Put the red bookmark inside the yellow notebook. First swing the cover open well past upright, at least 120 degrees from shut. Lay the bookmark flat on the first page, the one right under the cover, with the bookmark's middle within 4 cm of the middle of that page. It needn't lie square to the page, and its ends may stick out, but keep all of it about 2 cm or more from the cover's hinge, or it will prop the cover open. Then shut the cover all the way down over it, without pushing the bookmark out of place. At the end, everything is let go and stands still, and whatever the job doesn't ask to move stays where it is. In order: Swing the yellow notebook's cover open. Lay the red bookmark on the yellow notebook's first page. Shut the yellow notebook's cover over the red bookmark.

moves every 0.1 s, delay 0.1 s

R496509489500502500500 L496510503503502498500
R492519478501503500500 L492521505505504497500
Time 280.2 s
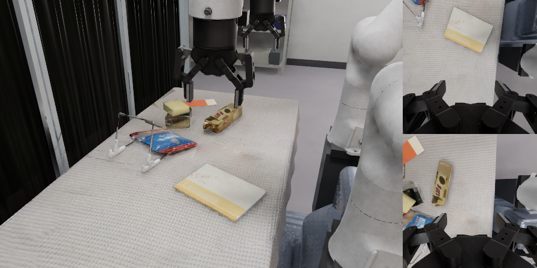C529 R548570515504600499594496467085e657482478 L505565397499600501595501470085e619483360

R489527469501505500500 L489529508507506496500
R488534462501506499500 L488539511509507494500
R487538460501506499500 L488543513510507492500
R486538462500506499500 L488543513510507492500
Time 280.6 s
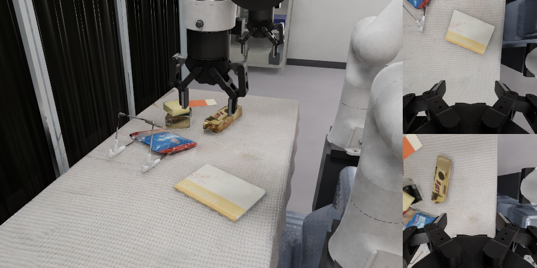C529 R546574508503600501593498464085e657482478 L502571397500600506594502466085e614481360

R486539462500506498500 L488542514511507492500
R486539462500507498500 L487542514511507492500
R486538462500507498500 L488540513510507492500
R485539461500507498500 L488540513510507493500
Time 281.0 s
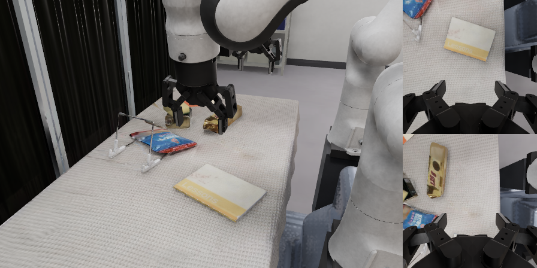C529 R542584497502600503591499459085e652480478 L499581400507599515591500459085e603477361

R485539461499506498500 L487539513510507493500
R486538462499506498500 L486537513509506493500
R487539461499506498500 L486537513509506493500
R487539461500507498500 L485539513509507493500
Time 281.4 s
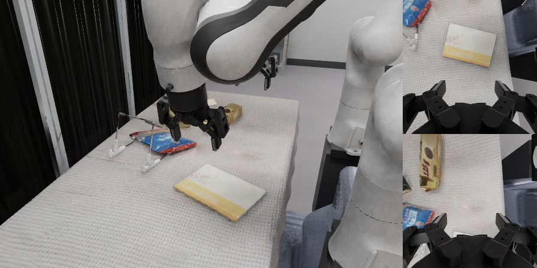C529 R538592487502600504589500454085e643477479 L497592403514596523588499453085e591475363

R487538461499507498500 L486539512509507494500
R486538459499507498500 L488540511509507494500
R484538458499507498500 L489541511508507494500
R484537459499507498500 L491541511508506494500
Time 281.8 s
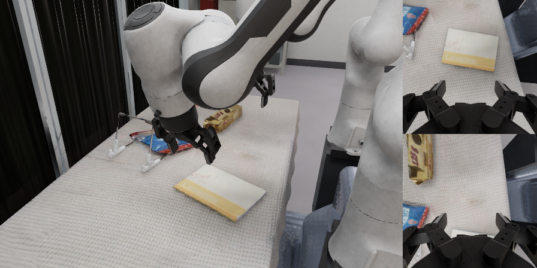C529 R535602477502600505586501449085e633475479 L495601406521593531585498447085e578474368

R483538458499506497500 L493541511508506494500
R483539460500506497500 L495542511508507494500
R483538462500506497500 L496541510508507494500
R482539462500506498500 L498541510509507494500
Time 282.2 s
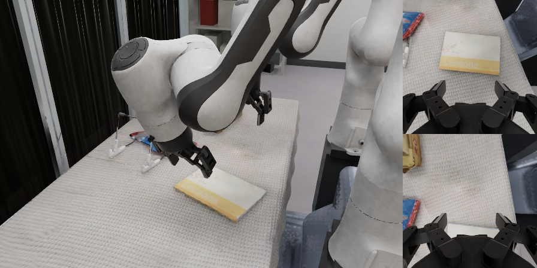C529 R532610466503600506583501444085e620475480 L494612409527589536581499441085e565476374

R482539462499506498500 L500541510509507493500
R483538464499506498500 L502538510509506493500
R487531472499505497500 L500529508507505495500
R489527475499504497500 L500525507505503496500
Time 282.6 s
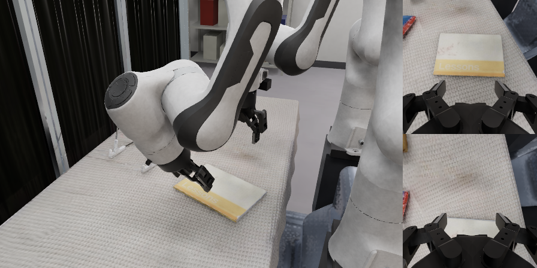C529 R528619456503600507580502440085e606476482 L495622411534585541577500436085e554480380

R490523478499504498500 L499521507503501498500
R491521478499503499500 L500518508503500498500
R493519480 L501517508503500499500
R494518483499502499500 L500516507
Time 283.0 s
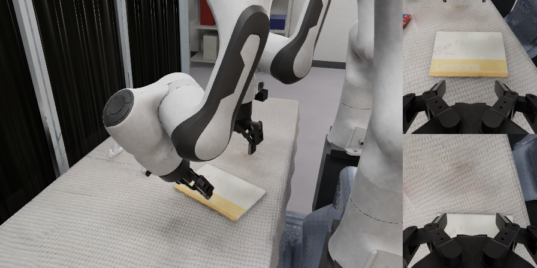C529 R525624451504600507578501437085e596479484 L496627412537583542576499435085e549483383

R494517486 L499515505
R494516488 L498515504
R494515489500502499500 L498515504
R495515489 L498515504
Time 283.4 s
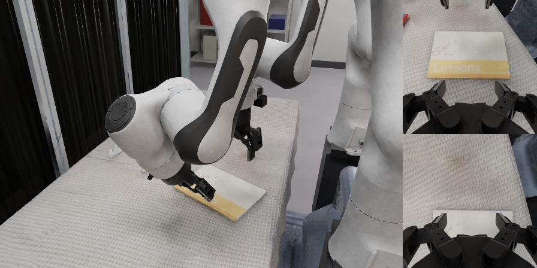C529 R524626447505600507577501436085e592480484 L497630413537583542576499435085e547484384

R495515490 L498514504
R496513492 L498512504
R497511495 L497510503
R497510496 L497508503
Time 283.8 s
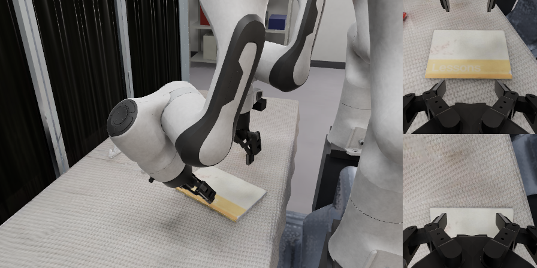C529 R524628445505600507576501435085e589482484 L497632413537583542576499434085e546485385

R497509497 L497507503
R498509497 L497507503
R498508497 L497507502
R499506497 L498506500
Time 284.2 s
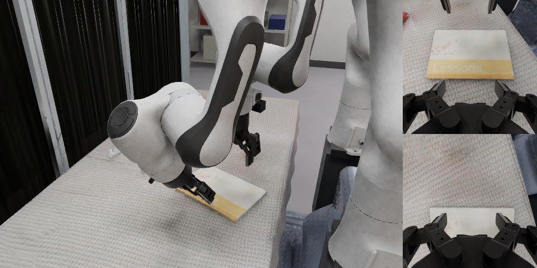C529 R523629445505600507576501435085e588482484 L497632414537582543576500435085e545485386

R499503498 L499503500
hold
hold
R500498501 L500498501
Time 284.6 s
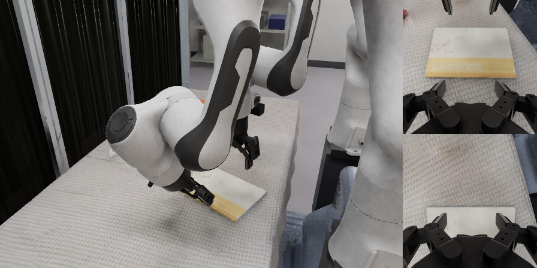C529 R523631444506600506576499435085e586483484 L496634414537582543576500435085e543486386

R501498501 L500498500
R501498501 L501498500
R501498501 L501498500
R501498502 L501498500
R501498502 L501498500
R501498502 L501498500
R501498502 L501498500
R506500507501500500460 L503502502
R510501512502500499460 L504507503
R514505516502500499460 L506511505
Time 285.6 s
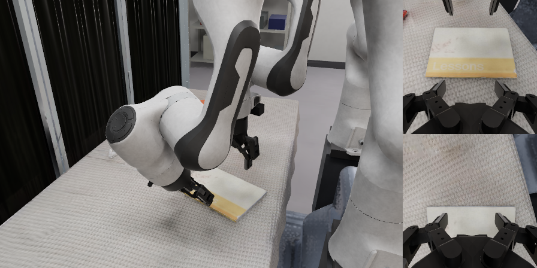C529 R523631444506600506576499435075e586483484 L496634414537582544576500435085e543486386

R516508518502500499460 L508516505
R513512515502500499460 L509520504
R510514511502500500460 L509521503
R506513506501500500474 L508519501
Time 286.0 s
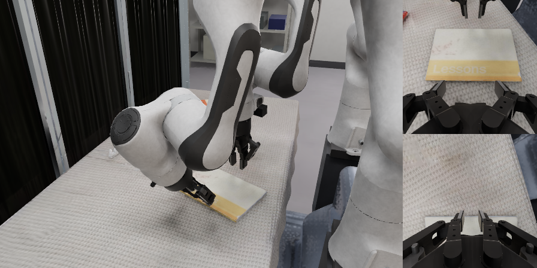C529 R526633448507599508576500435019e585483485 L497636417536582544576501435085e542487387

R504513501500500499489 L507517500
R503514498 L505516500
R502513497 L504513500
R501515496 L504512500
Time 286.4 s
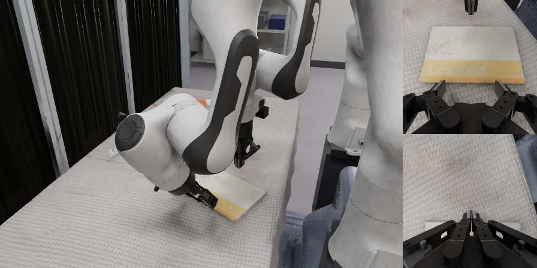C529 R527635450507599510576501435001e585484484 L499639417537582544576501435085e541488389

R500515496 L503511500
R499515496 L503511500
R498514495 L503511500
R498512495 L503510500
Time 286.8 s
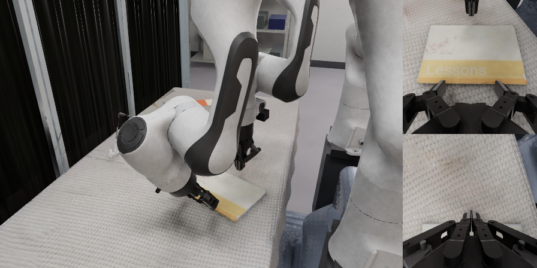C529 R528637450507599510576501435001e583485484 L499641418537582544576501435085e540489389

R497511494 L503510500
R496509494 L502509500
R495509494 L502508500
R496508494 L502507499
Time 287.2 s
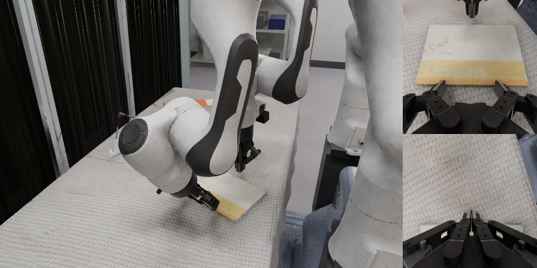C529 R528638450507599510576501435001e582485484 L500642418537582544576501435085e539490390

R496508495 L502507499
R497508496 L501507499
R497508496 L501507499
R498508496 L501506499
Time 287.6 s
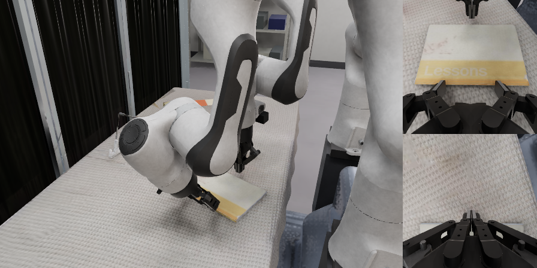C529 R527638449507599510576501435001e581486484 L500642418537582544576501435085e539490390

R498507496 L501505499
R498506497 L500503500
R499503498
L498499501
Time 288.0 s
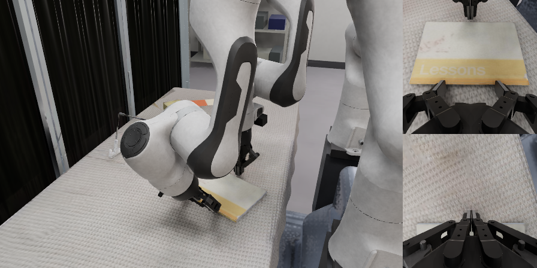C529 R527641448508599509576499435001e579487484 L501644418537582543576500435085e538491390

L498499501
R500497501 L498499501
R500497501 L498499501
R501497501 L498499501
R501497501 L498499501
R501497501 L498499501
R501497502 L498499501
R501497502 L498499501
R499498499 L498499502
R497499497 L499499502
R496499496 L499499502
R495499495 L499499502
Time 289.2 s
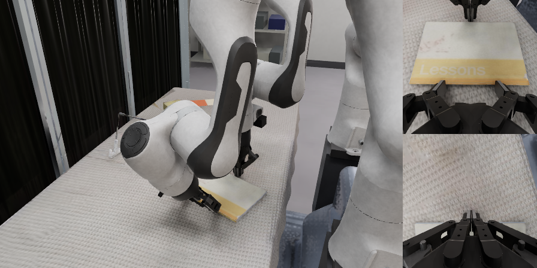C529 R527641448508599508576499435001e578488484 L501644418537582543576500435085e538491390

R494500495 L499499502
R495501496 L499499502
R496501497 L499499502
R496501497 L499499502
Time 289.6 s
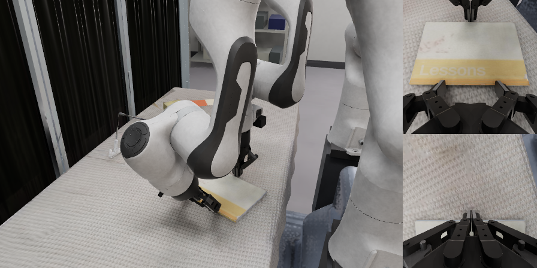C529 R526641447508599508576500435001e578488484 L501644418537582543576500435085e538491390

R496501497 L499499502
R496501497 L499499502
R496501497 L499499502
R496501497 L499499502
R496501497 L499499502
R497502497 L499499502
R498502497 L500500502
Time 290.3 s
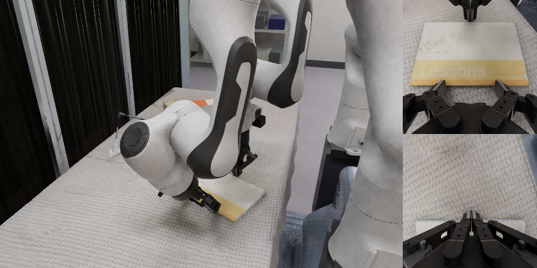C529 R525640447508599509576500435001e578488484 L500644418537582543576500435085e538491390

R499503497
R499503497
R499502497
R499501497
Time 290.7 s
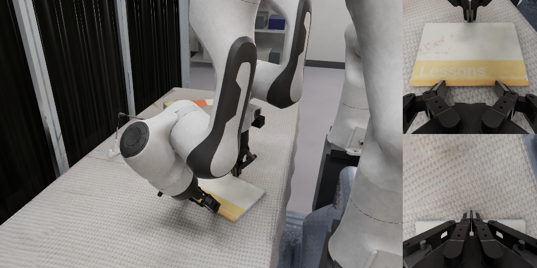C529 R525641447508599510576500435001e578488484 L500644418537582543576500435085e538491390

R499501497
R499501497
R499501497
R499501497
R499501497
R499501497
R499501497
R499501497
R499498497
R500495497
R499491497498500502499
R499486497497500503499
R499480496491500508499
R498474496486500512499
R498467495480500517499 L501500502
R498462497479499520499 L503500502
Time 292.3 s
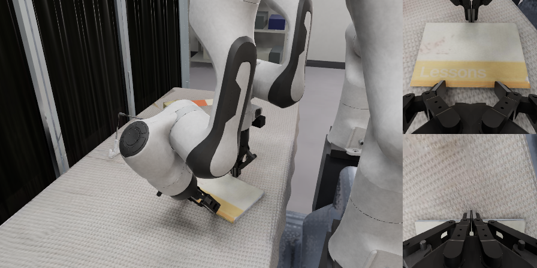C529 R524640445504600502575498434001e579487485 L499643418536583543576501435085e538491390

R498459500479499522499 L506500502
R498460503481499522499 L508501501
R498464507482499522499 L508501500
R498469507483499521499 L506501498
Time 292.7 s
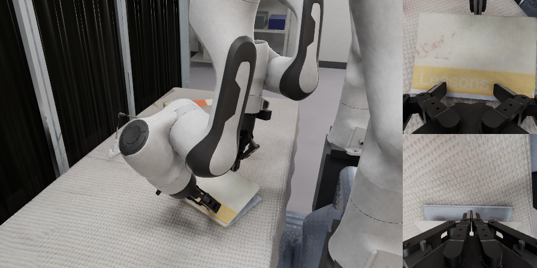C529 R522630440485596477575496434001e585484492 L499643419536583544576501435085e538491391

R496477505483499520499 L503498495
R497486502482498517499 L498496491500499498500
R497493495487497511499 L494488485
R496495490491497506499 L489480480501499497500
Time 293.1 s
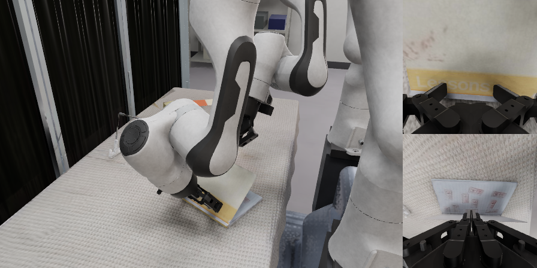C529 R516620438464584460575501433001e585484501 L500643419537582544576501435085e538491391

R491495485496496503499 L486472477501499497500
R487493481500496502499 L483465474501499497500
R484491478504496500499 L481460474501499498500
R486494478506497497499 L483458476501499499500
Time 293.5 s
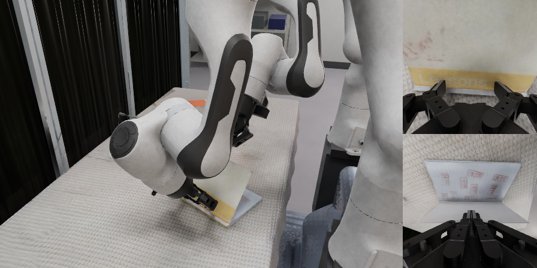C529 R511616431460579453575499434001e580488505 L498639417540579546576500435085e539490389

R492498486507499496499 L486464479
R495500492507500496499 L487464481501498500500
R498502499508500496499 L489465482
R499505505509500496499 L490466482
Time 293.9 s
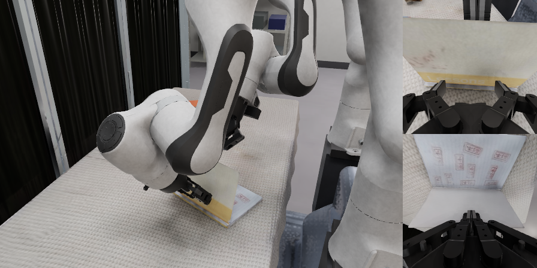C529 R505613421463580453577498436001e579488500 L496632414541578548576500435085e541487385

R502506511509501496499 L490471482
R504505514508501497499 L491473483499499500500
R506505516508501498499 L492474483
R507505518507501499499 L492475483
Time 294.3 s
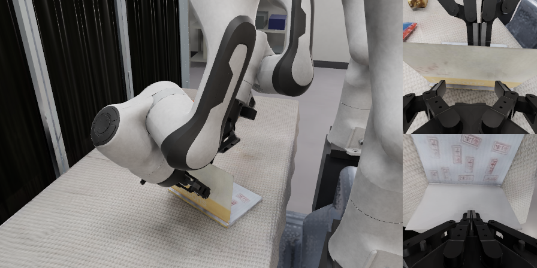C529 R502613418466582454577497437001e578488498 L495627414542577549576500435085e544486384

R507506518507501499499 L492475482
R508505518507501499499 L492475482499499500500
R507505517507501499499 L492475482
R508505517507501499499 L492477482
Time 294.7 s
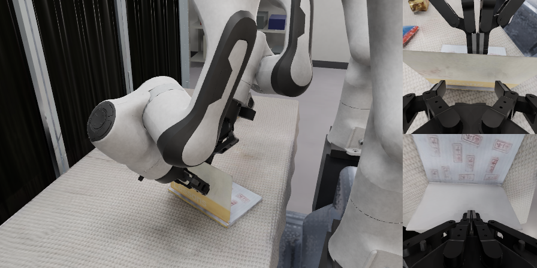C529 R501613417466582454577497437001e578488497 L494624414543576549576500434085e545485383

R508505517507501499499 L492480482
R509505518507501499499 L493483483
R509504519507501499499 L494485483
R509504520507501499499 L494485483
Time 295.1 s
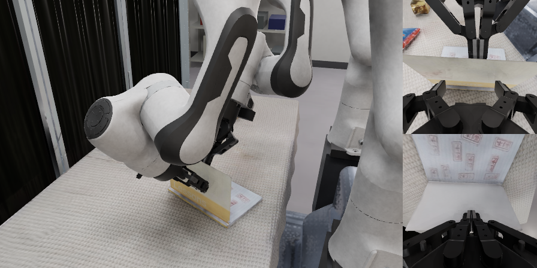C529 R501613416465582454577497437001e578488496 L494623413543576549576500434085e546484382

R509504520507501499499 L494486486
R509502519506500500499 L496489491
R507500515506500501499 L499494496
R505498511504499502499
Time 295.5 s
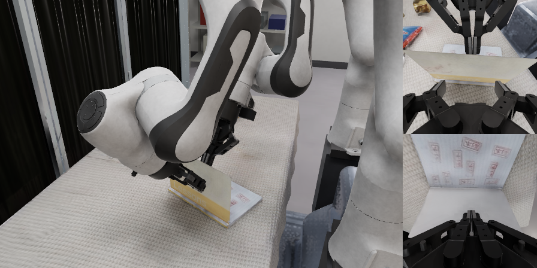C529 R503615419467584457576496435001e579487495 L492619409542577549576500436085e548483380

R502497507503499502499 L503504502
R500497503 L504505502
L503505502
R499500498 L503505502
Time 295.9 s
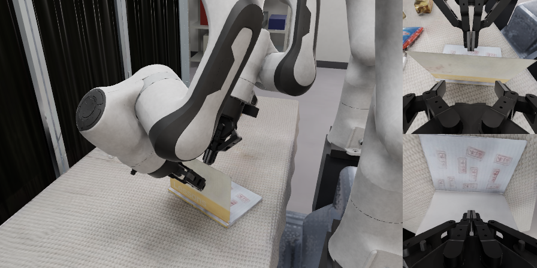C529 R504614422466585460576501435001e582485493 L492618409541577549577500436085e549482379

R499501497 L501504502
R499502497 L500504501
R499502497 L498503500
R499502497 L498503500
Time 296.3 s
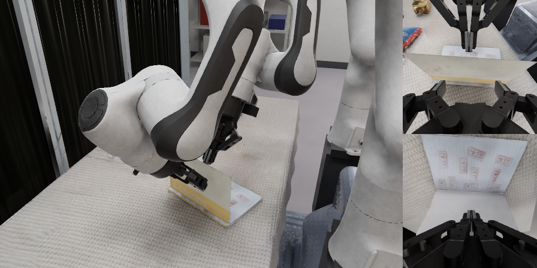C529 R504613422465585460576501436001e583485493 L493618409542576549576499435085e549482380

R499502497 L497503500
R499501497 L498503500
R499501497 L498503500
R499501497 L498502500
R499502497
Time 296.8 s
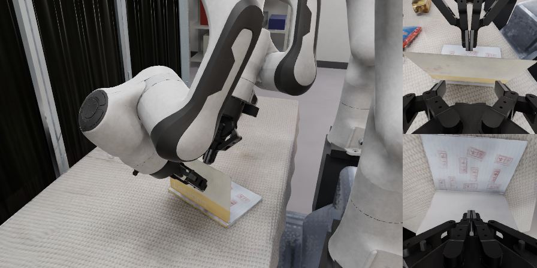C529 R504613422465585460577501436001e583485493 L493619409542577548576499435085e548482380

R498501498
R498501498 L498499501
R497500499 L498499501
R498499499 L498499501
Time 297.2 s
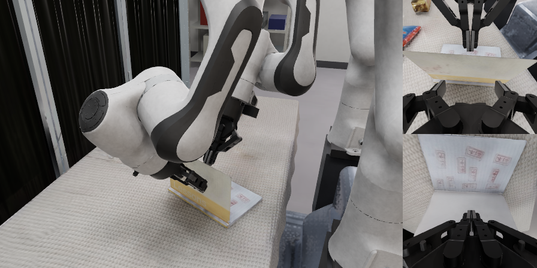C529 R504614421466585460577500436001e582485494 L493619409542577548576499435085e548483380

L498499501
L498499501
hold
hold
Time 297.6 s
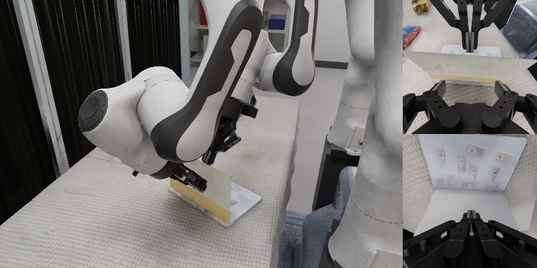C529 R503614421466585459577500436001e581486494 L493619409542577548576499435085e548483380

hold
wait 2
R495499496500503500499 L494498496501503500500
R489499491500507500499 L488497491501506500500
R482499484501506500499 L486499488501506500500
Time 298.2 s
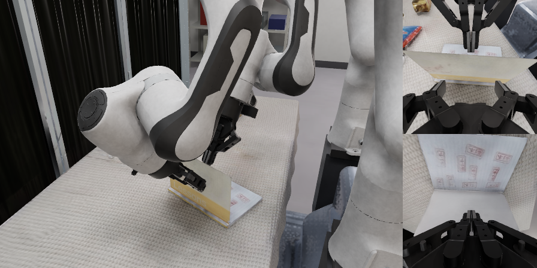C529 R503614421466585459576499435001e581486493 L492619409542577548576500435085e548483380

R478499477501504501499 L488502485500505499500
R478498475 L493503486500504499500
R479500477 L499502489500504498500
R483502483 L502500491500504498500
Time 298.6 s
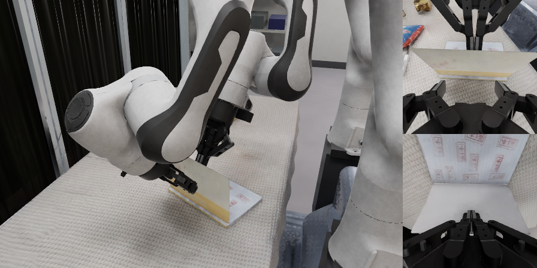C529 R498614416464585461574501433001e579487487 L487619408542577548574501433085e545484380

R486504487 L503499493500503499500
R489504491 L503498493500503499500
R492503493 L503498493
R504500505 L501499492
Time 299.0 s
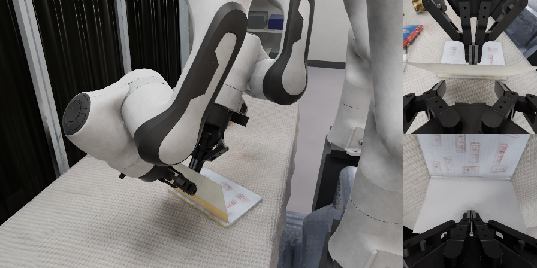C529 R495615413464585461574501433001e577488485 L488620407543577547573500432085e544485380

R515496517 L498500492
R525493528 L497502493
R523492527 L498502495
R525490535502502501499 L496505494
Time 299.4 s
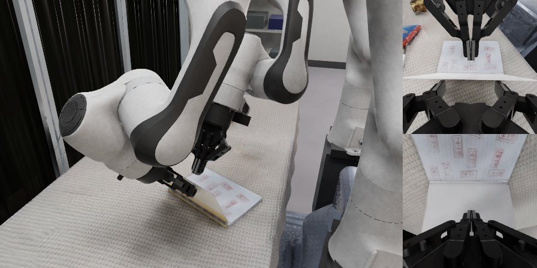C529 R498615415466585460573497432001e578488488 L487619405544576547573500431085e544485380

R527489540503502501499 L494507493
R531487544504503501499 L492508491
R525489537505503501499 L493507492
R523492542506504500499 L494508492
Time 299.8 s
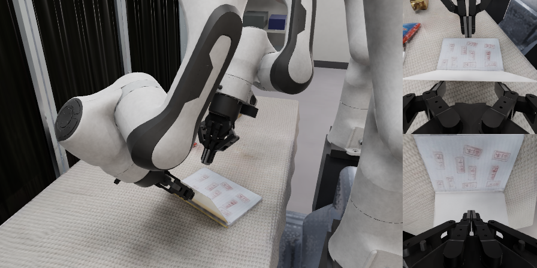C529 R504613424466584459572495431001e582486496 L486621404544577547573500431085e542486380

R521494545506505499499 L494508493
R521495551507506497499 L493508492
R518499543507505497499 L495506494
R516503547508506496540 L496505495
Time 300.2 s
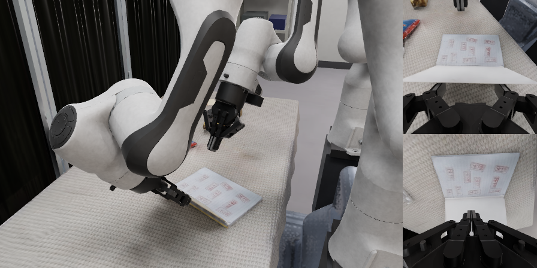C529 R507610434465585460570496429001e590483503 L484623402544576547573500431085e539488380

R515505548508506495540 L497504497
R515505552508506495540 L497503497
R513507543508505495540 L498502498
R513509545507506495540 L499501499
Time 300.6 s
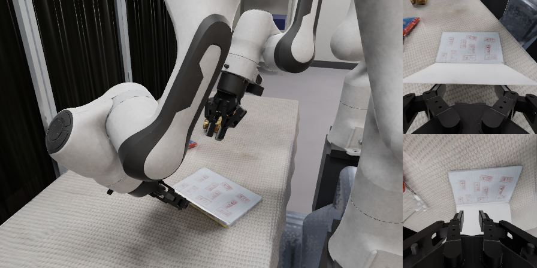C529 R508608446465586463568496426034e597481509 L483624401544576547572500431085e538489380

R513510545507506494540
R513509549507506493533
R512510538506505494521
R511510539505505494509
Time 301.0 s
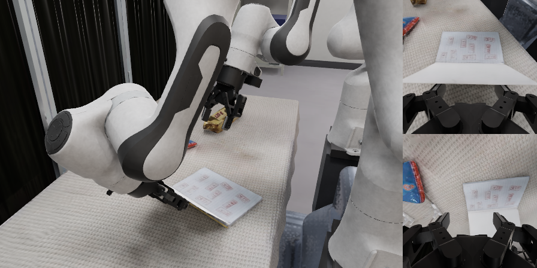C529 R509607459466588468564497423080e604480513 L483624400545576547572500431085e538489380

R512510539505505493500
R512509544504505493500
R511508534503504494500
R509507536503504494500
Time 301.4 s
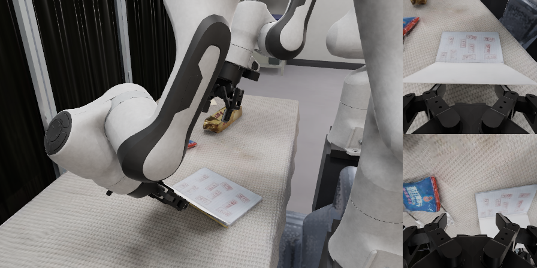C529 R509607469467590472561498420085e608479514 L483624400545576547572500431085e538489380

R508506536502503493500
R507504541503503493500
R507504532502502494500
R506503533501502494500
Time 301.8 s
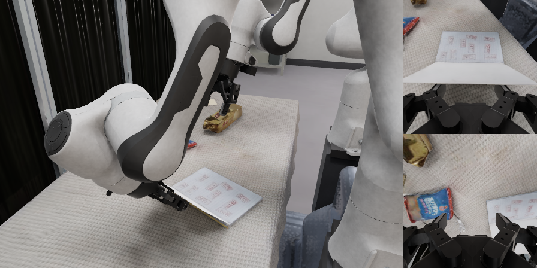C529 R508607482469592477556498417085e612479516 L483624400545576547572500431085e537489380

R507504535501503494500
R506505541502503493500
R507506533502502494500
R506506535502502494500
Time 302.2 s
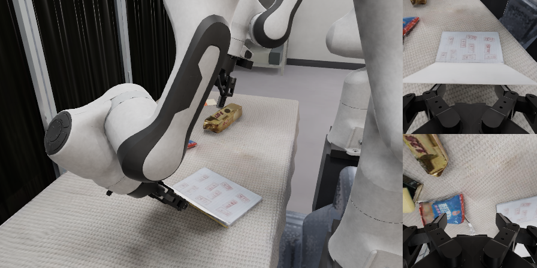C529 R507606492471593479553497415085e614480518 L483624400545576547572500431085e537489380

R506507537502503493500
R505507543502504493500
R506507534502503494500
R505507536502503494500
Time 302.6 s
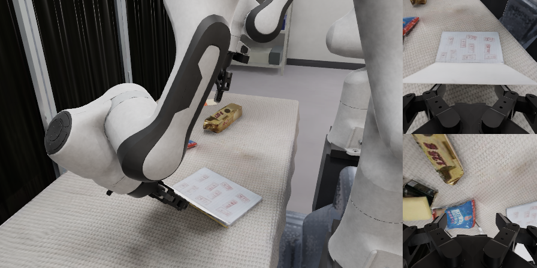C529 R506606503473595481550497413085e615480520 L483624400545576547572500431085e538489381

R505507537502503493500e498504508
R504508543502503492500
R504508532502502494500
R501508533502502494500
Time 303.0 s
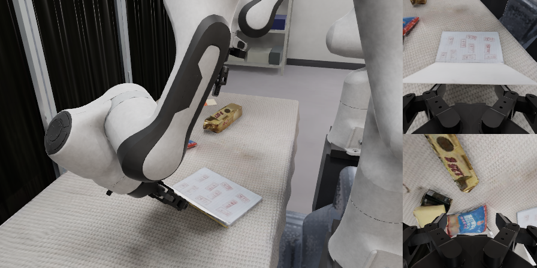C529 R506606517476596484545497411085e615481521 L483624400545576547572500431085e538489381

R500508533502503493500
R499508539503503493500
R500507530503502494500
R499507533503503494500
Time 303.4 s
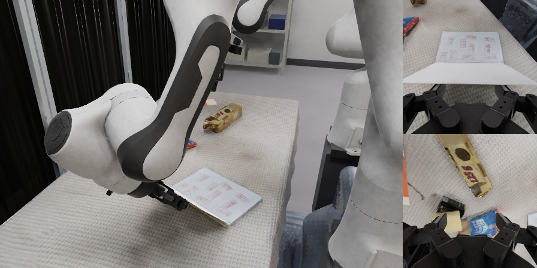C529 R504606528478597486542496409085e614482523 L483624400545576547572500431085e538489381

R498508535503503493500
R497509541503504492500
R498508531502503494500
R495507532502503494500
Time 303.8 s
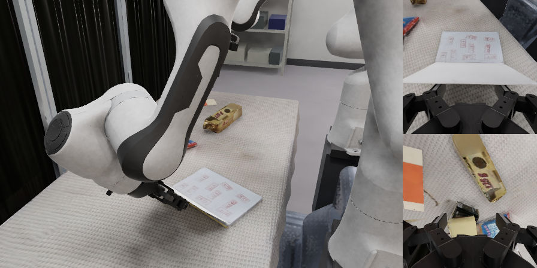C529 R503606539481598489539497408085e611483525 L483624400545576547572500431085e538489381

R493508534502503494500
R491510540502504493500
R492509530501504494500e485512516
R490510532501506495500e483515518
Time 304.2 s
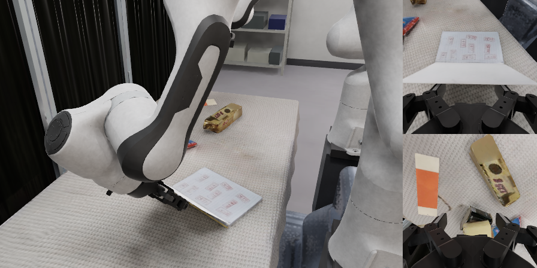C529 R501607550485598491537497407085e608485529 L483624400545576547572500431085e538489381

R488511534502506494500
R486511541503506494500
R488510532503505494500
R486512534503506495500
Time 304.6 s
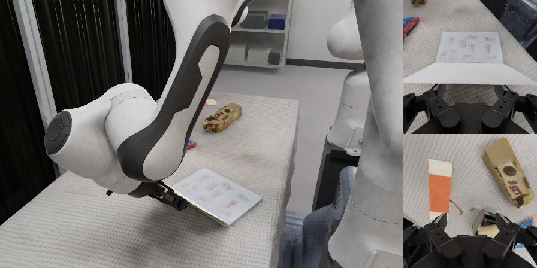C529 R499608560487599492533497406085e605489533 L483624400545576547572500431085e538489381

R485514536503506494500
R483515542503507494500
R485512533503506494500
R484515534503506495500
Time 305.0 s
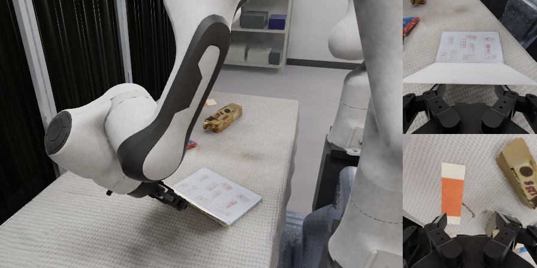C529 R496611570490599494530497405085e601494539 L483624400545576547572500431085e538489381

R484519536504507494500
R484521538505507494500
R486518532505506494500
R488521522504505495500
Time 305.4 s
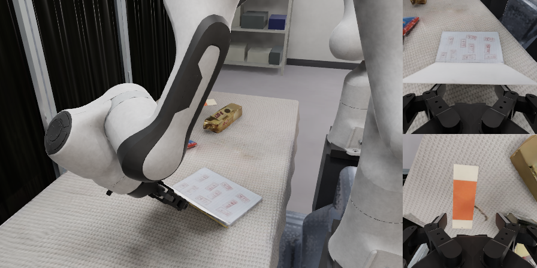C529 R493615578493600494526496404085e597500544 L483624400545576547572500431085e538489381

R491522515504505495500
R493521510505505495500e479513500
R495519509505505495500e481510498
R495515508506505496500
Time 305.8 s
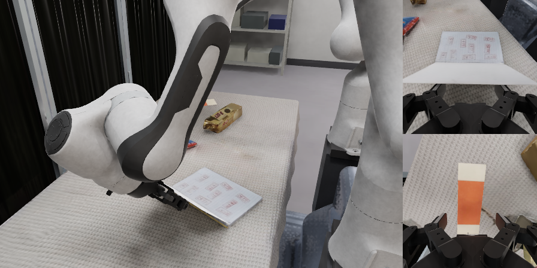C529 R492623583496600494523495403085e593506547 L483624400545576547572500431085e538489381

R494510508506504497500
R494508509506504498500
R494507510506504498500
R494508510506504498500
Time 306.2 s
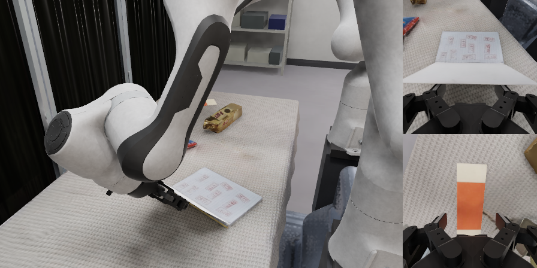C529 R492627583498600495522495403085e590508547 L483624400545576547572500431085e538489381

R493508510506504498500
R493506509506503499500
R493503508506503499500
R493500508506503499500
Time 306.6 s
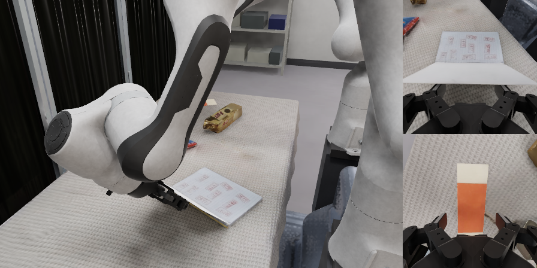C529 R492629583499600495521495402085e589510548 L483624400545576547572500431085e538489381

R494498508506503499500
R494498509506502499500
R494498508506502499500
R495498506504502500500
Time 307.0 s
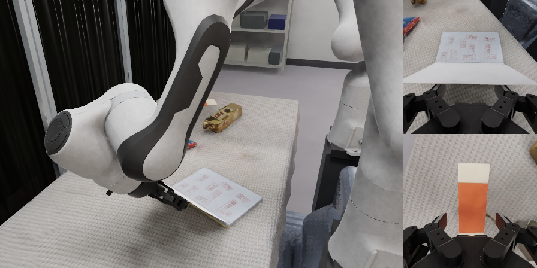C529 R491629584500600497520497402085e589510548 L483624400545576547572500431085e538489381

R496499504503502500500
R499499502
R501499502
R502499501
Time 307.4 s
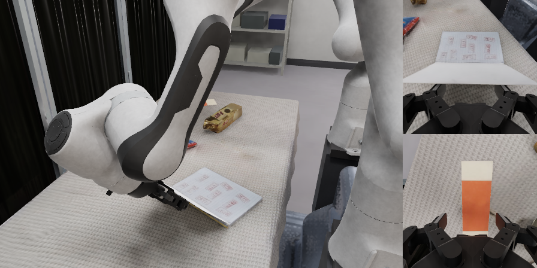C529 R490629585500600500519500402085e587510547 L483624400545576547572500431085e538489381

hold
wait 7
R501509496
R501519493
R502528490
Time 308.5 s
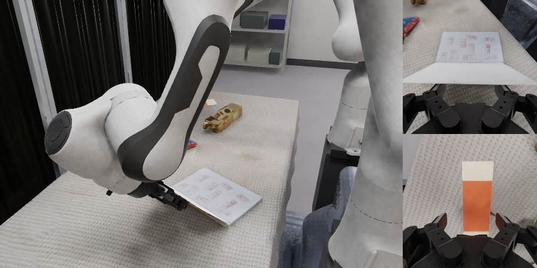C529 R490629585500600500518500402085e587511547 L483624400545576547572500431085e538489381

R501536487499501500500
R499537489
R497534492
R496527496
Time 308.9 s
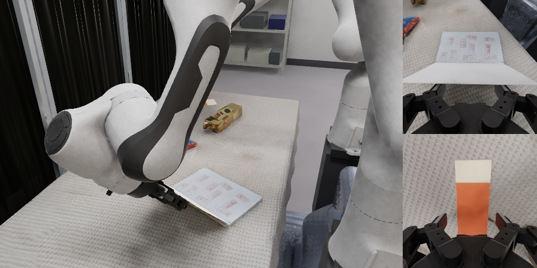C529 R491637583500600500518500402085e586513548 L483624400545576547572500431085e538489381

R496520499
R496514500
R495511501
R495509501
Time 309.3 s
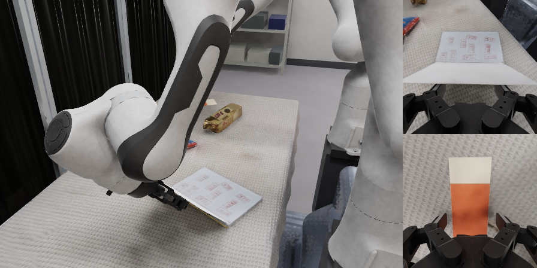C529 R491642582500600499518499402085e585515549 L483624400545576547572500431085e538489381

R494508501
R494508501501501500495
R494508501501501500495
R495508501
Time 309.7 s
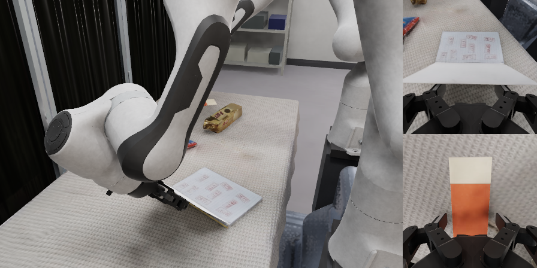C529 R491642582500600500518500402082e585515549 L483624400545576547572500431085e538489381

R495508500
R495507500
R496505501
R497503501
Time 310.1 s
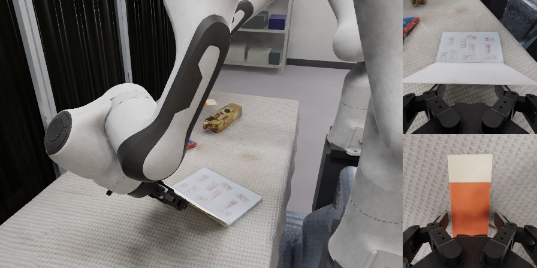C529 R491643582500600500517500402080e584516549 L483624400545576547572500431085e538489381

R499500502
hold
R501498501
R501498500500499500495
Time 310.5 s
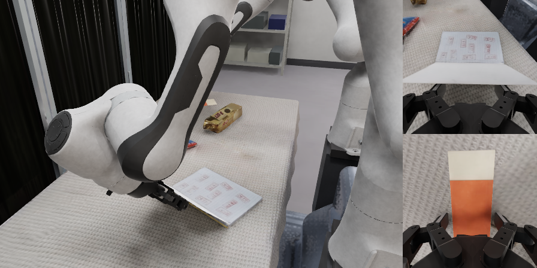C529 R490644582500600500517500401080e583517550 L483624400545576547572500431085e538489381

R502498499500499500495
R502498499500499500491
R502497498499499500495
R502497498499499500492
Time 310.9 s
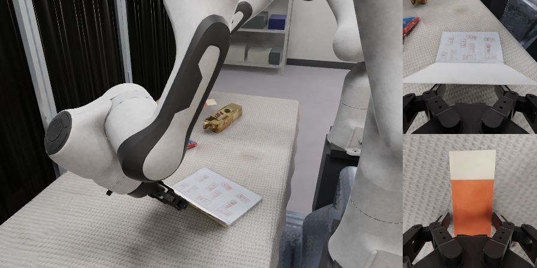C529 R490644582500600501517501401075e583517550 L483624400545576547572500431085e538489381

R503498499
R503498499499500500460
R503498500499500500460
R503492499499500500460
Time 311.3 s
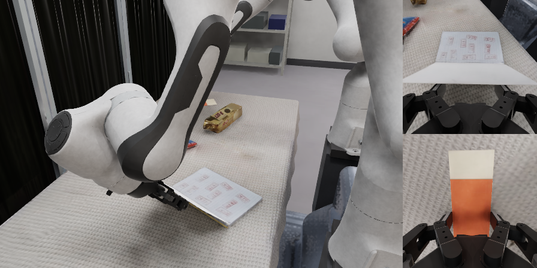C529 R489643582500600501517501402065e583517549 L483624400545576547572500431085e538489381

R504487499499500500460
R504469499499500500460
R504452499e512469485
R506455498e511470485
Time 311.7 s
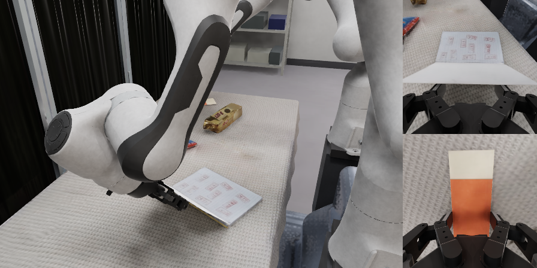C529 R488641583499600501517501401064e584516549 L483624400545576547572500431085e538489381

R509464497
R511478494499498497490
R512490491498498497490
R512496489497498498490
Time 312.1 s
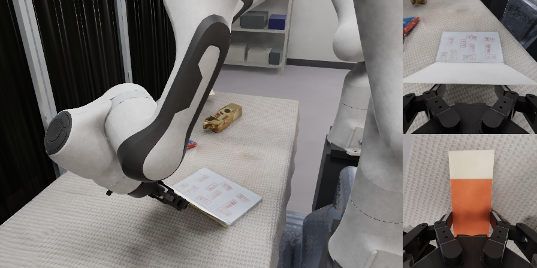C529 R487632585498600503516503401064e585511547 L483624400545576547572500431085e538489381

R511496490497498498490
R509494493498499498490
R507493497
R505493500
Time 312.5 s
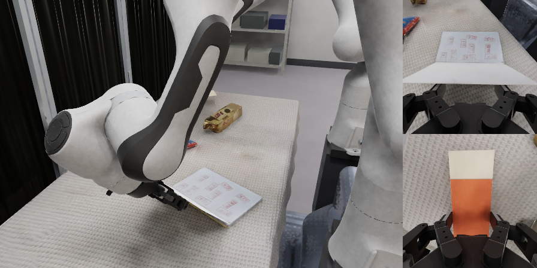C529 R489632582500600500517500402064e586510546 L483624400545576547572500431085e538489381

R503496501
hold
hold
R499503500
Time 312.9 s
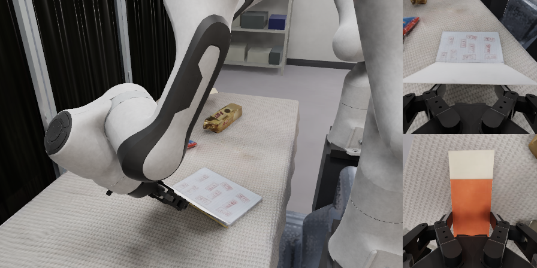C529 R491630582501600501518501402064e586508545 L483624400545576547572500431085e538489381

R498503500
R497502500
R497502500
R497502500
R497502500
R497502500
R497502500
R502481498499495501490
R507459496499491501490
R514445487500484501490
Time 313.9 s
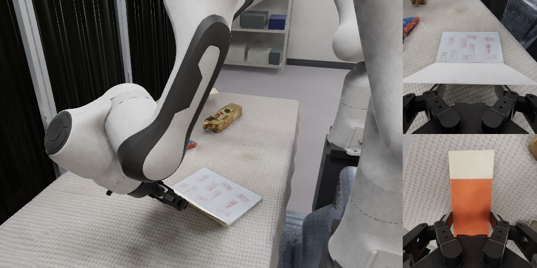C529 R490630581500600500520500402064e587507545 L483624400545576547572500431085e538489381

R524436479501479499490
R531446466502477498490
R535461457503477497490
R534476456503480497490
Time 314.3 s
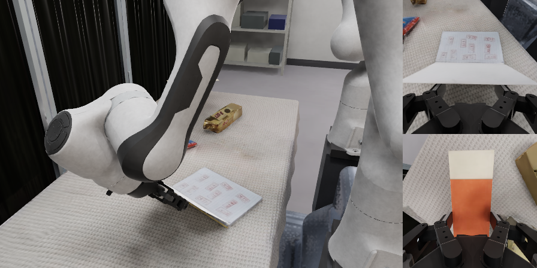C529 R491616578497600497536499407064e593501542 L483624400545576547572500431085e538489381

R533487455503481497490e516464461
R530492456503481498490e514468461
R527494460503482499490
R526494459503482500490
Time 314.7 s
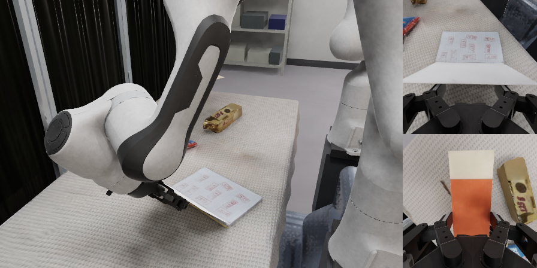C529 R498610562500600497557498418064e598491533 L483624400545576547572500431085e538489381

R526494459503482500490
R525495462504483500490
R524496461504482500490
R523498460504481500490
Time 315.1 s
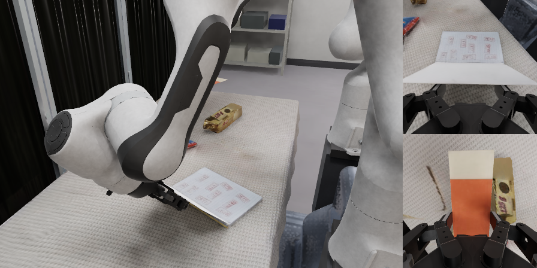C529 R502609548499600496572498430064e601486526 L483624400545576547572500431085e538489381

R521498462504482500490
R520499462505482500490
R519500462505482500490
R518500465505483500490
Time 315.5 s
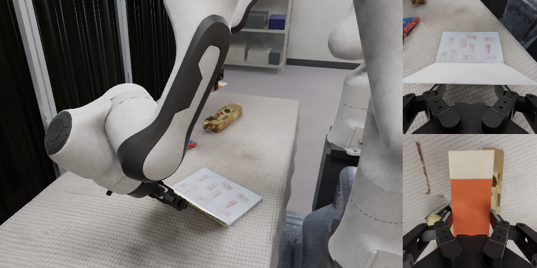C529 R505609534499600495584498445064e602482518 L483624400545576547572500431085e538489381

R518501464505482500490e502485450
R517502464505482500490e502487448
R516503467506483500490
R515503466507482500490
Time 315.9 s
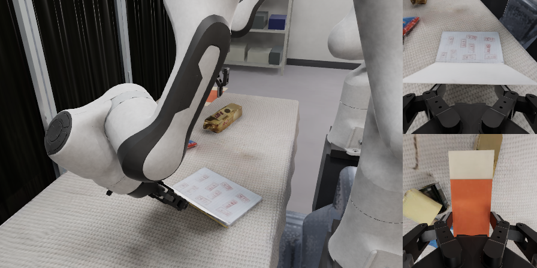C529 R508610521499600494593498462064e603479510 L483624400545576547572500431085e538489381

R513504463507481500490
R512504465507482500490
R511504464507482500490
R511505464506481500490
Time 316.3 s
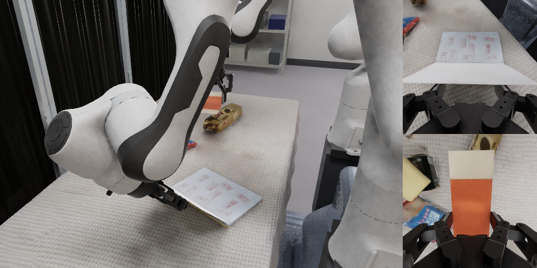C529 R510611507500600494598499480064e603477501 L483624400545576547572500431085e538489381

R510505467506482501490
R509506465506482501490
R508506464506482501490
R507506466506482501490
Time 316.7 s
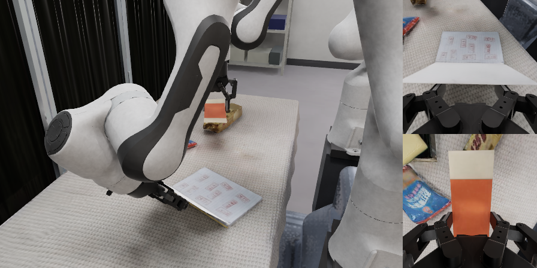C529 R511612495500600495600499497064e603477494 L483624400545576547572500431085e538489381

R506507464505482501490
R506508464505481501490
R505508464503482501490e494502508
R505510456500482501490e489504517
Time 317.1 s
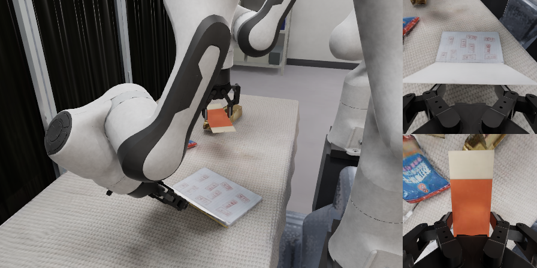C529 R513613483501600500598499519064e602477492 L483624400545576547572500431085e538489381

R504511453499482501490
R504512455498483500490
R504514453497484500490
R502514452497483499490
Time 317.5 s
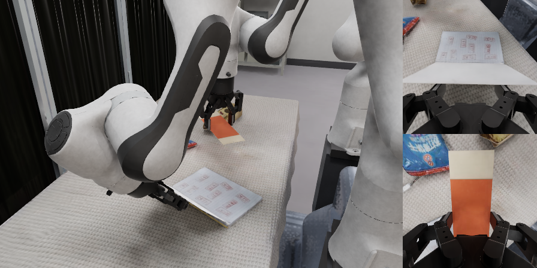C529 R514615470499600502592500538064e600477493 L483624400545576547572500431085e538489381

R500513454497484499490
R499514452497484499490
R498516452498483499490
R498516455498484499490
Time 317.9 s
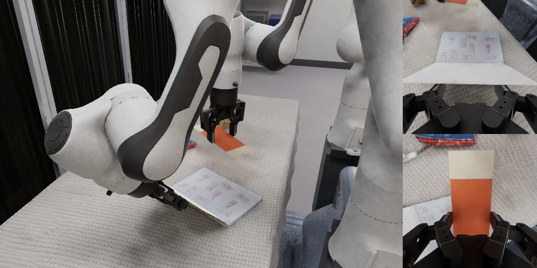C529 R515618458499600501585500553064e595479497 L483624400545576547572500431085e538489381

R496521455498485498490
R495525456499486498490
R493527460500487498490
R490535465500492498490
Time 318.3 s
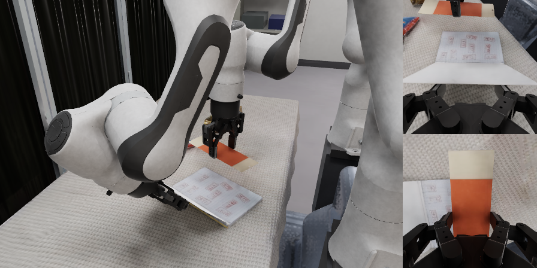C529 R514622444498600500572502569065e585485499 L483624400545576547572500431085e538489381

R486542471500496498490
R483548475
R485540482
R489535488
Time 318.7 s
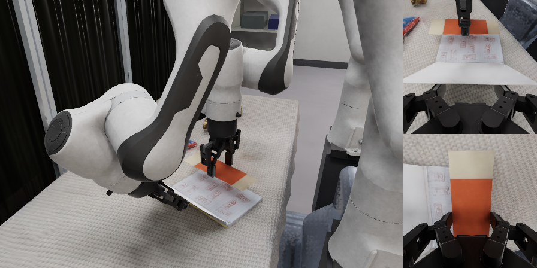C529 R512631435499600500568501574064e573492499 L483624400545576547572500431085e538489381

R492530494
R493523498
R494518499e488512493
R494513497e491508493
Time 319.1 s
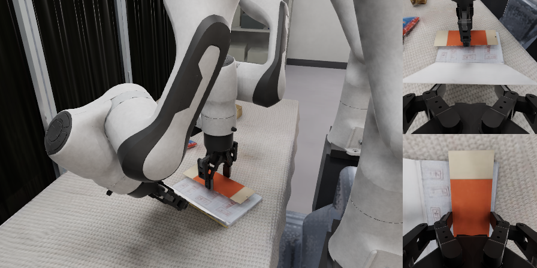C529 R511639434501600499568500574065e566498499 L483624400545576547572500431085e538489381

R494509496
R494507496500501502521
R494506496500502502521
R494505497500502502521
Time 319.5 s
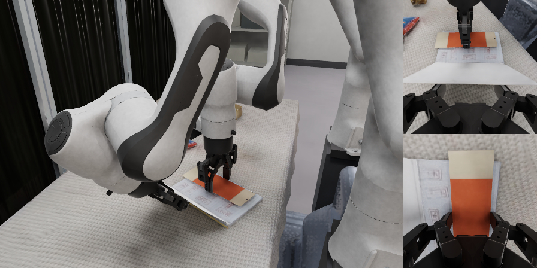C529 R511641434502600500567499574068e565499498 L483624400545576547572500431085e538489381

R495505497500502502513
R495505497
R496505497
R497505497
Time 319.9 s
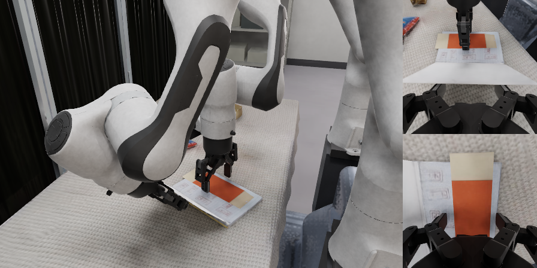C529 R510641434501600500568500573085e565499498 L483624400545576547572500431085e538489381

R498503498
R499501499
hold
hold
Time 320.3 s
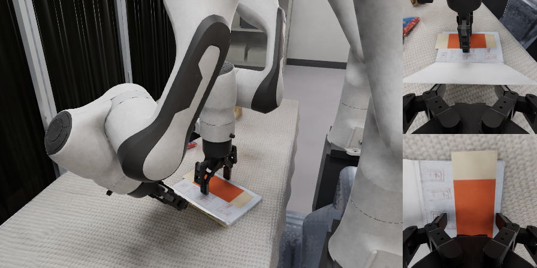C529 R510642433500600500569500573085e564500498 L483624400545576547572500431085e538489381

hold
R500491501
R500483501
R500475499496500504500
R501468498491500508500
R502463500488500512500
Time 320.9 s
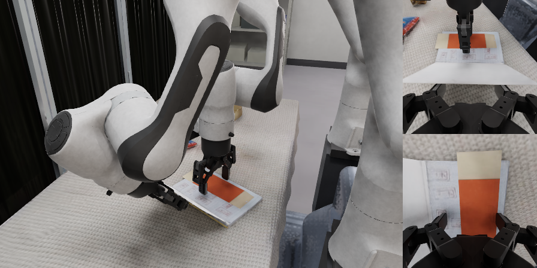C529 R508640430498600496569504572085e565500498 L483624400545576547572500431085e538489381

R506462505488499514500
R510471510493499510500
R513480513498500506500
R512487512502500503500
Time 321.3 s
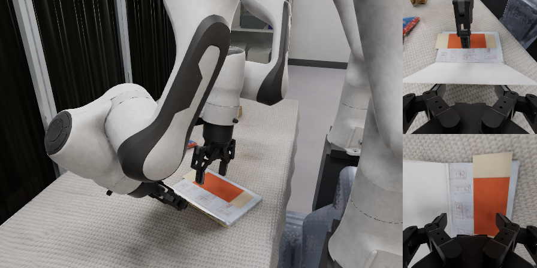C529 R506632428487597482567522571085e569496501 L483624400545576547572500431085e538489381

R510491509503500502500
R508492508503500501500
R507493508
R506493509
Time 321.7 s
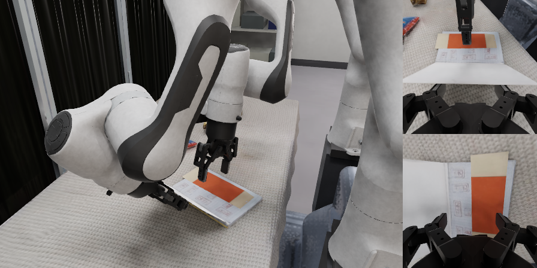C529 R507631428486597481567523571085e571494500 L483624400545576547572500431085e538489381

R505494509
R503496506
R501498503
hold
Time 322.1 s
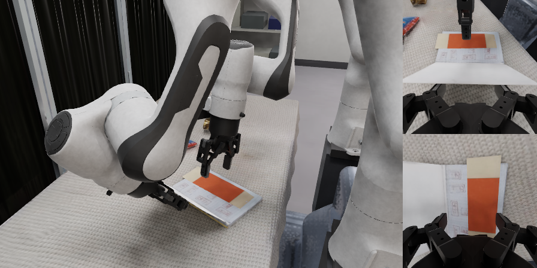C529 R509629431485597484566522571085e574492500 L483624400545576547572500431085e538489381

R499501498
R499502498
R499502498
R499502498
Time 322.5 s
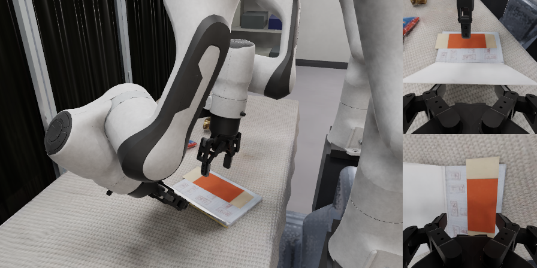C529 R509629431484598484567522571085e575491500 L483624400545576547572500431085e538489381

R499502498
R499502498
R499502498
R499502498
R498494495495499504460 L504495504
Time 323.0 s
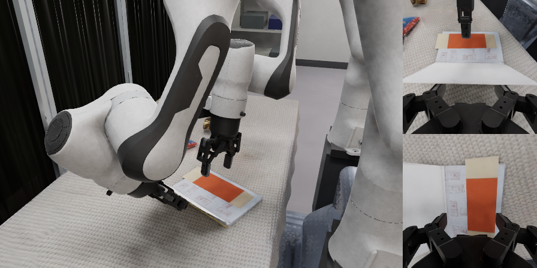C529 R509629431485598484567522571085e575491500 L483624400545576547572500431085e538489381

R497485493490499509460 L508490509
R497477491486499513460 L516484516
R500474496485500515460 L522477523
R504474500487501514460 L529475529499500502500
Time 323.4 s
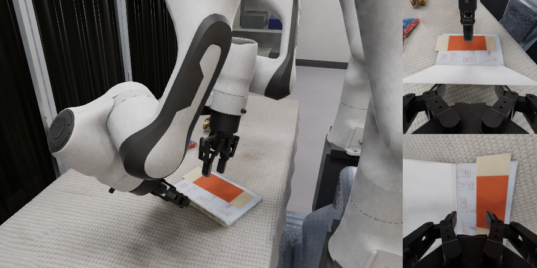C529 R507626427478594474565534568046e575491499 L485623403545576547572499431085e539488381

R505476501491501512460 L524479523
R505470497491501513474 L526481524498500503500
R505472494494500510489 L527486524498500503500
R506475494495500507500 L530489526498500503500
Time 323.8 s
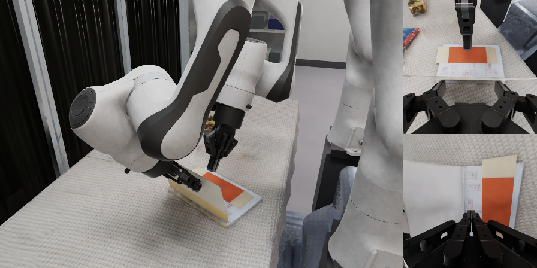C529 R506623428468588464561548563001e577488491 L491619410545577545572499431085e546483380

R507480497497500505500 L529493526
R505486502498500503500 L528495525
R505491506 L523497521
R507493506 L518499516
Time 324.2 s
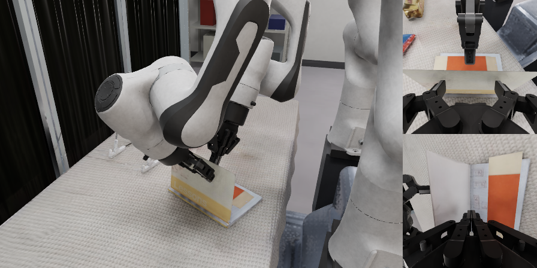C529 R507619426465586462560551562001e580486485 L499618418544579544572499431085e552481381

R513497511 L504497502
R519501515 L492495490500498502500
R525508520 L482496481500498502500
R529512523 L477497475500498502500
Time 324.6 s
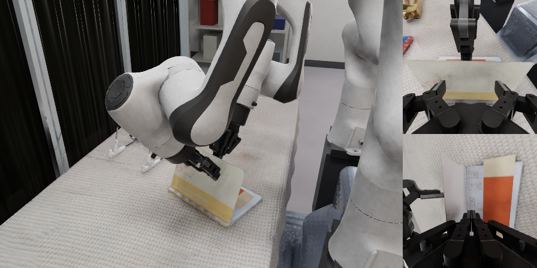C529 R509621430465586462560551562001e580486484 L501619419543579544573499431085e554480381

R529518524 L477506476500499502500
R528523523 L480516478499500502500
R524528519 L486527484
R520532515e471521497 L490535490498503501500
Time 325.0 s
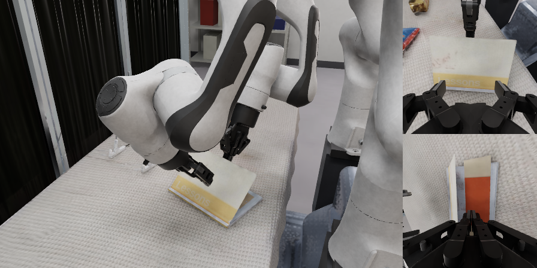C529 R515626436465586463560551562001e580487483 L496619414539580546576500435085e553480379

R513526508e473519502 L492531495499503500500
R509523504498499502499 L493530499
R505518502497499502499 L493528502501502501500
R504514502497499502499 L493526503
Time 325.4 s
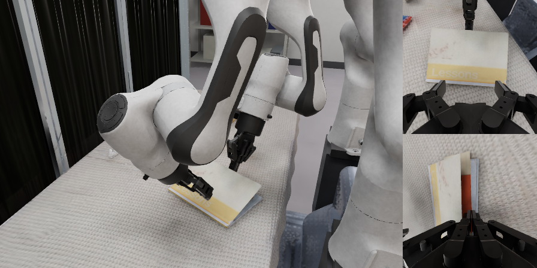C529 R521636441465587464560550563001e573492483 L496627410539581543576498435085e547483382

R502508502496499502499 L493520503
R501505502497500503499 L493517503
R500503501497500503499 L492515503501502501500
R501502499497500503499 L492514503
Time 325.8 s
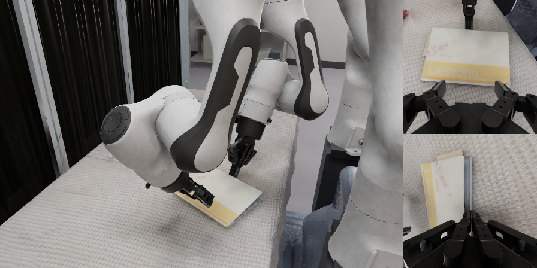C529 R522639442466587463560550563001e569495491 L496632411539582543576498435085e544486383

R501501498497500503499 L492515502
R501501499498500503499 L493515502501501502500
R501501500498500503499 L493516502
R501501500498500503499 L493514502
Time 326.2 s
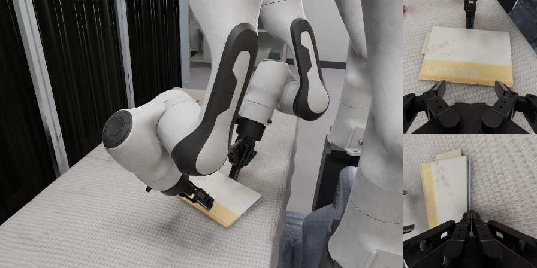C529 R522640442466586463560550562001e568496495 L496635411538582543577498436085e542487384

R501501500498500503499 L494511502
R500500500498500503499 L494508502502502501500
R500500500498500503499 L493506502502502501500
R500500500498500503499 L493505502502502501500
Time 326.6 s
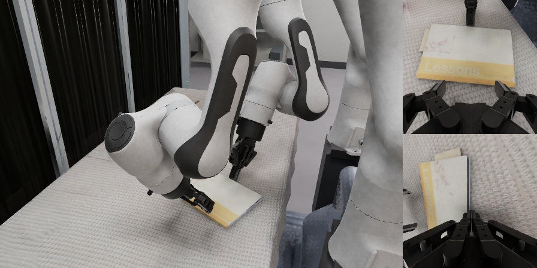C529 R522640442466586462559551563001e567497497 L496637411537582543577498436085e541488385

R500500500498500503499 L493505502
L495504501
Re497503500 L498502501
R498499501e499501498
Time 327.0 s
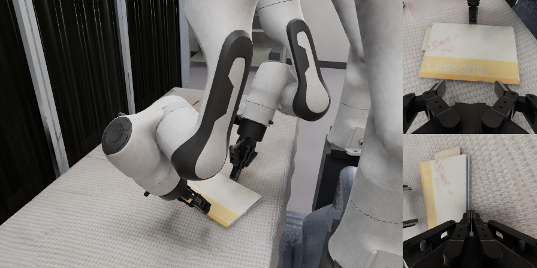C529 R523640442466586461559552562001e566499499 L494638411537582543576500435085e539489386

R496497501e501499496 L501498501
R495495500 L502497501
R495495500 L502497501
R495495500 L501497500
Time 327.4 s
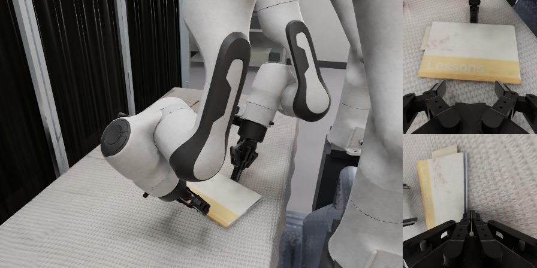C529 R523641442466586461559552562001e565499500 L494639411537582543576500435085e538489386

R495495500 L501497500
R496495499 L500497499
R496496499 L500498499
R496496499 L500498500
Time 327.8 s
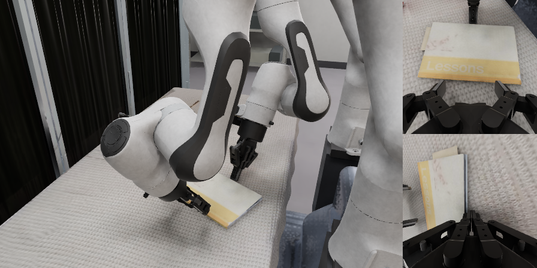C529 R523641442465585461559552562001e565499500 L494639411538582543576500435085e538489386

R496496499e502497494 L501498500
R497496499e502497495 L501498500
R497497500 L501498500
R497497500 L501498500
R497497501 L501498500
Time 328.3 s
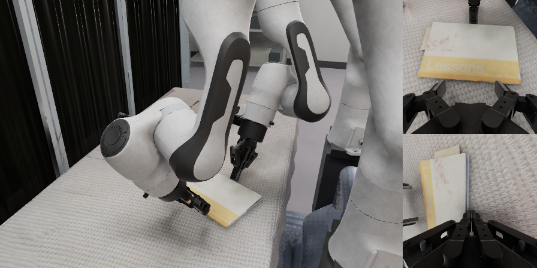C529 R523641442465585461558553562001e565500499 L494639411538582543576500435085e538489386

R497497501 L501498500
R499498501e503497497 L501498500
R500498501e503497497
hold
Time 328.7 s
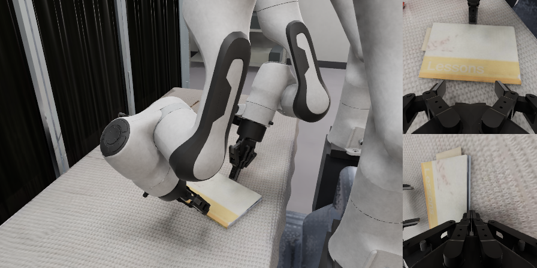C529 R522640442464585460558553562001e565500499 L494638411537582544576500435085e538489386

hold
L502500499
R502501501 L502500499
R503502500 L502500499
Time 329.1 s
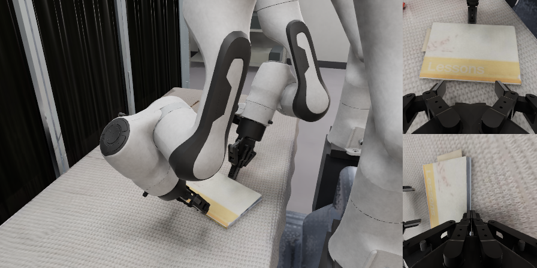C529 R521639442463584461558554561001e565499499 L494638412537582544576500435085e539489386

R504502500 L502500499
R504502500
R504502500
R504503500e500499498
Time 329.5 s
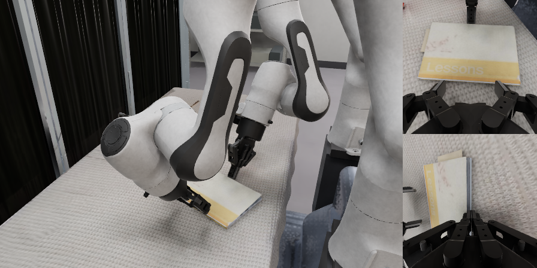C529 R521639442463584461558554561001e565499499 L494638411538582544576500435085e539489386

R504503501e500499498
R503503502
R503503502
R503503502
R502502502
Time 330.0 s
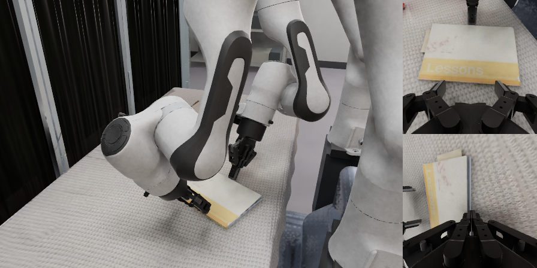C529 R522639442463584461558554561001e565499499 L494638412538582544576500435085e539489386

R502502502e500499498
R501502501e500499498
R501502500
R501502500
R503502502 L500506500
R506501505 L501511501
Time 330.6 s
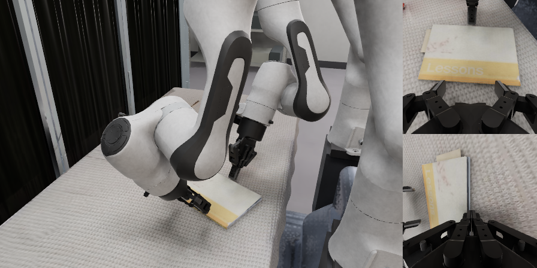C529 R522640442464584461558554561001e565499499 L494638412538582544576500435085e539489386

R509501508 L502513502
R511500510 L501516503
R515497512 L501516505
R517494514 L500517506
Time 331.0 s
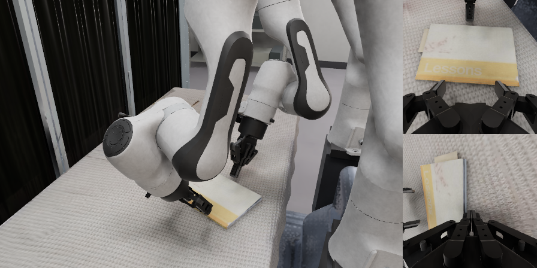C529 R523639445464585461558553562001e567498502 L496639411538582543576499435085e539489386

R516483512503500497499 L501516508
R513473511506500494499 L502515509
R512465509509500491499 L505514512
R512460511512500489499 L507513514
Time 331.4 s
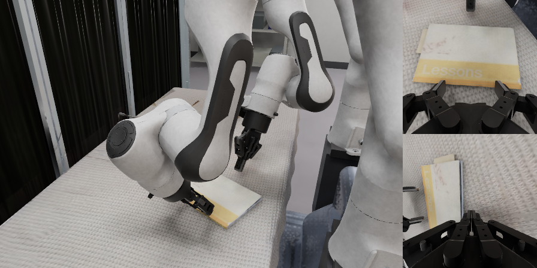C529 R526635447466585461558552562001e573494507 L497640413538582543576499435085e538489386

R513458515514501489540 L508512514
R515461521516501489540 L508511514
R516466525517502489540e578473510 L507509513
R516466523517502488540e570486532 L506508513
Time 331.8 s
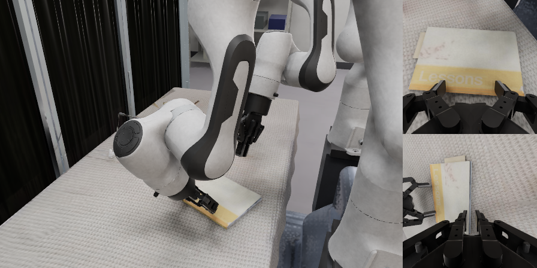C529 R528623447473590467561543567022e593481503 L499641415538582544576499435085e539489387

R513459520516502487540e565496552 L504507512
R507450520516502488540e563504564 L503507510
R497450515512503492533e553506562 L502506509
R489452510506503497521e541509557 L502506509
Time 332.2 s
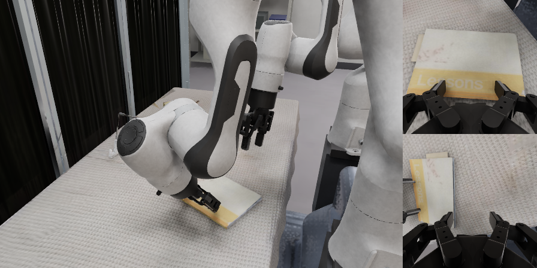C529 R535620452486597482565523573070e605478506 L500642417538582543576499435085e539489388

R487460505500503501509 L499502505
R493475501497502501500 L496498502
R498486499498502500500 L493484498499500502500
R499491498 L490470494
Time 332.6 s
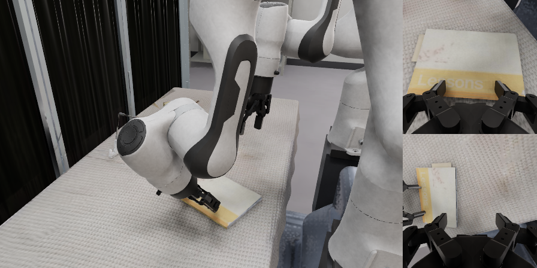C529 R533611454486598485566520572085e613479516 L500641417538582543576499435085e539489387

R499492498 L488458489498500502500
R499492498 L493463491
R498492498 L495460490
R497493498 L497459489498500500500
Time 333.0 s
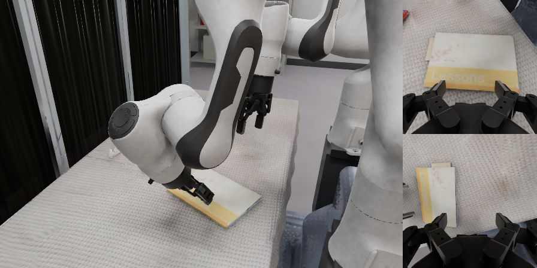C529 R533610454486598485567520572085e614479518 L496632415535583543576501435085e545485384

R498496499 L495457487497501500500
R499499500 L496467490
L496464490497500500500
R500502502e497501502 L496463489497500500500
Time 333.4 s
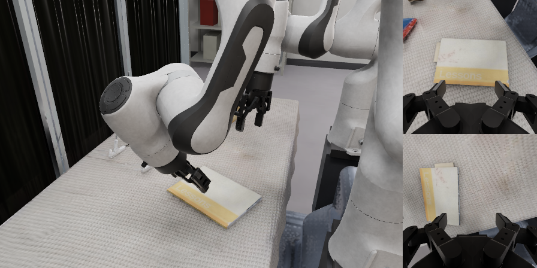C529 R532608453486598484567521571085e615480520 L493621412534584542576502435085e553480380

R500503502e497501502 L495461487497500500500
R500502501 L495467489
L495469489
R500501498 L495474490497500499500
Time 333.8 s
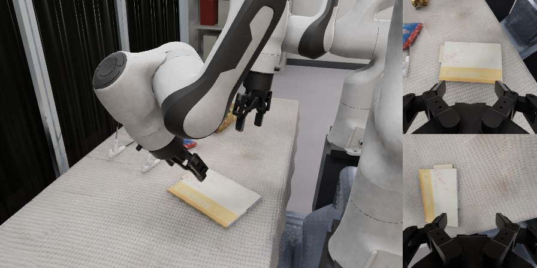C529 R532609454486598485567521571085e615480520 L492611409533585541576502435085e560478376

R500500497 L495477491497500499500
R500500498 L494480493497500499500
L493482494
L494485494
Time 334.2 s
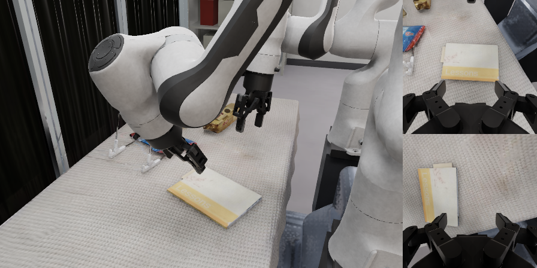C529 R533609453486598485567520572085e614480520 L491605407532586540576502435085e565476373

L494486494
L494487494
L494487494
Re498503506 L494487494497500499500
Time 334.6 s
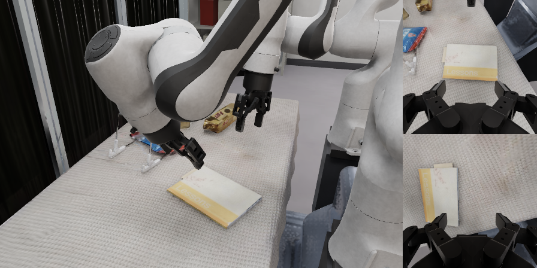C529 R532609453486598484567521571085e614481521 L490602407532586540576502435085e566476373

Re498503506 L495490495
L496493496
L497495497
L497496497
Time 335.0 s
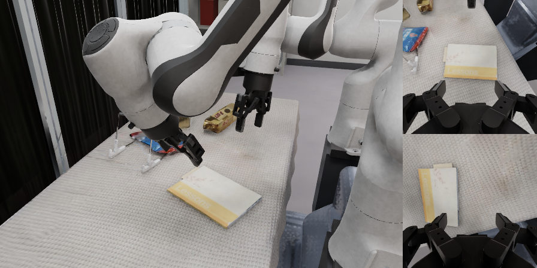C529 R533609454486598484567521571085e614481522 L490600406532586539576502435085e567475372

L497497497
L497498498
L498500499
hold
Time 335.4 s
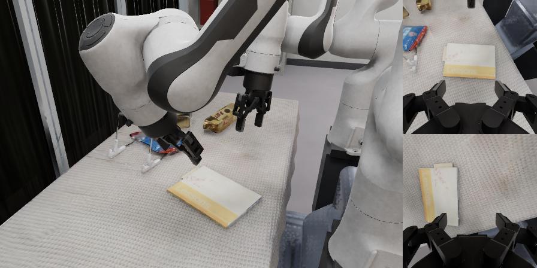C529 R533609453486598484567521571085e614481522 L489598405533587538576500435085e567475372

L500502501
L500502501
L499502501
L499502501
L499502501
L499502501
L499502501
L499502501
L499502501
L499502500
hold
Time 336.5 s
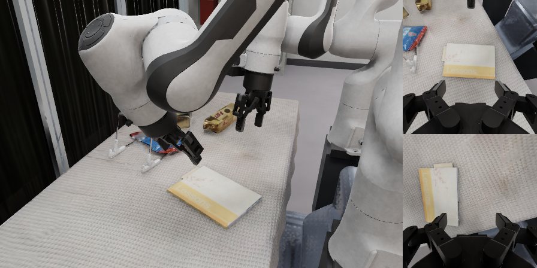C529 R533609453486598484567521571085e614481523 L489599405533587538576500434085e567476372

hold
hold
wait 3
L501515501496500504500
L502530503491500508500
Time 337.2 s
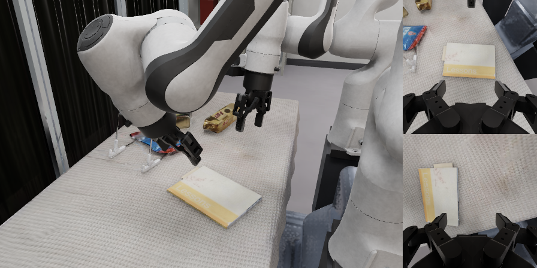C529 R533609453486598484567521571085e614481523 L489599405533587537576500435085e567476372

L504539504489500510500
L510547506487500511500
L512550506486500512500
L511546504486500511500
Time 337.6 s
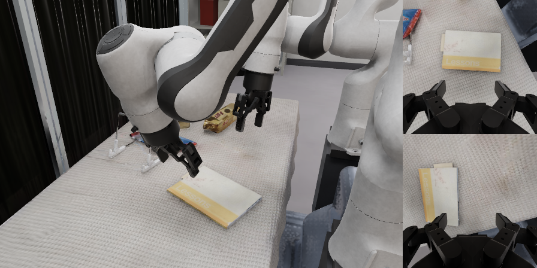C529 R533609453486598484567521571085e614481523 L488609406524593528576500435085e565476375

L511546504486500512500
L510547503485500512500
L509544503487500512500
L510544503487501511500
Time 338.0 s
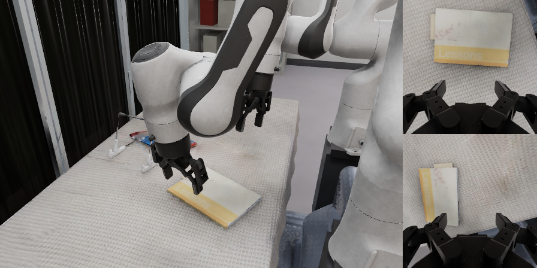C529 R533609453486598484567521571085e614481523 L489623407512598514576500435085e561478379

L509541503488501510500
L507537502489500509500
L506532502492500508500
L505522500495500506500
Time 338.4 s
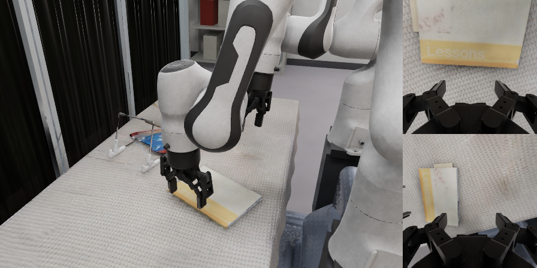C529 R533609453486598484567521571085e614481523 L491634409502600501575499434085e554481386

L504518498497500504500
L504514497
L504512497
L503509498
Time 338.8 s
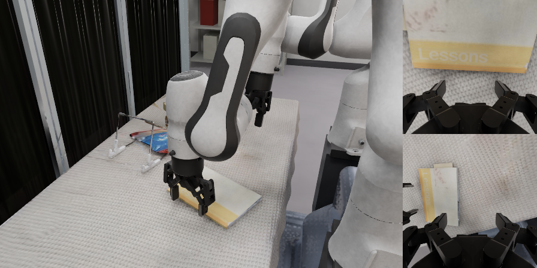C529 R533609453486598484567521571085e614481523 L491640409499600497575499434085e550484391

L503509499
L503509500
L503507501
L503507502
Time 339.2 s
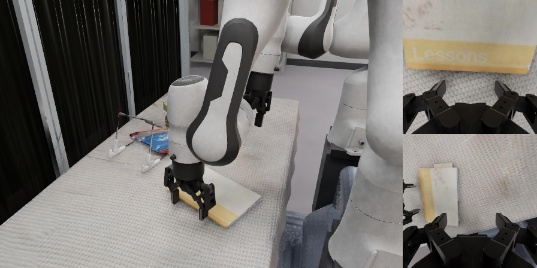C529 R533609453486598484567521571085e614481523 L491643408499600496575499434085e548485392

L503507503
L503506503
L502506503
L502504503
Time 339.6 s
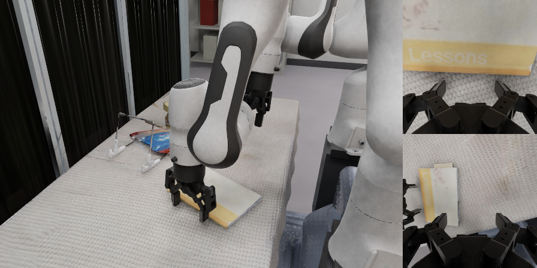C529 R533609453486598484567521571085e614481523 L492644408498600496575498434085e547486393

L501503502
L501502502
L501502502
L501502502
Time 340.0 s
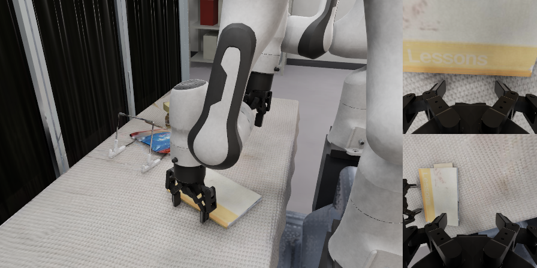C529 R533609453486598484567521571085e614481523 L492645409498600496575499434085e547486393

L502501501
L502501500
hold
hold
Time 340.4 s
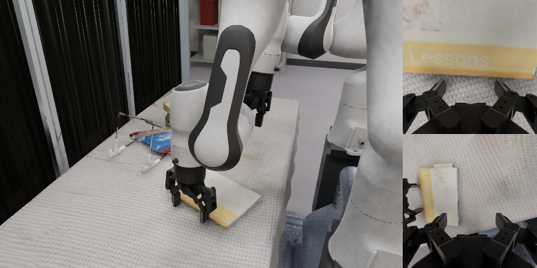C529 R533609453486598484567521571085e614481522 L492645409498600497575500434085e546487393

hold
hold
hold
hold
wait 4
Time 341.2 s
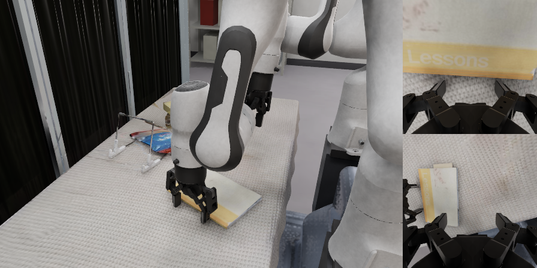C529 R533609454486598485567521571085e614481522 L492645409498600497576500435085e546487393

hold
L502499502
L504499504
L506499507
L508499509
L510499512
L512499514
L512499513
L512499512
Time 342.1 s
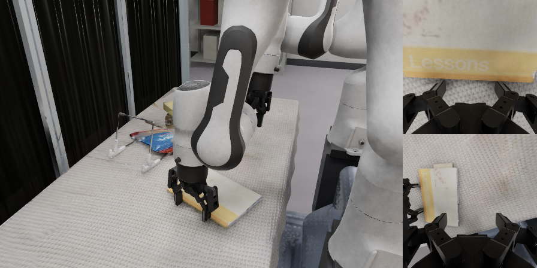C529 R533609454486598485567521571085e614481522 L493645411497600497575500434085e546487394

L513499511
L513499510
L513499511
L513498511
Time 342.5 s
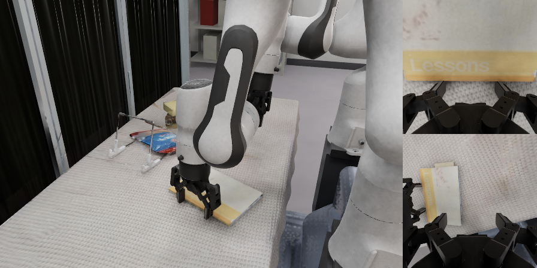C529 R533609454486598485567521571085e614481522 L495645413497600497574500433085e547487395

L513498510
L512498509
L511498507
L509498506
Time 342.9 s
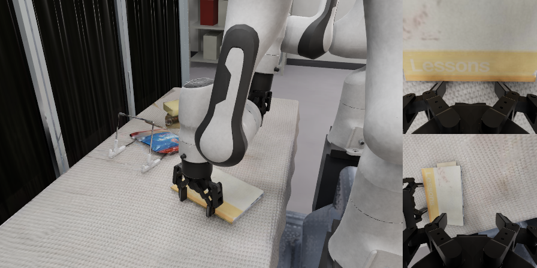C529 R533609454486598485567521571085e614481522 L496645415497600497574500433085e548486396

L509498505
L509498504
L509498504
L509498504
L508498504
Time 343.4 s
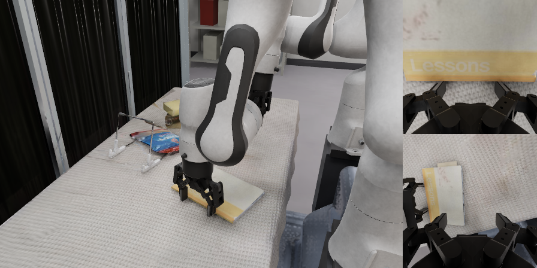C529 R533609454486598485567521571085e614481522 L497645415497600497575500434085e548486396

L506498502
L503498501
L502498499
L501499499
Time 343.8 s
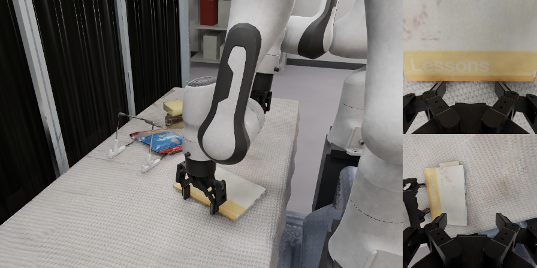C529 R533609454486598485567521571085e614481522 L498645416497600497575500434085e549486396

L500499498
L499499498
L499499498
L498499498
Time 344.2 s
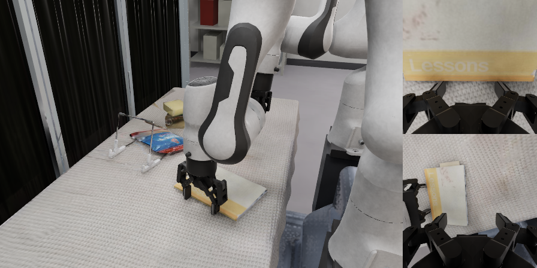C529 R533609454486598485567521571085e614481522 L499645416498600497576500435085e549486396

L498499499
L497498499
L497499499
L494496496
L492493493
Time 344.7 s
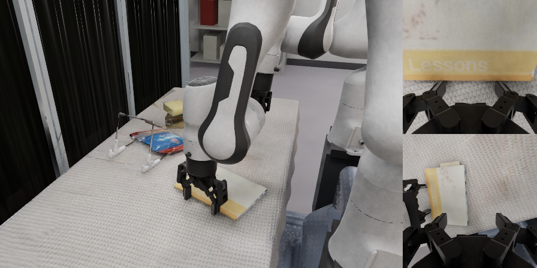C529 R532609454486598485567521571085e614481522 L499645416498600497576499435085e549486396

L488472489503500498500
L485451485506501495500
L482432482510501493500
L479420482512501493500
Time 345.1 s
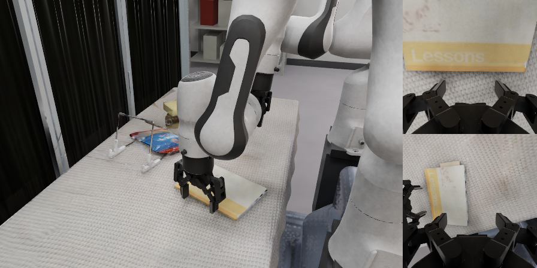C529 R532609453486598485567521571085e614481522 L497639413502600498577497436085e553483390

L479416484513501494500
L481418486513502494500
L486444493509502496500
L489470497506502498500
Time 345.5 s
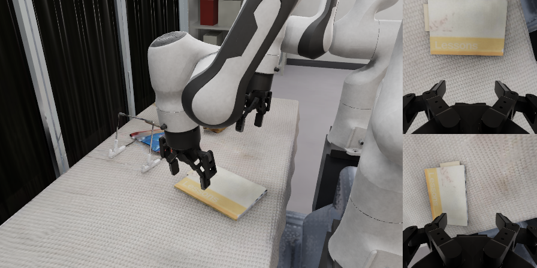C529 R532609453486598485567521571085e614481522 L493618407510599508577498436085e568476376

L492493501503501499500
L494505503
L494508502
L493508502
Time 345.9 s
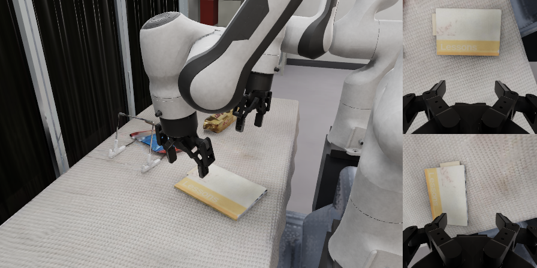C529 R532609453486598485567521571085e614481522 L492609406511599513576500436085e575474372

L492507502
L492506501
L492504501
L493502500
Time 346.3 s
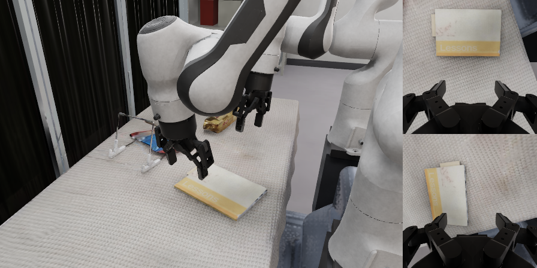C529 R532609453486598485567521571085e614481522 L492610406513598513576499435085e573475373

L496500500
hold
L501498500
L502498500
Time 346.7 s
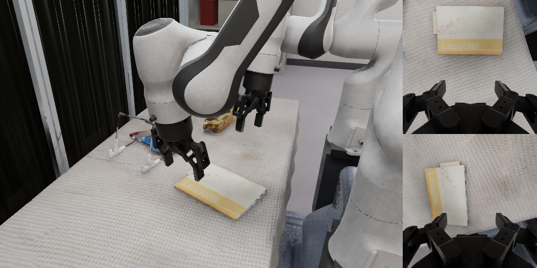C529 R532609453486598485567521571085e614481522 L490611407512598513576499435085e571475374

L502498500
L502498500
L502498500
L502498500
L502498500
L502498500
L502498500
L502498500
L502498500
L502498499
L503499499
L503499499
L503500499
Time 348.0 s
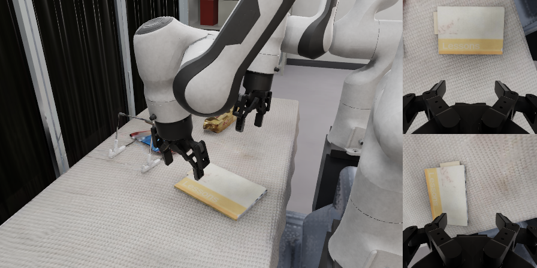C529 R532609453486598485567521571085e614481522 L490611407512598513576500435085e571475374

hold
hold
hold
hold
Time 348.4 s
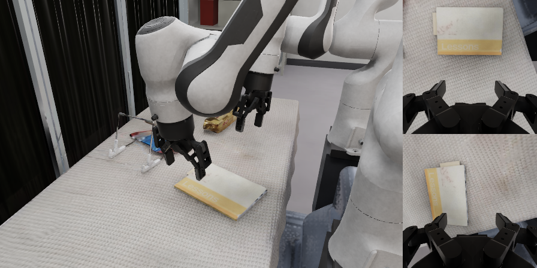C529 R532609453486598485567521571085e614481522 L490611407512598513576500435085e572475373

done
